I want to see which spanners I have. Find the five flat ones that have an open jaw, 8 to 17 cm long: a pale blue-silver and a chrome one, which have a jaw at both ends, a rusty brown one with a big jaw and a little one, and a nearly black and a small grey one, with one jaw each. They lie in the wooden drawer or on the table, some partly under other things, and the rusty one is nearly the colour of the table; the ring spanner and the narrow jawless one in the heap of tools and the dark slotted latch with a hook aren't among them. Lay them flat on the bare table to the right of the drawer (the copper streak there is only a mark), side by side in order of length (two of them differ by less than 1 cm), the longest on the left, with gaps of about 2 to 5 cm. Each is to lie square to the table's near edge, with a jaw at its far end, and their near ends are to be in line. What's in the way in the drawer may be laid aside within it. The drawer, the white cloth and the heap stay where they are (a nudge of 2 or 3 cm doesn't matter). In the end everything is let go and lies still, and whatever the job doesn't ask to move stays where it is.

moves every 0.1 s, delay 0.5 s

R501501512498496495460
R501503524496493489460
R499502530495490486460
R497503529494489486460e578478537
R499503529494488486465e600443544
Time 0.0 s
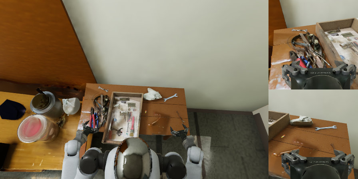C562 R588801326484556581598499520102e577765182 L418805331526560575594500467102e409754185

R498508524492486485478
R499509523492486485491
R500508524492486485500
R502508525492486486500e543441570
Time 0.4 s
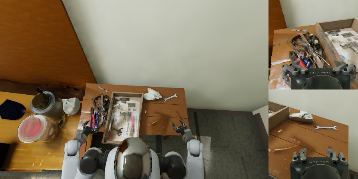C562 R590801337486564575594484531050e597761193 L418805331526560575594500467102e409754185

R503508526492486486500
R503507526493486487500
R504505527493486487500
R505505526492486488500
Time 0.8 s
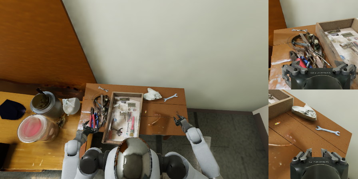C562 R589802348486574566582471550027e628737215 L418805331526560575594500467102e409754185

R505505527493486488500
R506507527493485489500
R505507527492485489500
R507505529492485489500e474461559
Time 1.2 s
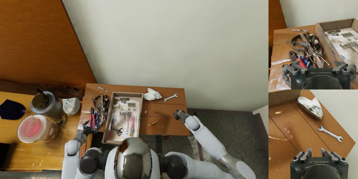C562 R590804358488583555564465568027e639715242 L418805331526560575594500467102e409754185

R504504531493485490500e470466556
R508507529493485490500
R508510525492485491500
R508510526492485492500
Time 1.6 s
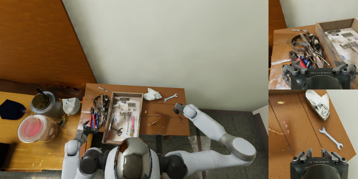C562 R591807368490590542542466584027e636696267 L418805331526560575594500467102e409754185

R507510528492485492500
R506510529492484493500
R503509531493484494500
R504510531493484494500
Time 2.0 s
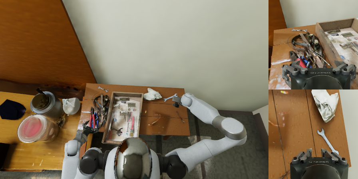C562 R591808379492595530517472594027e625686289 L418805331526560575594500467102e409754185

R503512529493484495500
R503514528493484496500
R502515525493485497500
R502510518496491498500
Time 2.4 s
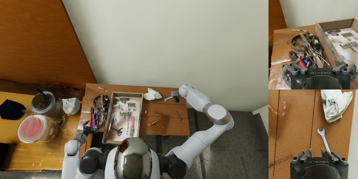C562 R593813389495599516492484598027e612687306 L418805331526560575594500467102e409754185

R502510513499496498500
R501511509499497499500
R498512506
R499509506499499500500
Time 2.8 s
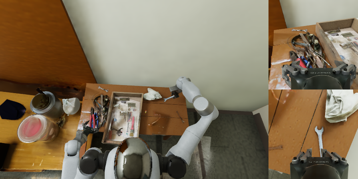C562 R594818398498600503467497594027e601694319 L418805331526560575594500467102e409754185

R499507505
R498506505500498500500
R498505503
R498505504
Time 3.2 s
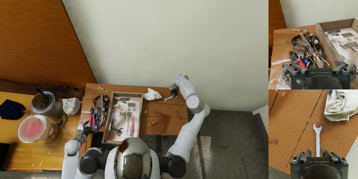C562 R595823401500600501463499593027e596701324 L418805331526560575594500467102e409754185

R499506504499499500500
R498505503
R498502503
R498499502
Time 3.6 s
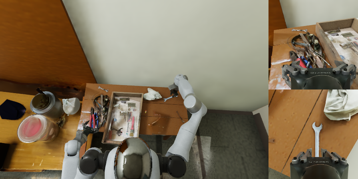C562 R595825403500600500461500592027e594705326 L418805331526560575594500467102e409754185

R498499502
R497499501
R497499501
R498500501
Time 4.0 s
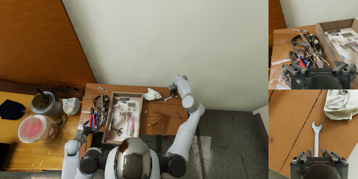C562 R595827403501600499460501592027e592707327 L418805331526560575594500467102e409754185

hold
hold
hold
hold
R500502499
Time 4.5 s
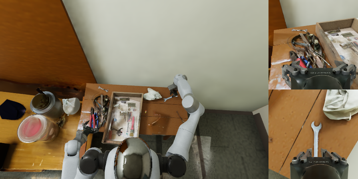C562 R595827404500600499460501592027e592708327 L418805331526560575594500467102e409754185

R500505498
R500507498
R500506497
R501505499
R501506499
R502507500
R501505500
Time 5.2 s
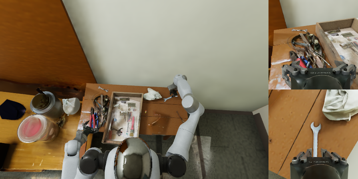C562 R594828403500600499460501592027e592708327 L418805331526560575594500467102e409754185

R501505500
R501505500
R502504500
R502503501
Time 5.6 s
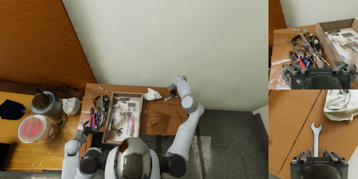C562 R594831403500600499460501592027e592709327 L418805331526560575594500467102e409754185

R501502501
R501503500
R501503500
R501503500
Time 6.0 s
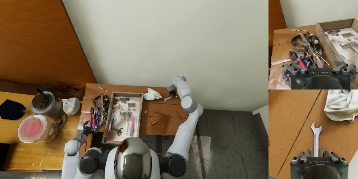C562 R594832403500600499460501592027e591711327 L418805331526560575594500467102e409754185

R501503500
R501503500
R500500500
hold
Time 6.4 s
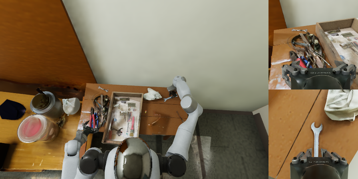C562 R594833403500600499460501592027e591711327 L418805331526560575594500467102e409754185

hold
hold
R500501500
hold
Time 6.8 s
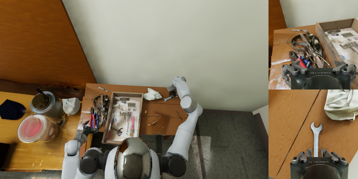C562 R594833403500600499460501592027e591712327 L418805331526560575594500467102e409754185

R500502500500500500492
R501502500500500500492
R501502500500500500485
R500502500500500500489
R500502500500500500482
R500502500500500500487
R500502500500500500488
R500502499500500500488
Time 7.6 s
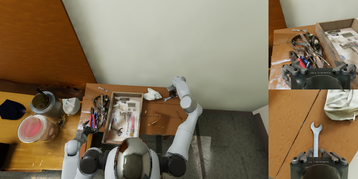C562 R594833403500600499460501592018e591712328 L418805331526560575594500467102e409754185

R500496499
R500491499
R501479499
R502469501
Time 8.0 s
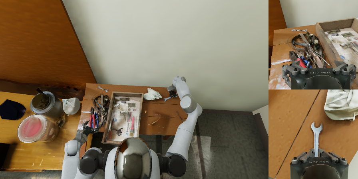C562 R594833404500600499460501592013e591711327 L418805331526560575594500467102e409754185

R502477502
R502491501
R502499499
R502499500
R502499500
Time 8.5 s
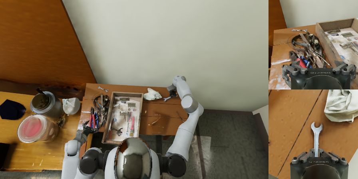C562 R594827403500600499460501592013e592708327 L418805331526560575594500467102e409754185

R502499500
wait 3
R495484494500495500490
R489469488500490500490
R480473482501487501490
R476487475500487500490
R474496468498487500490
R483497480499492500490
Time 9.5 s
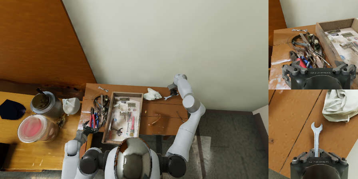C562 R593824402500600499458501591013e593703325 L418805331526560575594500467102e409754185

R484499481500493500490
R481501476500490500490
R473501469499487500490
R483500479499492500490
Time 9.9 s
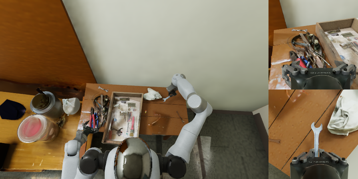C562 R584816395500600500442500582013e596692321 L418805331526560575594500467102e409754185

R483501479499492500490e504494495
R480501477500490500490
R469500472500487501490
R477497483500491501490
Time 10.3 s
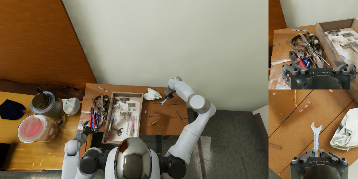C562 R576815387500600500432500573013e597686319 L418805331526560575594500467102e409754185

R477498482500492501490
R474498479501489501490
R468499472500487501490
R477498482500492501490
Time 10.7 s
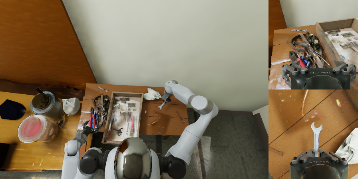C562 R570816378501600499423501564013e598683317 L418805331526560575594500467102e409754185

R478499482500491501490
R475500479500489500490
R468501472500487501490
R477500482500491501490e500500500
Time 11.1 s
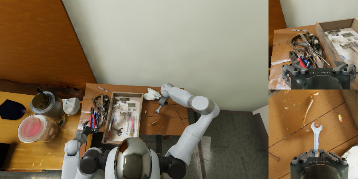C562 R561816370501600499415501553013e597680316 L418805331526560575594500467102e409754185

R479502481500491501490e499503502
R475506479500489501490
R469508471499487501490
R478505481500492501490
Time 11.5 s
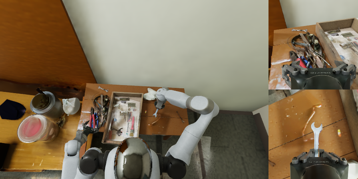C562 R552816362501600499409501541013e595678316 L418805331526560575594500467102e409754185

R479508481500492501490
R477512479500489500490
R471515472499486501490
R480509481500491501490
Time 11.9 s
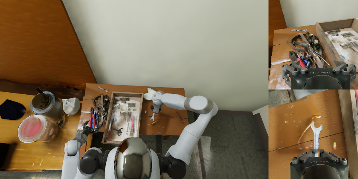C562 R544818355501600499404501528013e593678318 L418805331526560575594500467102e409754185

R486514486500495501490e498515508
R486521490500495501490e498523510
R487521488499496501490
R489515493500497501490
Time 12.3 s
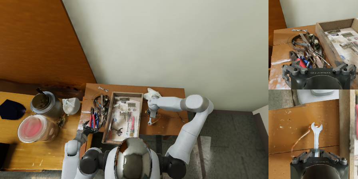C562 R537823348501600500401501515013e589680321 L418805331526560575594500467102e409754185

R491509496
R493507496500498501490
R494504498e505512502
R495503499e507512501
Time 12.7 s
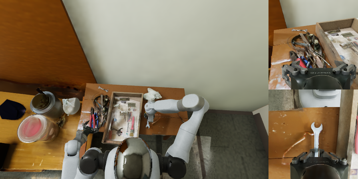C562 R533830343501600499400501508013e587685324 L418805331526560575594500467102e409754185

R495501500500500501514
R495499500500500501512
R496498501500499501509
R496497501
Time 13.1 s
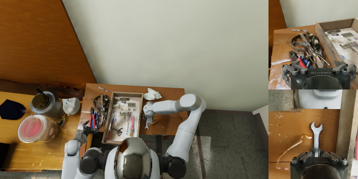C562 R531833342501600500400501506013e586689325 L418805331526560575594500467102e409754185

R497492501
R497488501e508498496
R497477500e511491492
R496468499
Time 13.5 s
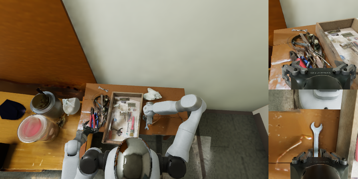C562 R531833341501600499400501506023e588691325 L418805331526560575594500467102e409754185

R496477500
R497491501
R499499498
hold
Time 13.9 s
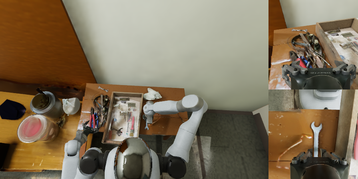C562 R531829342501600499400501506023e590689324 L418805331526560575594500467102e409754185

hold
hold
hold
hold
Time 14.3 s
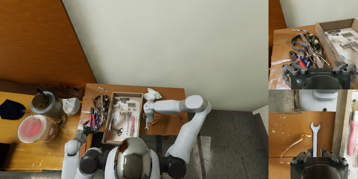C562 R530823342500600499400500505023e592686321 L418805331526560575594500467102e409754185

R509500502500507500500
R519501504500514500500
R524502504500518499500
R526503502499520499500
R525503501499520499500
R526503502500520499500
R526503502500520499500
R526503500499520499500
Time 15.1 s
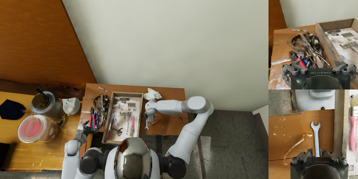C562 R535823343499600500402499521023e596686319 L418805331526560575594500467102e409754185

R525504500499520499500
R525504502499520499500
R526504502499521499500
R526504502499521499500
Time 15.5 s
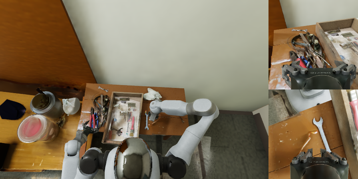C562 R543823344499600500412499548023e603687315 L418805331526560575594500467102e409754185

R526504501499520499500
R525504500499520499500
R525504500499520499500
R525504500499520499500
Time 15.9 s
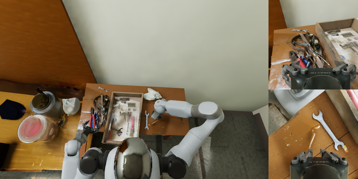C562 R551823345499600500430499571023e610689310 L418805331526560575594500467102e409754185

R525505501499521499500e516510486
R525505501499521499500
R522503502500520500500
R520501504500520500500
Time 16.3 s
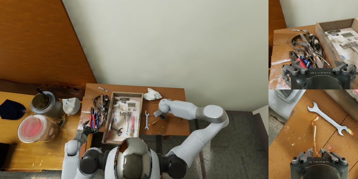C562 R560823346499600500452500588023e616691305 L418805331526560575594500467102e409754185

R520502503500520500500
R521502505500520500500
R521502504500520500500e505498491
R521501505500520500500e504495493
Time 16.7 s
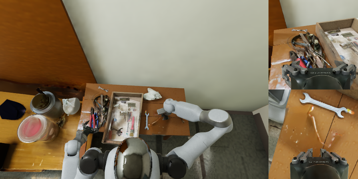C562 R569824346500600499480501598023e621694299 L418805331526560575594500467102e409754185

R526502502500520498500
R527503501500520498500
R524503500499520499500
R525503501499520499500
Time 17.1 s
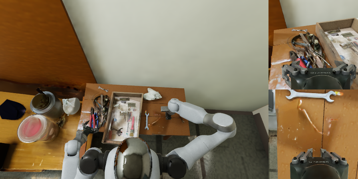C562 R576824347498600499509501600023e626696294 L418805331526560575594500467102e409754185

R529503502499519498500
R528503501499519498500
R528503501499520498500e491482504
R528502500500520498500
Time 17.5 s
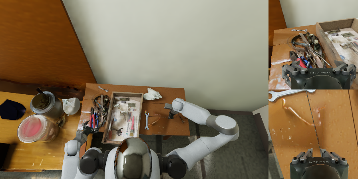C562 R583824348497600499537501593023e627695291 L418805331526560575594500467102e409754185

R529502501500520498500
R527502499499520499500e493488503
R528502501499520498500e492488505
R529502501499519497500
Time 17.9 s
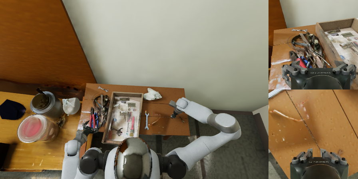C562 R591825349497600499562502579023e624688292 L418805331526560575594500467102e409754185

R520502499499511498500
R517504499499505499500e490492508
R516506499499504499500e486489512
R520505498499503498500
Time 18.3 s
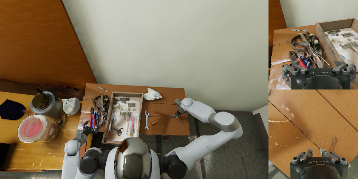C562 R599825350497600500582502558023e622684292 L418805331526560575594500467102e409754185

R516505497499503499500
R514505498e487492511
R512505497499502499500e481489515
R515503496499502497500
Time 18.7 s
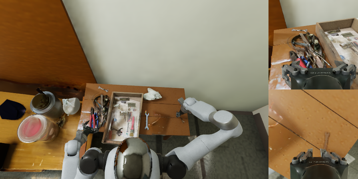C562 R605826351498600500588502548023e620682294 L418805331526560575594500467102e409754185

R513503497499502498500
R512503498500502499500e485493512
R510503497e480491515
R511502495
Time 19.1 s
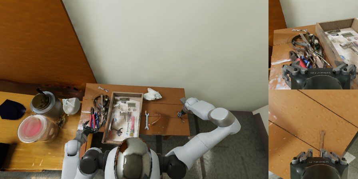C562 R608827351497600500589502546023e617680298 L418805331526560575594500467102e409754185

R507501497
R505501497
R505501497
R505501497
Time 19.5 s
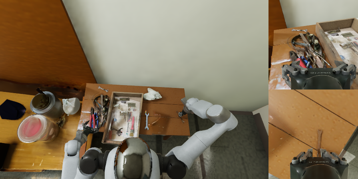C562 R610828351498600501590502544023e613678301 L418805331526560575594500467102e409754185

R504501498
R503500499
hold
hold
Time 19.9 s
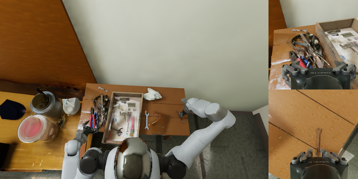C562 R611828351498600501590501544023e610677303 L418805331526560575594500467102e409754185

hold
hold
R501503499499501500500
R502505499499502500500
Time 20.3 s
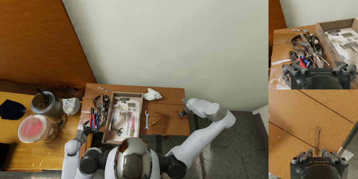C562 R612828350499600500590501544023e610677303 L418805331526560575594500467102e409754185

R502507498500503500500e489500511
R500505499e485497512
R502505497
R500506497
R500507498
R500505500e490501509
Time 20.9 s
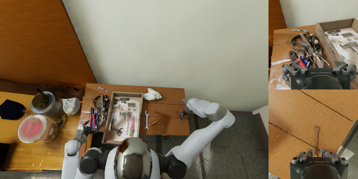C562 R612829350498600500591502541023e609677304 L418805331526560575594500467102e409754185

R499504501e488500510
R501503499
R501503498
R500503499
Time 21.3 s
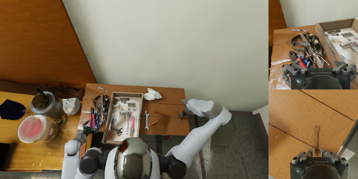C562 R613831350499600500591501541023e606677307 L418805331526560575594500467102e409754185

R500504499
R500504499e493502507
R499503500e491501507
R501503499
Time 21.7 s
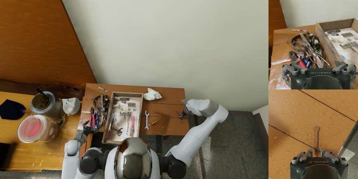C562 R612832350499600500591501541023e603677310 L418805331526560575594500467102e409754185

R500504499
R500504499
R500503499
R499504499
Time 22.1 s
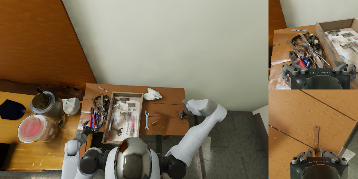C562 R612833350499600500591501541023e603678311 L418805331526560575594500467102e409754185

R500500500
hold
hold
hold
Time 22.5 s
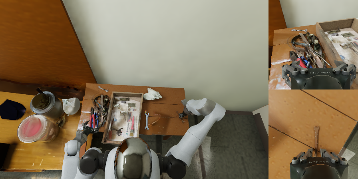C562 R613834350499600500591501541023e602678312 L418805331526560575594500467102e409754185

R500502500
R500503500
R499503499500500500491
R499504499500500500491
R499504499500500500487
R499503500500500500490
R500502500500500500487
R500502501501500499492
R500502501501500499493
R500502501501500500494
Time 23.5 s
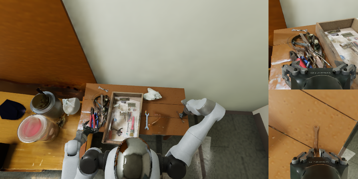C562 R613834350499600500591501540013e602678312 L418805331526560575594500467102e409754185

R500496501501500500494
R500489501e496491498
R500478501e494483494
R500472501
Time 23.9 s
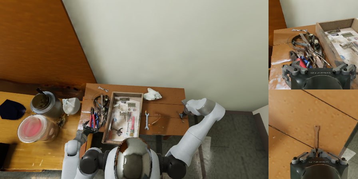C562 R612834350499600499592501540007e601678312 L418805331526560575594500467102e409754185

R500481500
R499493499
R499500497
hold
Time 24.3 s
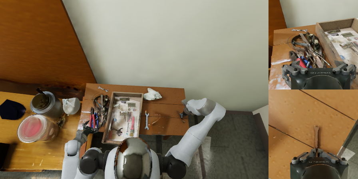C562 R613830350499600500592501540007e601676311 L418805331526560575594500467102e409754185

hold
hold
R492500498499493500494
R483499497499485500494
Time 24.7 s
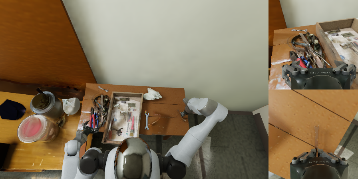C562 R613825350499600501592501540007e599671309 L418805331526560575594500467102e409754185

R478499497500481500494
R477500497500481501494
R477500497500480501494
R476500498500480501494
R475499498500480501494e496496500
R475500498500480502494e497497499
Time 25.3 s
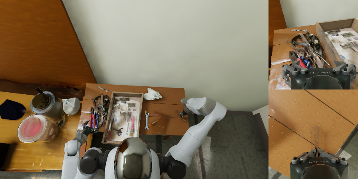C562 R609825349500600499583500555007e597670310 L418805331526560575594500467102e409754185

R474500499501480502494
R475500498501480501494
R475499498500480501494
R476499498500479501494
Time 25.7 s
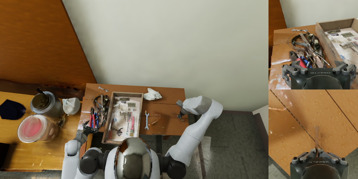C562 R603825347502600499564500577007e592668312 L418805331526560575594500467102e409754185

R475499499500479501494e497498500
R475500498500480501494e501499499
R474500498500481502494
R474500498500480502494
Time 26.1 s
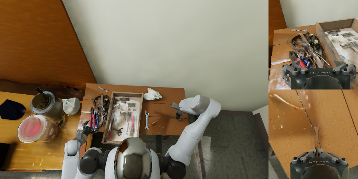C562 R596825346501600499540500592007e589667313 L418805331526560575594500467102e409754185

R475499499500479502494
R476499498500480501494e501499499
R476500498500480501494e506500498
R473500497500480502494
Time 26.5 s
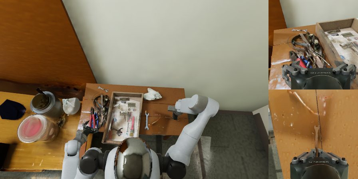C562 R589825344501600499512501599007e587666313 L418805331526560575594500467102e409754185

R474500497500480502494
R475500496500480501494e500501500
R476500497500480501494e505502499
R474500496500480502494
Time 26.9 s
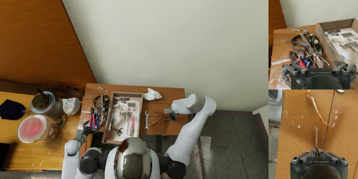C562 R582825344502600499482501598007e584665314 L418805331526560575594500467102e409754185

R474500496500480502494
R474500495500480502494e502503501
R476500496499480501494e507505500
R475500495499480501494
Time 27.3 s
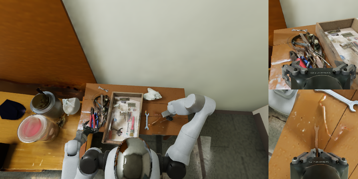C562 R575825343502600500455501589007e583665315 L418805331526560575594500467102e409754185

R474500496500480502494
R475500495500480502494e503505502
R476501495499480501494e508507502
R474501495499480502494
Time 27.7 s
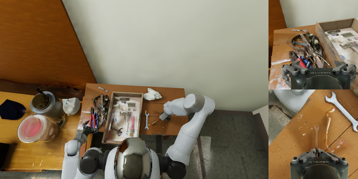C562 R568825342502600500431502573007e582665315 L418805331526560575594500467102e409754185

R474501496500480502494
R476502495500480501494e502508504
R476504494499479501494e507512505
R475506494499480502494
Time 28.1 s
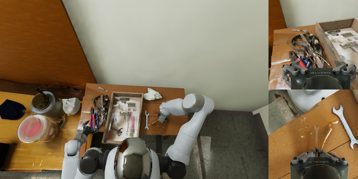C562 R561825341502600500413502550007e582667316 L418805331526560575594500467102e409754185

R478512496500486501494
R480517496500491501494e504523512
R484516497499494501494e513525509
R486511499499497502494
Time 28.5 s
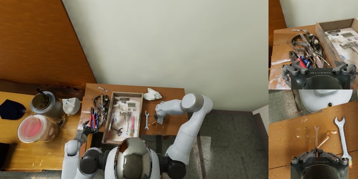C562 R553826339502600500402502522007e582669318 L418805331526560575594500467102e409754185

R489506501
R491503501
R492500501501499501514e512508499
R493499501501499501514e515509498
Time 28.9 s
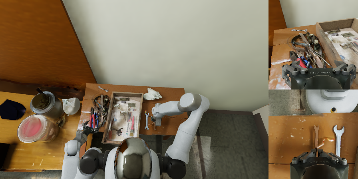C562 R548832338502600500400502507007e582675321 L418805331526560575594500467102e409754185

R493498500500500502511
R493496500
R494478500
R494461501
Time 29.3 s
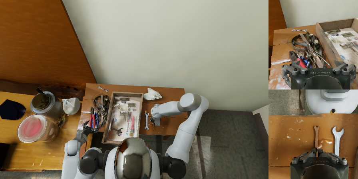C562 R547833338503600500400503505008e584679322 L418805331526560575594500467102e409754185

R493471503e513483485
R494489502e509497494
R494498499
R494499500
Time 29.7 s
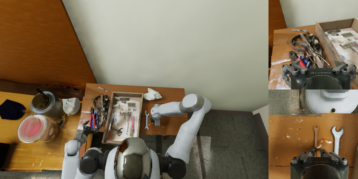C562 R547831337502600499400502505019e588679320 L418805331526560575594500467102e409754185

R494499500
R495499500
R497499500
R498500500
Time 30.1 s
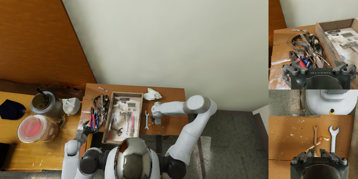C562 R547824338502600500400502505019e590674317 L418805331526560575594500467102e409754185

hold
hold
hold
hold
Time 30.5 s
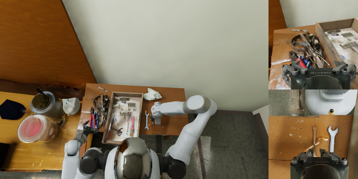C562 R546823338501600500400501505019e590674317 L418805331526560575594500467102e409754185

R511490496 L500500512499503504460
R522481492 L500501523498506508460
R525481492 L500499524499506508460
R526482490 L500500520498506508460e456493527
R528479489 L499501521497506509463e449486532
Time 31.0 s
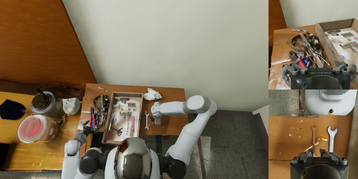C562 R545823338501600500400501505019e592673315 L418805331526560575594500467102e407755187

R531477489 L500502522497508510475
R522486492e520492476 L500502514498505506489
R523488492e522495474 L498501515498505506500
R529485488 L499502519497506508500e454467539
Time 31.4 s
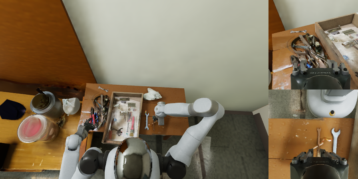C562 R552816335500600500400500504019e598668308 L418805340525565572591509460051e395756196

R534482488 L499500523498508509500e449457549
R523489491 L499503512498505506500
R524492490 L497503513497505506500
R531491487 L499502518497507507500e473470544
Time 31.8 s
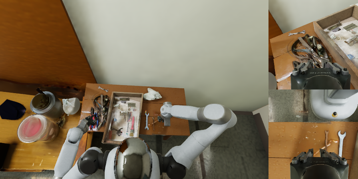C562 R561809332500600500400500504019e605663296 L419806347524570567586517452026e379751209

R536490485 L497500525498508509500
R524494490 L496502514498505506500
R524496490 L497501515497505506500
R530495487 L498502519497507507500e487468543
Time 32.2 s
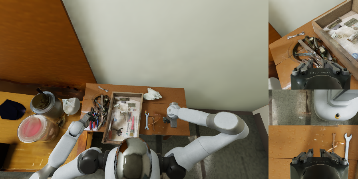C562 R571803328501600501400501503019e613661284 L419806353523574563579523444026e366739225

R536495484e506495466 L497499525498508509500
R524497489e496489482 L496502514498505506500
R526497488 L497501515497506505500
R532495487 L498501519497507506500
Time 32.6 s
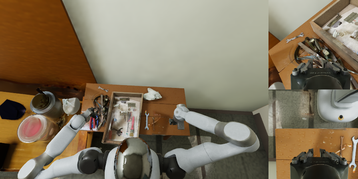C562 R582800324501600501400501503019e618661271 L419806361522578558571529436026e359729241

R537495485e495490475 L497499525498509508500
R525497491e487483491 L497501516498506505500
R528496490499502499500 L497501516498505505500
R533495487 L498501519497507506500
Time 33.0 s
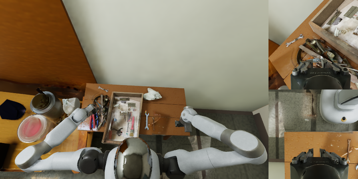C562 R592798319501600501400501503019e619659261 L419807368520582554561532428026e356719256

R538494486e490488485 L498500523496509507500
R526497490e483482500 L496501516498505505500
R529496489 L496501517498506505500
R533496485 L498502518496508506500
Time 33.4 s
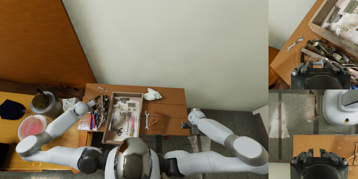C562 R602796315500600500400500503019e617655254 L419806375518585550551535421026e357712269

R539494484e487488496 L497499525497509507500
R526496489e482484509 L496501517498506504500
R516499492 L495503521497508505500e518477532
R505502495 L496505528495513508500e528472546
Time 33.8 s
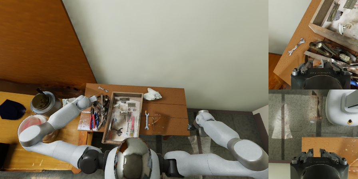C562 R613794311500600500400500503019e613651250 L420807382517588544539535415026e360705281

R503501496e484489520 L495501539495515510500
R503501496e478485526 L492504539494514509500
R506501493 L492509537494515509500
R504502494 L492509538495515509500
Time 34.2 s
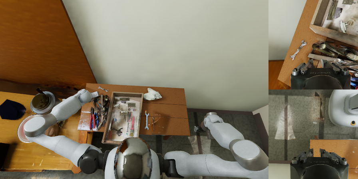C562 R622792308500600500400500504019e608647251 L420808389515591538525533409026e367698294

Re483491520 L493511537494515508500
Re478489526 L493512537494515507500
R502500497 L492514535494514506500
L492514530495512505500
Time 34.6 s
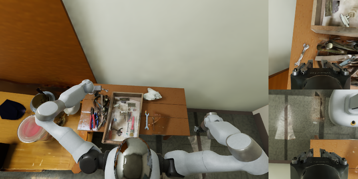C562 R623792307501600500400501504019e604644257 L421809404511596527498527404026e382692312

Re486495517 L493511523497508504500
Re484494519 L494510516499504502500
L496512511500503501500
L497513507
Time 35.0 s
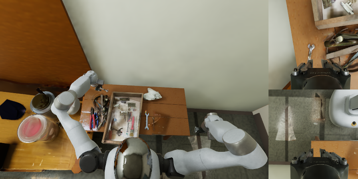C562 R623792307501600500400501505019e600642261 L421815416507599515473517405026e398696327

L499510506499502501500
Re490497513 L500507505
Re490497513 L501506505
L500506504500501500500
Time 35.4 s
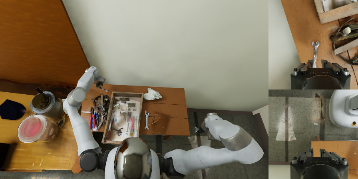C562 R623792306501600500400501505019e598641265 L419820423505599512464513408026e408704334

L501506503
L500505503499501501500
L500505502
L502503502
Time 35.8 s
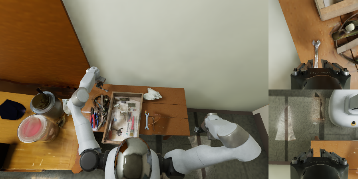C562 R623792307501600500400501505019e596640266 L419824425504599511462512408026e411709336

Re496499506
Re496499506
hold
hold
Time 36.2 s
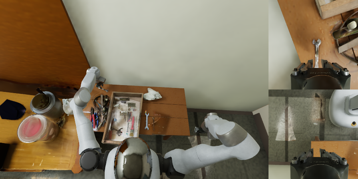C562 R623792307501600500400501505019e595640268 L419826426504599510460510409026e413711337

hold
hold
hold
hold
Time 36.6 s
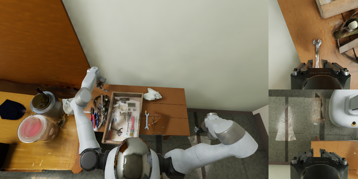C562 R623792307501600500400501505019e594640269 L419826426504599510461510409026e414712337

L501502500500501500500
L502504499
L502506499500502499500
L501505499
L500505500
L500505501
L500506500
L499504500
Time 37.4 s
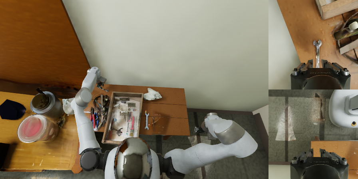C562 R623792307501600500400501505019e594640269 L420827425505599509459511409026e414713337

L499504501
L499505501
L500505500e506499502
L500502501e506497502
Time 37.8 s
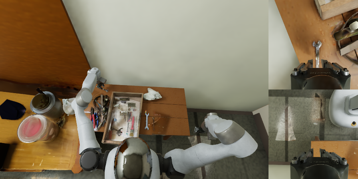C562 R623792307501600500400501505019e594640269 L420830425505599509459511409026e414714338

L497500501
L497500502
L498501501
L499502501
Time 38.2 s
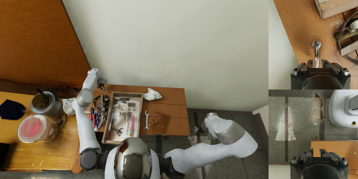C562 R623792307501600500400501505019e594640269 L421832425506599509459511409026e415716338

L499503500
L499503500
L499502500
L500502500
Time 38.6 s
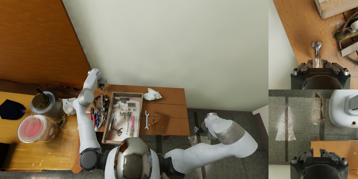C562 R623792307501600500400501505019e594640269 L420832425505599509459511410026e417716338

L500503500
L500503500
L499503500
L499502501e505498502
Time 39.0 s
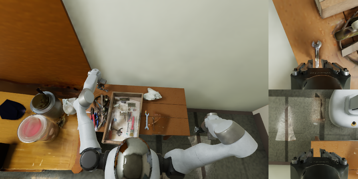C562 R623792307501600500400501505019e594640269 L420833425505599509459511410026e417716338

L499503500e506499502
L500500500500500500500
L500500500
hold
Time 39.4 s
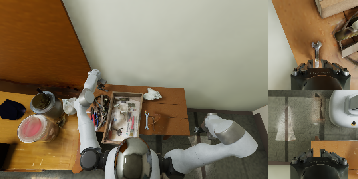C562 R623792307501600500400501505019e594640269 L420834425505599509459511410026e417717338

hold
hold
L499501499500501501500
L499502499500501502500
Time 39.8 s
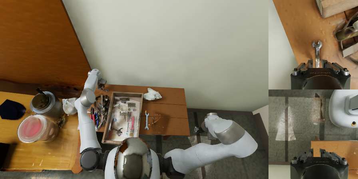C562 R623792307501600500400501505019e594640269 L421834426506599510459511409026e419717339

L499502497500501502492
L498503496500500501492
L498503495500500500486
L497503495500500500490
L498503496500500500484
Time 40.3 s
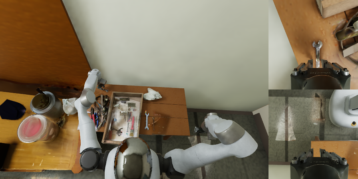C562 R623792307501600500400501505019e594640269 L421834426505599510459511410026e418716339

L499502497500500500489
L499502497499500500490
L499502498499500500490e504500501
L498497498500500501490
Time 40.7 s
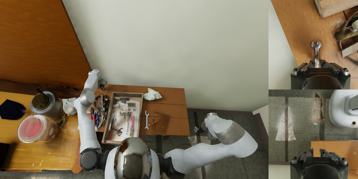C562 R623792307501600500400501505019e594640269 L420834425504599510458511410011e418715339

L498491498
L499479496
L496470497
L496479498
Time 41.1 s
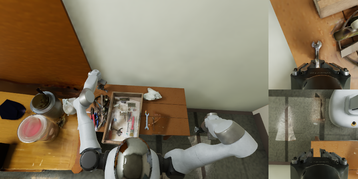C562 R623792307501600500400501505019e594640269 L420834424505599510459511410011e417713338

L499494498
L499501498
L498499500
L498499500
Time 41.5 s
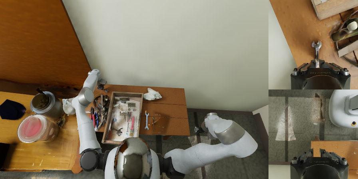C562 R623792307501600500400501505019e594640269 L420828423503599510458511410011e417709338

L498499501
hold
hold
hold
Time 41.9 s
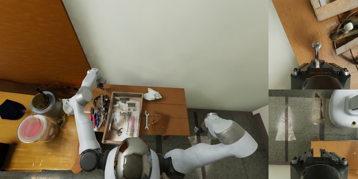C562 R623792307501600500400501505019e594640269 L420826423503599510458510410011e415706337

hold
L508483495499503499490
L515467491499506498490
L526457487500509497490
L533461479500511497490
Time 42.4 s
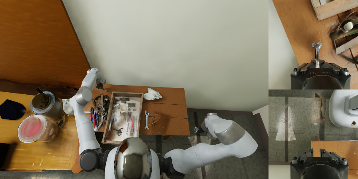C562 R623792307501600500400501505019e594640269 L419826423503599510458510410011e415703337

L537476476499510498490
L535487477499508498490
L533494477499508498490
L522495486500505499490
L523498487500505499490
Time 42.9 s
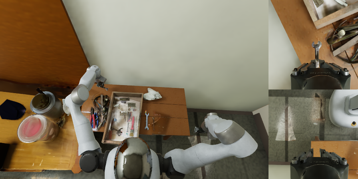C562 R623792307501600500400501505019e594640269 L428811418507599509449512415011e413693334

L528500484500506498490e497494496
L535500480500508498490e497494496
L524500486500505498490
L524500486500505498490
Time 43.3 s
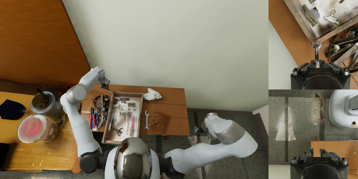C562 R623792307501600500400501505019e594640269 L439807410510599507441512420011e412684331

L528499484501506498490
L535499480500507498490
L524499485500505499490
L524500486501505499490
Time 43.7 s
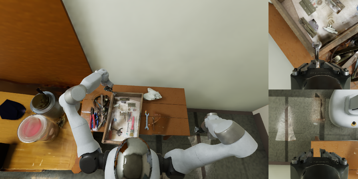C562 R623792307501600500400501505019e594640269 L449807404513599506435513425011e411681330

L528499484501506498490
L535500479500508498490
L524499486500506499490
L523499486500505498490
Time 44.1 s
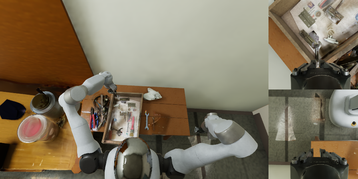C562 R623792307501600500400501505019e594640269 L459807397515599505430515430011e412679329

L528499485501506498490e501500500
L535499480501508498490
L525500485500505498490
L523501485500505499490
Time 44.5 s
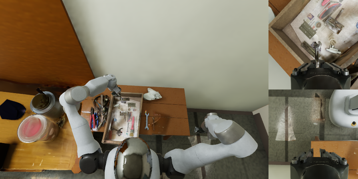C562 R623792307501600500400501505019e594640269 L469807391517598505425516436011e414677329

L528500484501506498490
L536499479501508497490
L522499486501505499490
L523499486501505499490
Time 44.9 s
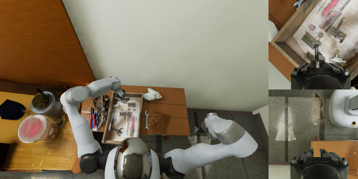C562 R623792307501600500400501505019e594640269 L479807385520598504420519442011e416677329

L529499484501506498490
L535499479501508498490
L522500486501505499490e503504503
L523500485501505498490e501506504
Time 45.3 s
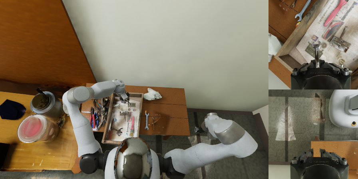C562 R623792307501600500400501505019e594640269 L488807378523597503417521448011e419676330

L527501483501506498490
L534500478501508497490
L524500485500505498490
L522500486500504499490
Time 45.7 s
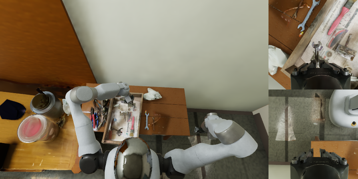C562 R623792307501600500400501505019e594640269 L499807372525597503413523456011e422676331

L528500484501506498490e505510506
L535500479502508497490e506513507
L522501484501505498490
L522500484501505499490
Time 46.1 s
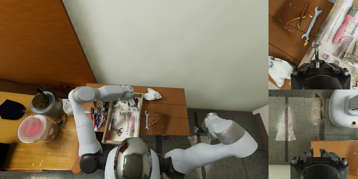C562 R623792307501600500400501505019e594640269 L509807366528596502411526463011e425678333

L528500483501506498490
L535500478501507497490e511514508
L522501486501504498490e502516507
L522504484500505498490
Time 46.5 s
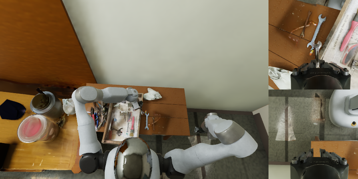C562 R623792307501600500400501505019e594640269 L518807360530595501409529470011e428680334

L527506484501506498490
L534507480502507498490
L522504488502504498490e505520507
L521508489501504498490e502527508
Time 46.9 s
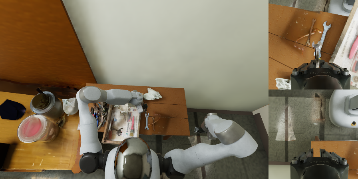C562 R623792307501600500400501505019e594640269 L528807353532595501408532477011e433683336

L524514485501505497490
L531516480502507497490
L520509488501505498490
L518512491501504498490e506528505
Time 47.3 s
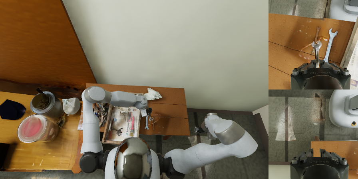C562 R623792307501600500400501505019e594640269 L538810347534594500407534486011e438688338

L522518491502505498490e508536506
L526524482501506498490
L519514490501504498490
L512516495501502498490
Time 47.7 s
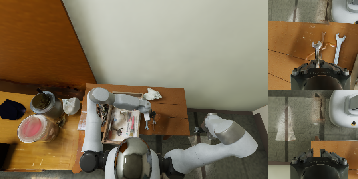C562 R623792307501600500400501505019e594640269 L546815340537593498407537493011e443697341

L509524497501502499490e507525501
L509524493e507526501
L508517495500501499490
L507509499
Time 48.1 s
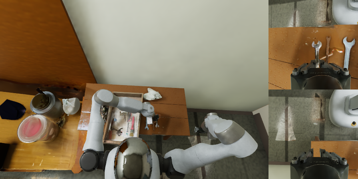C562 R623792307501600500400501505019e594640269 L555822336539592498408539501011e447707342

L504507498
L503504499
L503503499
L503501500500501500514
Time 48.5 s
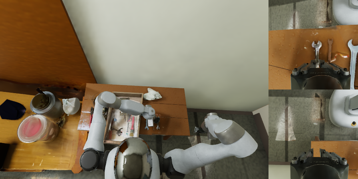C562 R623792307501600500400501505019e594640269 L557831335540592498408540503011e450714342

L502500499500501500512
L501499500500500499510
L501498500e497503500
L501493500
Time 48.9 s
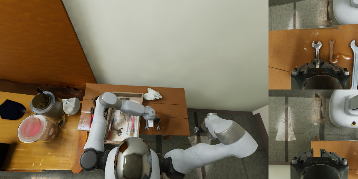C562 R623792307501600500400501505019e594640269 L558833334540592498408540503011e451716342

L501489499
L500477500
L500468501
L501477501
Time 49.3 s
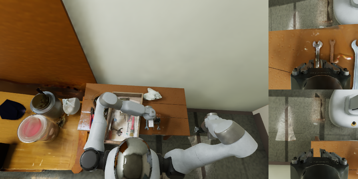C562 R623792307501600500400501505019e594640269 L558833334541591498409541504021e451715342

L501492499
hold
hold
hold
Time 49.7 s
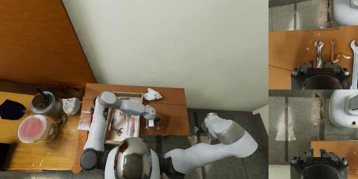C562 R623792307501600500400501505019e594640269 L558825334540591498409540503022e450713342

L484490496500500502500
L469480493500499504500
L460471490500499506500
L456469485500500507500
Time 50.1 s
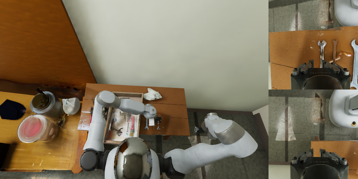C562 R623792307501600500400501505019e594640269 L559823334541591498409541504022e447709342

L460475486500500505500e467486495
L465483488500500504500e469495495
L468488487499499504500
L480491491
L479494493500500502522
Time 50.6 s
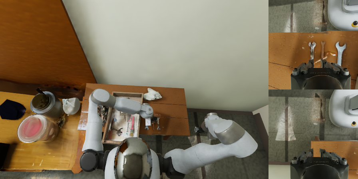C562 R623792307501600500400501505019e594640269 L543813331533594498406533501022e439702341

L471496492500500504522
L464496491500499505516
L477497493500500503505e484498495
L477499492500500503500e484499495
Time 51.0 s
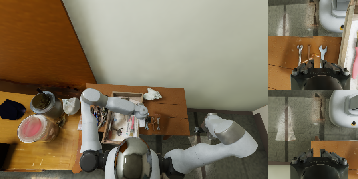C562 R623792307501600500400501505019e594640269 L530808328528596498404528500022e428698339

L472499491500499503500
L464500490500499504500
L476500493
L477501493500500503500
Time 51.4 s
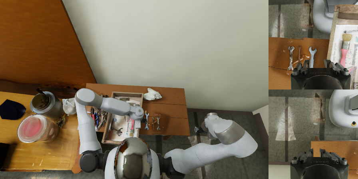C562 R623792307501600500400501505019e594640269 L518807326522598499402522499043e421695337

L470501492500499504500
L464502491500499505500
L477501493500500503500
L477503493500500503500
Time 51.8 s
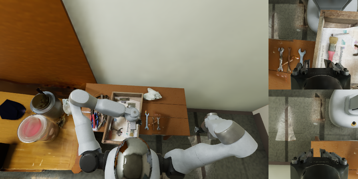C562 R623792307501600500400501505019e594640269 L507807323518598499402518498043e413694334

L470506493501499504500
L464507490500499505500
L477504492
L479507494500500503500
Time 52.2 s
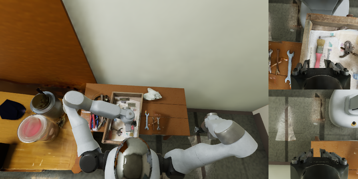C562 R623792307501600500400501505019e594640269 L495808320512599499401512496043e406692331

L473512493501499503500
L469514491500499504500
L479509492499499503500
L487511496
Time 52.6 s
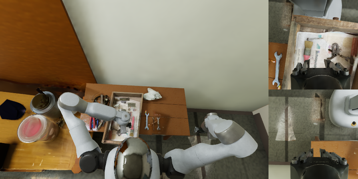C562 R623792307501600500400501505019e594640269 L484810317507600499400507495043e400692328

L490515498501500501500
L492516496
L494512497
L495509498499500501500
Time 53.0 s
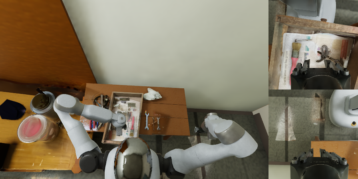C562 R623792307501600500400501505019e594640269 L473815315502600500400502494043e396693326

L496508499
L497507500
L498506500
L498506500
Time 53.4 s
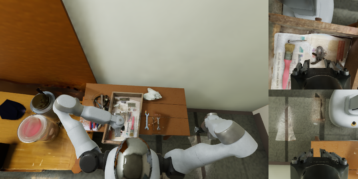C562 R623792307501600500400501505019e594640269 L470820315501600501400501494043e395695326

L498506501
L498506501
L499503501
hold
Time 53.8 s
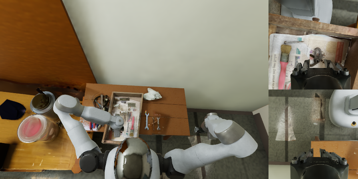C562 R623792307501600500400501505019e594640269 L468823314500600500400500493043e395696326

hold
hold
hold
L501501499501500501500
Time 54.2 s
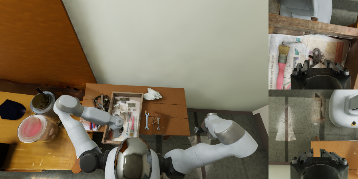C562 R623792307501600500400501505019e594640269 L467824314500600499400500493043e395697326

L501503497
L501503493500500500500
L501503493
L501503492
L501503492500499500500
L501502492
L501501495
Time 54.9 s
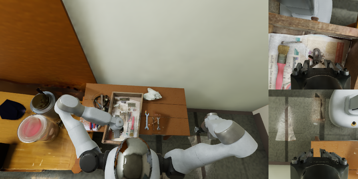C562 R623792307501600500400501505019e594640269 L467825313500600501400500492043e396698327

L501503497
L501505499
L500507499
L500505500
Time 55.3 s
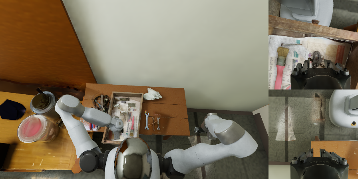C562 R623792307501600500400501505019e594640269 L467826311500600501400500491043e397699328

L500505500
L501506500
L500507500
L500504500
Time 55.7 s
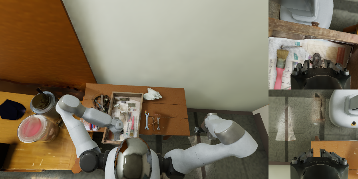C562 R623792307501600500400501505019e594640269 L468828310500600501400500491043e397700328

L500503501
L501504500
L500503500
hold
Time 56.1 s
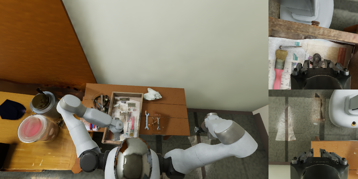C562 R623792307501600500400501505019e594640269 L468830310500600501400500491043e398702329

L501502500
L501503500
L500503500
L500503501
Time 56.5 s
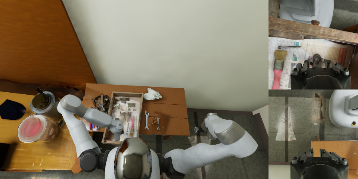C562 R623792307501600500400501505019e594640269 L467831310500600501400500491043e398702329

L501503500
L500500500
hold
hold
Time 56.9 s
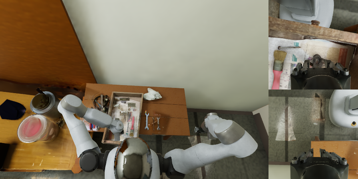C562 R623792307501600500400501505019e594640269 L467832310500600501400500491043e399703329

L500498500
L499497500
L499498499
L500500498499500500460
L500501499499500500460
L500501500499500500467
L500501500500500500475
L500501501500500500475
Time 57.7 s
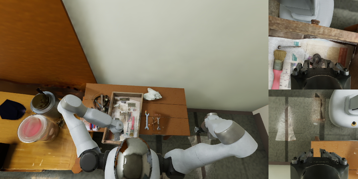C562 R623792307501600500400501505019e594640269 L467832310500600501400500491043e398703329

L500501500500500500475
L500496500
L500491500
L500482500
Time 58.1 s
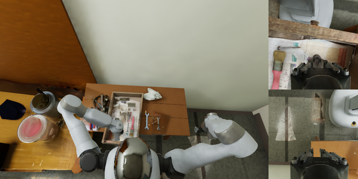C562 R623792307501600500400501505019e594640269 L467832310500600500400500491026e398702329

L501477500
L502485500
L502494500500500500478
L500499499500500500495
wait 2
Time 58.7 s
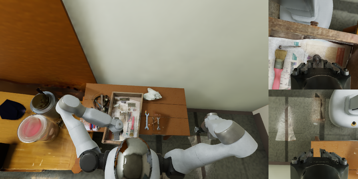C562 R623792307501600500400501505019e594640269 L467826310500600500400500491023e397700328

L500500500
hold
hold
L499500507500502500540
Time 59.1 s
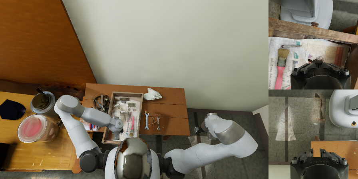C562 R623792307501600500400501505019e594640269 L467825310500600500400500491000e396698327

L499500513500503500540
L498500516501502500539
L498500512501501500520
L499501508500501500507
L499501508500502500500
L499500509
L499500508
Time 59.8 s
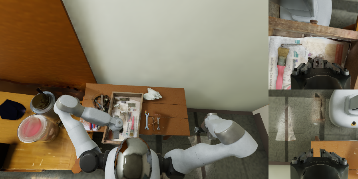C562 R623792307501600500400501505019e594640269 L467825313500600500400500494038e395697326

L499500508500501500500
L499500507
L499500506
L500501503
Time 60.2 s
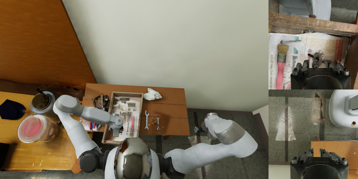C562 R623792307501600500400501505019e594640269 L467825316500600500400500497045e395697326

hold
hold
hold
hold
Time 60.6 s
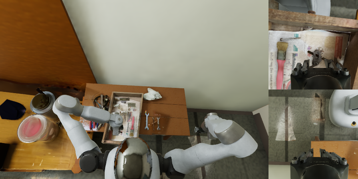C562 R623792307501600500400501505019e594640269 L467825318500600500400500498045e395696326

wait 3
L500500501500507500500
L499500503500512500500
L498508505500513500500
L499515505500513500500
L498515502500508501500
L498511500
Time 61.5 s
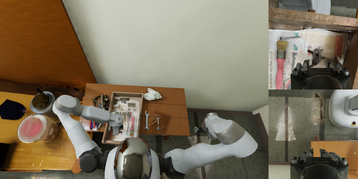C562 R623792307501600500400501505019e594640269 L467825318500600500400500501045e395696326

L499507500
L499504500
L500502501
L500502500
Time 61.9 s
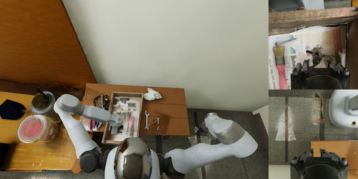C562 R623792307501600500400501505019e594640269 L467829320500600500402500518045e397696327

L500502500500500500460
L500501500500500500460
L499501500500500500466
L499500500500500500472
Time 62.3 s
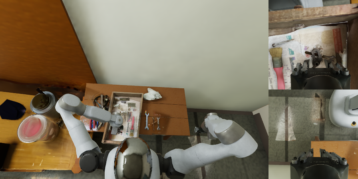C562 R623792307501600500400501505019e594640269 L466831320500600500402500518045e398698328

L499500500500500500472
L499501500500500500472
L499496500
L500491500
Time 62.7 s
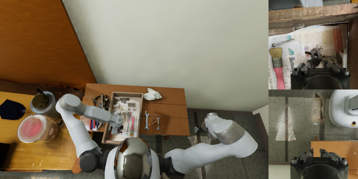C562 R623792307501600500400501505019e594640269 L467832320500600500402500518030e398697328

L500482500
L501477500
L501484500
L501494500
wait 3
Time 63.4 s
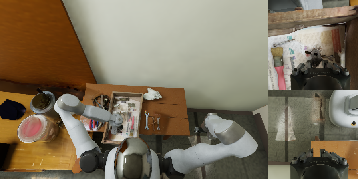C562 R623792307501600500400501505019e594640269 L466826320500600500402500518030e397695327

L507490502500492500490
L515482504500485500490
L525485508501483500490
L528494508501482500490
L527505508500481499490
L525511507500481500490
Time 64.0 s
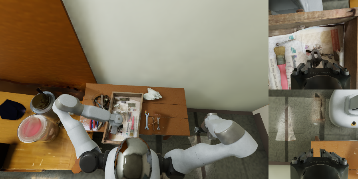C562 R623792307501600500400501505019e594640269 L467824320500600499401500513030e397694327

L518520505500486500490
L513526503500492500490
L505522502500495500490
L504515502500497500490
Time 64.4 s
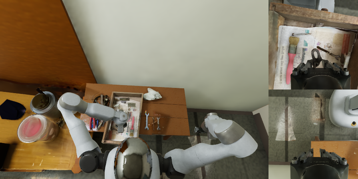C562 R623792307501600500400501505019e594640269 L477820322500600500401500486030e403696330

L502509502
L502506500
L501503500501499500514
L501501501501499500514
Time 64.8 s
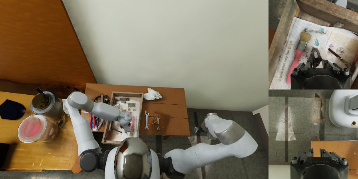C562 R623792307501600500400501505019e594640269 L482829323500600500404500472030e409702335

L500500500500500500512e504494501
L500499499e504493501
L500494500
L501489499
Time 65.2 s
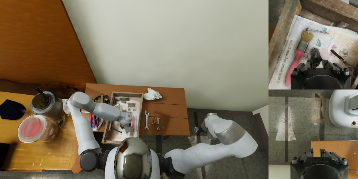C562 R623792307501600500400501505019e594640269 L483831323500600500405500470030e410704335

L501478499
L501469500
L501479500
L501493500
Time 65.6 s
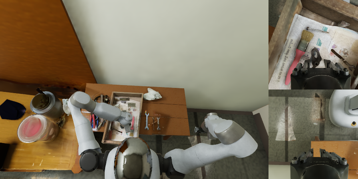C562 R623792307501600500400501505019e594640269 L483830324500600500405500470042e411702335

hold
hold
hold
L494497498500493500480
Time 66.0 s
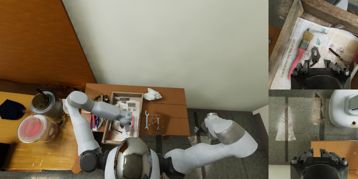C562 R623792307501600500400501505019e594640269 L483821324500600501405500470042e409698334

L488495497500487500480
L487495496500484500485
L489497495500482499495
L489499495500481499500
L488500494499482499500
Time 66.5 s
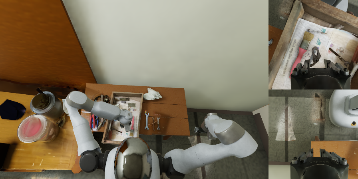C562 R623792307501600500400501505019e594640269 L482821323500600500406500466038e407698333

L489499494500482499500e491493493
L489500495500481500500e518454499
L486500496501483501500
L483500501502483502500
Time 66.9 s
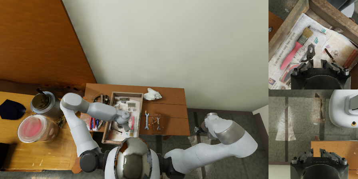C562 R623792307501600500400501505019e594640269 L476820322500600500418500443023e401697330

L484502496500482501500e516469496
L485503498501482501500e513476496
L487506498501489501500
L490509498500496501500
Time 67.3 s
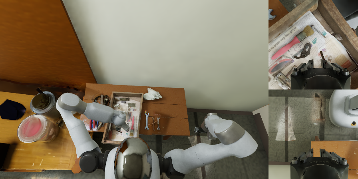C562 R623792307501600500400501505019e594640269 L473820320501600500436501423022e402690328

L493509498500498500500e512494503
L494508499500497500500e518489503
L494505501
L495505500
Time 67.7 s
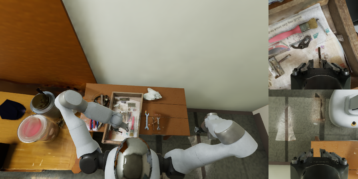C562 R623792307501600500400501505019e594640269 L467821319500600500456500410022e408678327

L496505501501499500500e517491503
L496506500501498500500e522488504
L495504502
L497502500
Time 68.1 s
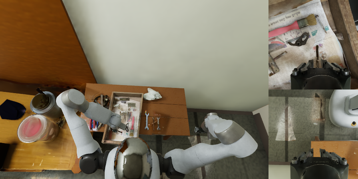C562 R623792307501600500400501505019e594640269 L465824317500600499459499409022e412676327

Le508496501
Le508496501
hold
hold
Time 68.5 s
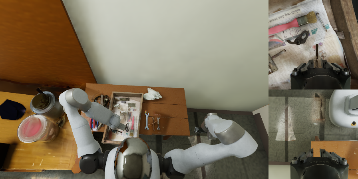C562 R623792307501600500400501505019e594640269 L463826317501600500460500408022e416674328

hold
L500503500
L500505500499501501500
L500506500e526494505
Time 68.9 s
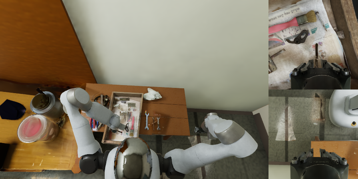C562 R623792307501600500400501505019e594640269 L463826317500600500460500408022e418673328

L501505502e527491503
L498504504
L499505503
L500507501
L501505501e511501503
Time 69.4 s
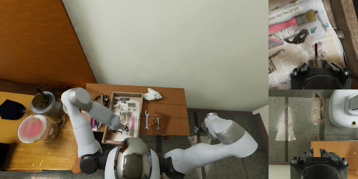C562 R623792307501600500400501505019e594640269 L464828317500600499460499408022e420673329

L500504501e511499502
L500504502
L500503502
L500502500
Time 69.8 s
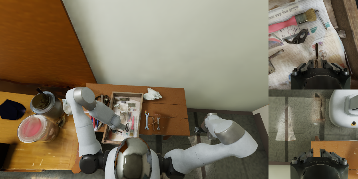C562 R623792307501600500400501505019e594640269 L463830317500600500460499409022e426672330

L500502501
L500503500
L500503501
L500503501
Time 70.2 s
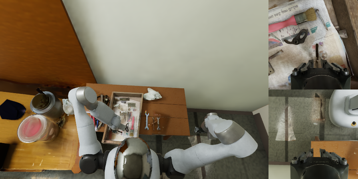C562 R623792307501600500400501505019e594640269 L463831317500600500459499409022e428673331

L500504501
L500504501
L500500500
hold
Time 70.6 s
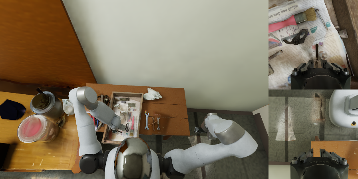C562 R623792307501600500400501505019e594640269 L463832317500600499459499409022e428674331

hold
L500499500
L500498500
L500498500
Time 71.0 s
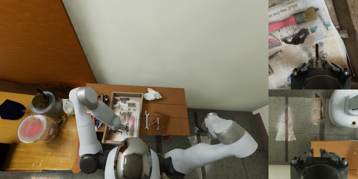C562 R623792307501600500400501505019e594640269 L463832318500600500460499409022e428674331

hold
L500501499
L500502499500501500500
L500502499500501500492
L500502500500501500492
L500502500500500500487
L500502501500500500491
L500502500500500500488
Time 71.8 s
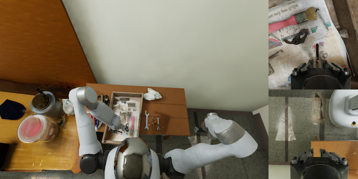C562 R623792307501600500400501505019e594640269 L463832318500600500459500409022e428674331

L500502501500500500492
L500502500500500500493
L500501500500500500493
L500495501500500500493
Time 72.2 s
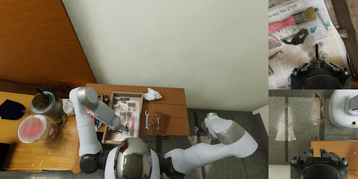C562 R623792307501600500400501505019e594640269 L463832317500600500459500409008e429674332

L500489501
L500478501
L501471499
L502481500
L502494500
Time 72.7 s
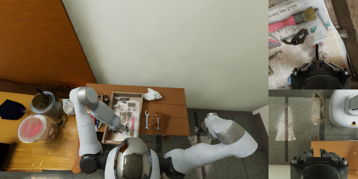C562 R623792307501600500400501505019e594640269 L463832317499600499459499409008e428672330

hold
hold
hold
L516489502
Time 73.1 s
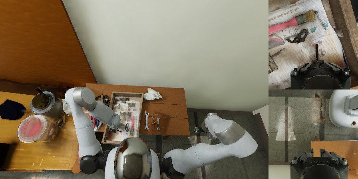C562 R623792307501600500400501505019e594640269 L463823318499600500458500409008e427666327

L532478505
L545472511502507496493
L548471512502512493493
L543477510502513493493
L538484510502512493493
L535488507501512494493e496504503
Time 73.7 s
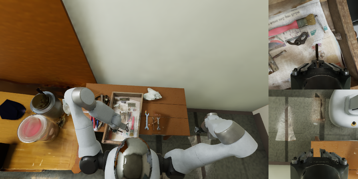C562 R623792307501600500400501505019e594640269 L469819317499600498459498409008e428663325

L536491509502512494493e495510507
L538494508502511493493
L537495507502511493493
L537497507502511494493e502515512
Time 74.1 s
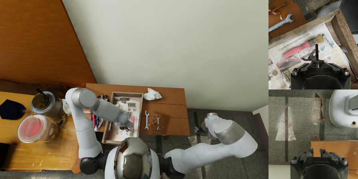C562 R623792307501600500400501505019e594640269 L486810319509600499444504417008e432659322

L537499507503511494493e499521515
L538500507502511493493
L538500507503511493493
L538500508504511493493e504521514
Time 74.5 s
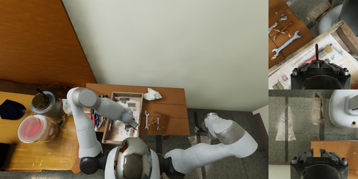C562 R623792307501600500400501505019e594640269 L501807322518598499432512428008e432662324

L538500507503511494493e500526515
L538500507503510494493
L539499509504510493493
L538500507504511493493e506523512
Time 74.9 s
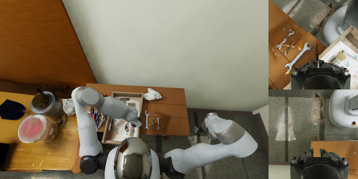C562 R623792307501600500400501505019e594640269 L515807324527596499422521441008e434668329

L537504508505510493493e504530514
L538507507504509493493
L537507506504510493493
L537510507505510493493e510531511
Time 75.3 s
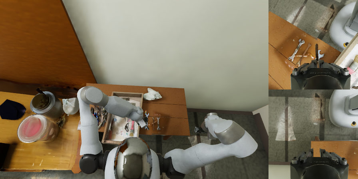C562 R623792307501600500400501505019e594640269 L530807325535594498416530456008e437676333

L535514508506510493493e507539512
L534516506505509494493
L533517506506509494493
L531521506506510493493e510538506
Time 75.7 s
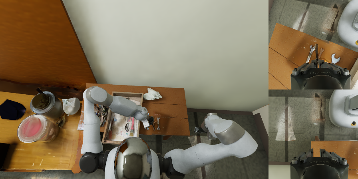C562 R623792307501600500400501505019e594640269 L545809327544590497413541471008e442686338

L527525506506510494493e505544506
L521526506504506495493
L518526505503504496493
L510523503502502498493
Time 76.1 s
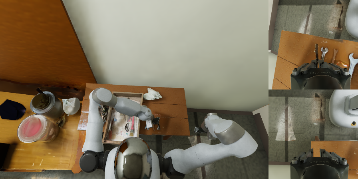C562 R623792307501600500400501505019e594640269 L559815329552585498415551488008e447698341

L507518503501501499493e502523500
L506511503501501499493e498520500
L505508502
L503504503
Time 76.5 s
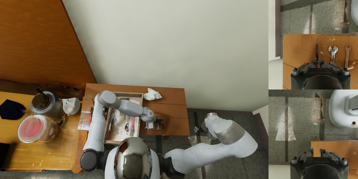C562 R623792307501600500400501505019e594640269 L568826330558582497418558501008e451710342

L503502502501501499493
L502501500501501499514
L501501500500500500513
L501500500500500500511
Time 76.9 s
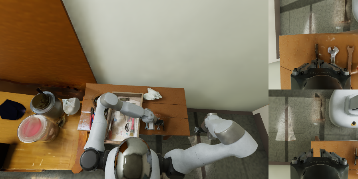C562 R623792307501600500400501505019e594640269 L570831330558581497419559503008e452717342

L501499500e496505500
L501494500e495503500
L500489500
L500477500
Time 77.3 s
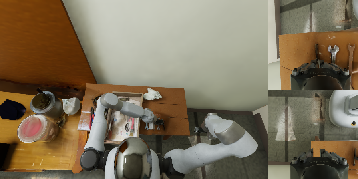C562 R623792307501600500400501505019e594640269 L570832331559581497419559504016e452718342

L500468500
L501477501
L500492500
hold
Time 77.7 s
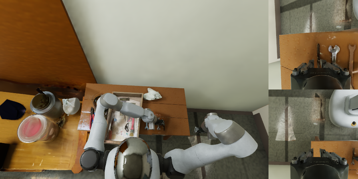C562 R623792307501600500400501505019e594640269 L570830330559581497419559504019e451717342

hold
hold
hold
hold
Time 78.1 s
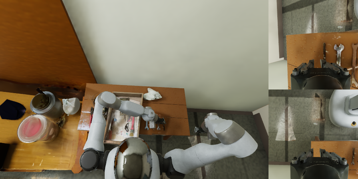C562 R623792307501600500400501505019e594640269 L571822330559580497420559504019e450713342

L486491504500500503500
L471482508500499505500
L468476511500499506500
L469479506499500506500
L472480506500500506500e476487497
L469484508500499506500e474492497
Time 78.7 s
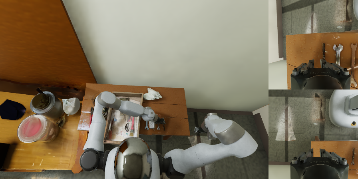C562 R623792307501600500400501505019e594640269 L568822331557582497418557504019e447711342

L470486507500500505500
L468487508500500506500
L467490508500499506500
L465494508500499506500e478493494
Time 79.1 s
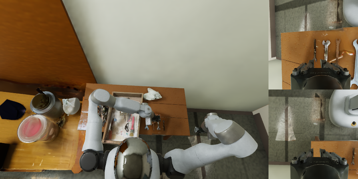C562 R623792307501600500400501505019e594640269 L553812336548587498413548502019e438702341

L464496508499499507500e478496494
L466497509499499506540
L467497510500499506540
L465500509500499506540
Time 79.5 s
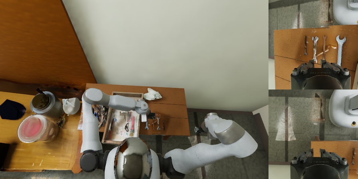C562 R623792307501600500400501505019e594640269 L542808340542591499409542502019e430698340

L465500508500500506538
L464500509500499507527
L465500510500499507515
L465501510500499506500
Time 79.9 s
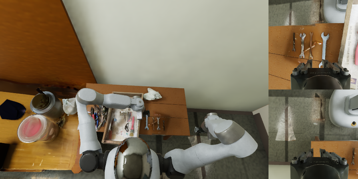C562 R623792307501600500400501505019e594640269 L527807344533594499406533500048e422695338

L464504510500499506500
L464504510500499506500
L466507509500499506500
L465509510500499507500
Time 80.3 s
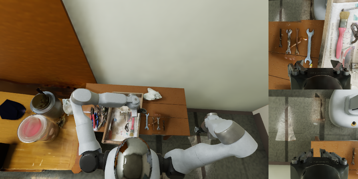C562 R623792307501600500400501505019e594640269 L513807348524597499403524499086e416692335

L465510510500499507500
L467512512501499506500
L468516511500499506500
L471516508500499506500
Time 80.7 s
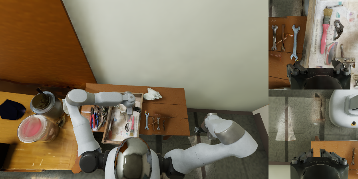C562 R623792307501600500400501505019e594640269 L499809352516599499401516498086e411690333

L481511506500499504500
L489512504
L491515504500499502500
L491516502
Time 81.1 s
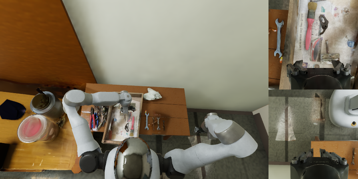C562 R623792307501600500400501505019e594640269 L486814356507600500400507497086e408691332

L495512502
L496510502
L497508502500500501500
L497507502
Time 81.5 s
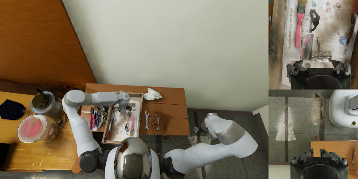C562 R623792307501600500400501505019e594640269 L479820358502600500400502496086e408693332

L498506502
L497506502
L497506502
L498505501
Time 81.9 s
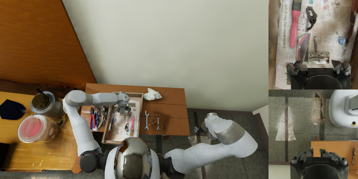C562 R623792307501600500400501505019e594640269 L477824358501600500400501495086e408695333

L499503501
hold
hold
hold
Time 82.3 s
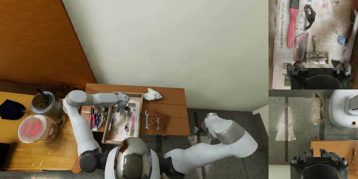C562 R623792307501600500400501505019e594640269 L477826359501600500400501496086e409696333

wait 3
L500508500500499501500
L500515499
L501514498
L500509500
L501505501
L500503501
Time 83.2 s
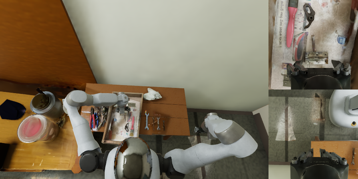C562 R623792307501600500400501505019e594640269 L476828359501600500400501495086e409697334

L501502500
hold
L501501500500500501460
L501501501500500501460
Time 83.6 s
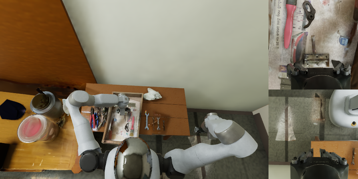C562 R623792307501600500400501505019e594640269 L476832358500600500400500494086e410699335

L500500500500500500460
L500500500500500500460
L500500500500500500460
L500501500500500500460
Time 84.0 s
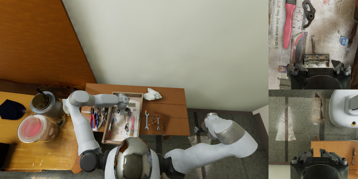C562 R623792307501600500400501505019e594640269 L476833359500600500400500494078e411700335

L500496500
L500491500
L500483500
L501478501
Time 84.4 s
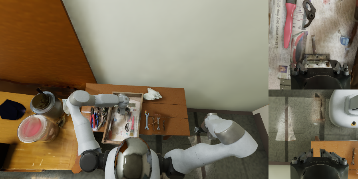C562 R623792307501600500400501505019e594640269 L476833359500600500400500494076e411699335

L501485501
L501494500
hold
hold
hold
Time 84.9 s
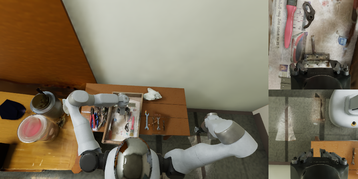C562 R623792307501600500400501505019e594640269 L476828359499600500400499494076e410698334

hold
hold
hold
L497489493
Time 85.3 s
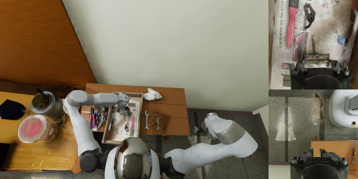C562 R623792307501600500400501505019e594640269 L476826359500600500400500494076e408695333

L494479487
L490482477
L488491469
L487497470
L488505472500500500490
L487512471
L489513472
L494519480499500500490
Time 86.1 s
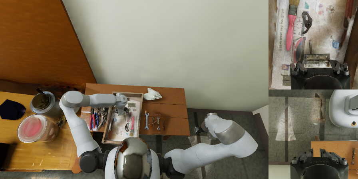C562 R623792307501600500400501505019e594640269 L472820351500600501400500494076e403692329

L497526490
L497524491
L498516496
L500509500
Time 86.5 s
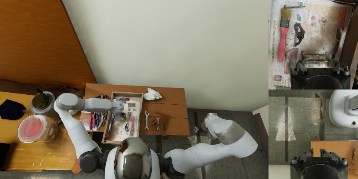C562 R623792307501600500400501505019e594640269 L466823340499600501400499494076e398693327

L500506500
L501503501500500500514
L500502501500500500514
L500500501500500500512
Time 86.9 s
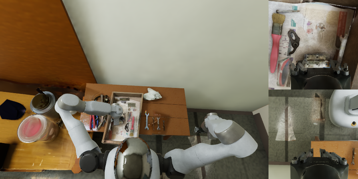C562 R623792307501600500400501505019e594640269 L465831337500600500400500493076e398697328

L501499500500500500505
L500495500
L500490500
L501478500
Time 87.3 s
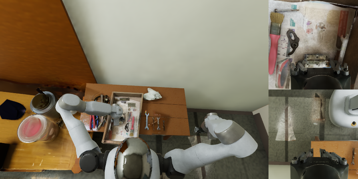C562 R623792307501600500400501505019e594640269 L465832337500600500400500493084e398697328

L501469500
L502478502
L501493500
hold
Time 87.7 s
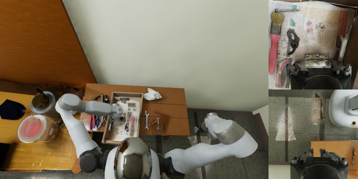C562 R623792307501600500400501505019e594640269 L465830337499600500400499493088e397696327

hold
hold
hold
L508495508500498500460
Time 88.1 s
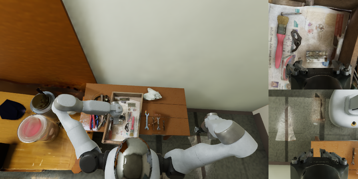C562 R623792307501600500400501505019e594640269 L465823337500600501400500493088e396692325

L516490517500497499460
L522492526501497499460
L520498525501497500463
L518501521500497500475
L511501514500498500486
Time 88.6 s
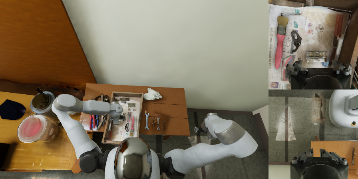C562 R623792307501600500400501505019e594640269 L466822337499600499400499492080e397692326

L507506511
L507510507
L507510506
L506508506
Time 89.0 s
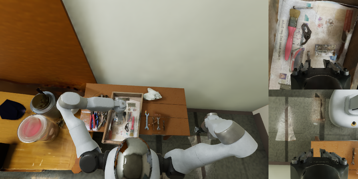C562 R623792307501600500400501505019e594640269 L474820345500600500401500488027e402692329

L505506506
L505505505
L505505505
L505505504500499500500
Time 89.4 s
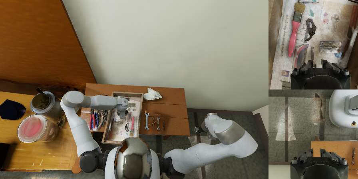C562 R623792307501600500400501505019e594640269 L476823348500600500401500487024e406694332

L505505504
L504504503
L502502502
L502501502
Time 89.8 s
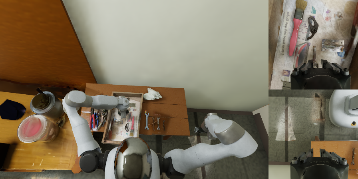C562 R623792307501600500400501505019e594640269 L478825350500600500401500487024e408695333

L502500501
L502500501
L502500501
hold
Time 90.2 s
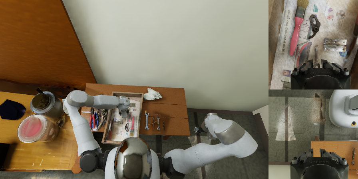C562 R623792307501600500400501505019e594640269 L479826350500600499401500486024e409696334

hold
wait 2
L500503500
L500505499501501500500
L500507499
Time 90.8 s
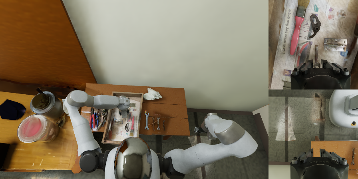C562 R623792307501600500400501505019e594640269 L479826351500600500401500486024e410697334

L500505497
L499505498
L499505500
L498507499
L498505500
L498504500
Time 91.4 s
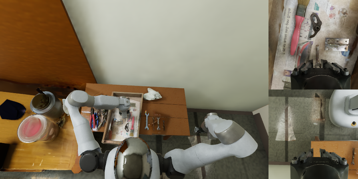C562 R623792307501600500400501505019e594640269 L480828350500600500401500487024e410697334

L499504500
L499504499
L499503500
L499502500
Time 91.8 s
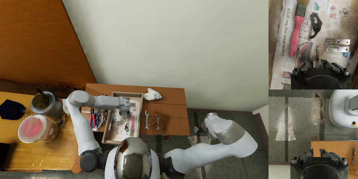C562 R623792307501600500400501505019e594640269 L479830350500600500401500487024e411699335

L498503500
L498503500
L498503500
L499503500
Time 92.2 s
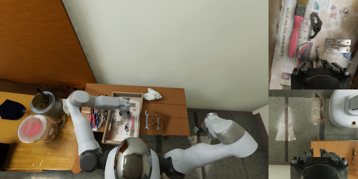C562 R623792307501600500400501505019e594640269 L480831350500600500401500487024e411699335

L499504499
L500500500
hold
hold
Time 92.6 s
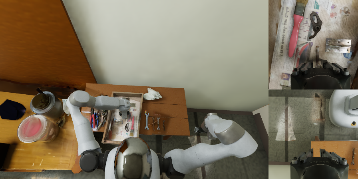C562 R623792307501600500400501505019e594640269 L480832350500600501401500487024e411700335

L499499500
L499498499
L499498499
L499498499
L499500499
L499502500
L499503500500500500492
L499503500500500500492
L499502500500500500487
L499502500500500500491
L499502500500500500486
L499502500500500500490
L499502500500500500491
L499502500500500500492
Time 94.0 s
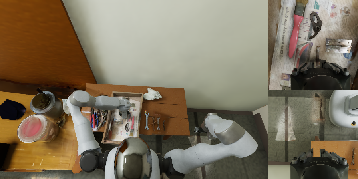C562 R623792307501600500400501505019e594640269 L480832350500600501401500487015e411700335

L499495500500500500492
L499489500
L499478500
L501470500
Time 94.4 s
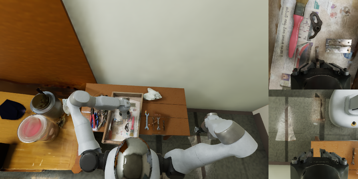C562 R623792307501600500400501505019e594640269 L480832350500600501401500487010e411699335

L502479500
L502492500
L500500498
hold
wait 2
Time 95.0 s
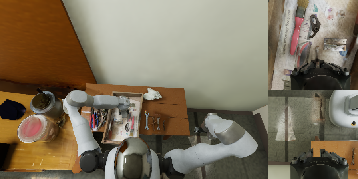C562 R623792307501600500400501505019e594640269 L479824351500600501401500487010e409695333

L516489496499501497492
L532478494499502494492
L546469494501503491492
L551468492501503489492
L547476492501503490492
L540483494501502492492
L536487493500502493492
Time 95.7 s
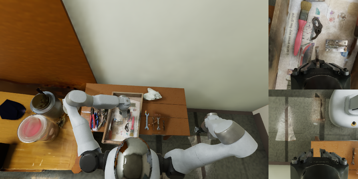C562 R623792307501600500400501505019e594640269 L485820349504600499401504488010e410694333

L525492495500502495492
L526496495500502495492
L533497494500501494492
L539496493501501493492
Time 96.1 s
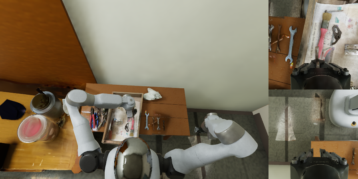C562 R623792307501600500400501505019e594640269 L503810346517598500402517491010e412692334

L527497497501501495492
L526499496500502495492
L533499497500501494492
L538499494501502493492
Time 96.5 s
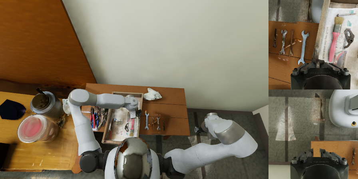C562 R623792307501600500400501505019e594640269 L514808342525597498403525493010e416693335

L527499497501501495492
L526500496500501495492
L533499496501501494492
L539499494501501493492
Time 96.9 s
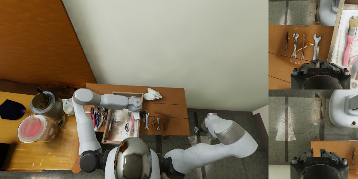C562 R623792307501600500400501505019e594640269 L526807340532595498405532495010e421696337

L528499496501501495492e510515504
L526502497501501495492e510517504
L532504496500501494492
L538505494500502493492
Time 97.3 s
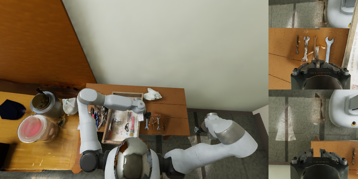C562 R623792307501600500400501505019e594640269 L538807337540592498408540497010e426699339

L527503497501501495492
L525507498501500495492
L531510497501501493492
L534514494501501493492
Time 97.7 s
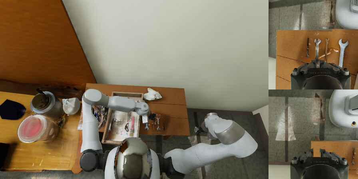C562 R623792307501600500400501505019e594640269 L550808334547588497412547499010e432705341

L523511497501500496492
L522514497500501496492e518509501
L526518498501501494492e520512500
L528524496501501493492
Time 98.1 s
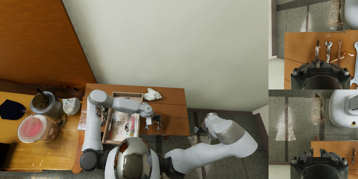C562 R623792307501600500400501505019e594640269 L562811332554584497416554501010e439710342

L519517497501501496492
L513520500501500497492
L515524500501500497492
L510526498e516511498
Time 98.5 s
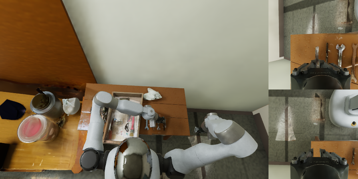C562 R623792307501600500400501505019e594640269 L573817330561579497421561502009e445717342

L509517500500500498492e514503498
L506509503
L503509502
L503505500
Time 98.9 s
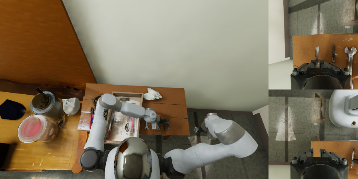C562 R623792307501600500400501505019e594640269 L579826328565576497424565503009e451723342

L503502500
L503500501501501499514
L502499500500501499512
L502498500500500500510
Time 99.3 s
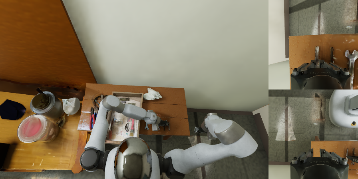C562 R623792307501600500400501505019e594640269 L582831328566575497425566503009e455727341

L501498501
L501493501
L501488499
L501476500
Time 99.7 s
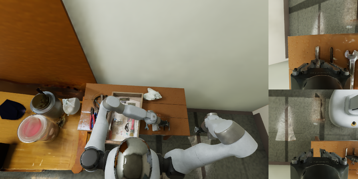C562 R623792307501600500400501505019e594640269 L582832328567575496426567504018e455728340

L500468501e497473503
L501477501e499479502
L501492500
L500501497
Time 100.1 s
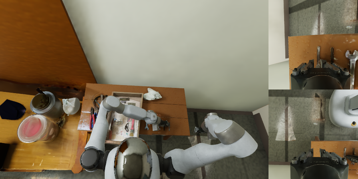C562 R623792307501600500400501505019e594640269 L583830328566575496425566503020e454726341

L500500498
hold
hold
hold
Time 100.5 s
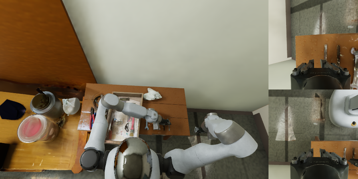C562 R623792307501600500400501505019e594640269 L583821329566575497425567503020e454721342

hold
L487493502500500503500
L473486504500500506500
L475485507501500505500
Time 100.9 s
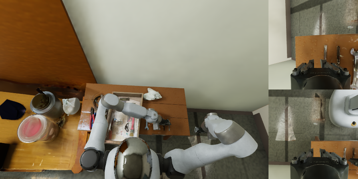C562 R623792307501600500400501505019e594640269 L583822328566575497425566503020e453719342

L476486504501500505500
L471486502500500507500
L467483506500500507500
L467484505500501507500
L466485505500500507500
L467485505501500507500e477488497
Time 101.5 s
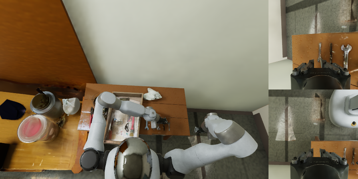C562 R623792307501600500400501505019e594640269 L573817329560580497420560504020e448713342

L467486505501500507500e476491497
L467486504500500507500
L467486505500500507500
L466486506500500507500
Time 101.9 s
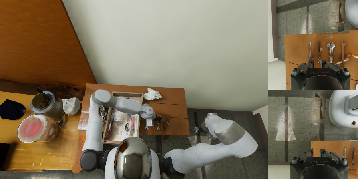C562 R623792307501600500400501505019e594640269 L559812332551586497414551504020e441704342

L465487505500500507500
L465488506501500507500e480491494
L465489505501500508500e480492493
L466488505500500507500
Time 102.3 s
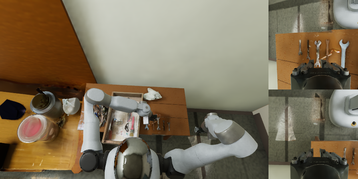C562 R623792307501600500400501505019e594640269 L545807335541591498409541504020e433699340

L467487506500501507500
L465487507500500507500
L465488506500500507500
L465489506501500508500
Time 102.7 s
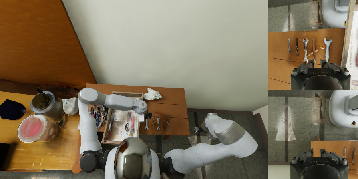C562 R623792307501600500400501505019e594640269 L531802337531595499405531504020e425693338

L465489505501500508500
L465488505500500507500
L467489506500499507500
L479493504501500504500
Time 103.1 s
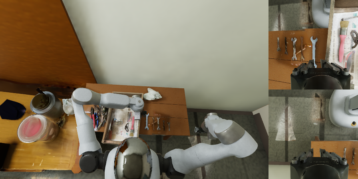C562 R623792307501600500400501505019e594640269 L517797339521598498402521505020e419688335

L484494502501500503500
L482494502500500504500
L483494504500500504500
L486495504
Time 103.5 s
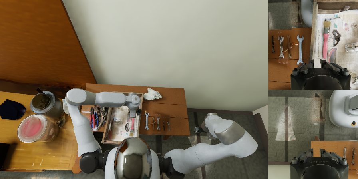C562 R623792307501600500400501505019e594640269 L503793342510600499401510505020e414683331

L489496503500499502500
L491496502
L493497502500500502500
L492497502
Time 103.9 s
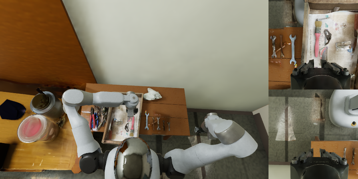C562 R623792307501600500400501505019e594640269 L497791342505600500400505505020e411681329

L493497502
L493497502500500501500e500491496
L494498502e502490496
L497498502
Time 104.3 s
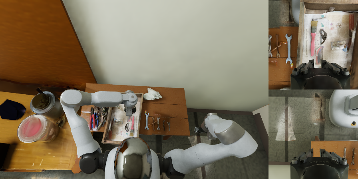C562 R623792307501600500400501505019e594640269 L493790343502600500400502505020e410680328

hold
hold
hold
hold
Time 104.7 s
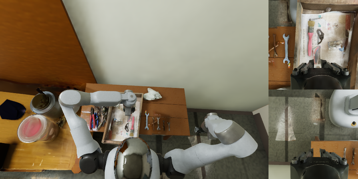C562 R623792307501600500400501505019e594640269 L491789344501600500400501505020e409678327

hold
hold
hold
hold
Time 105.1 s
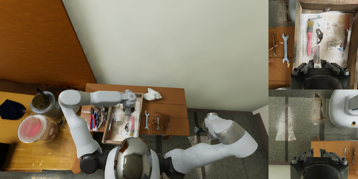C562 R623792307501600500400501505019e594640269 L490789344501600500400501505020e410677327

hold
hold
hold
hold
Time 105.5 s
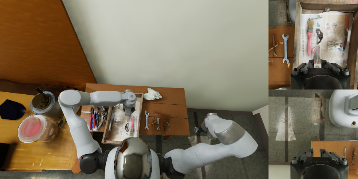C562 R623792307501600500400501505019e594640269 L490789344501600500400501505020e410677327

hold
hold
hold
hold
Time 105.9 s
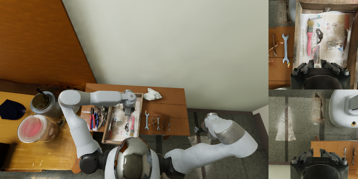C562 R623792307501600500400501505019e594640269 L490789344501600500400501505020e410677327

done
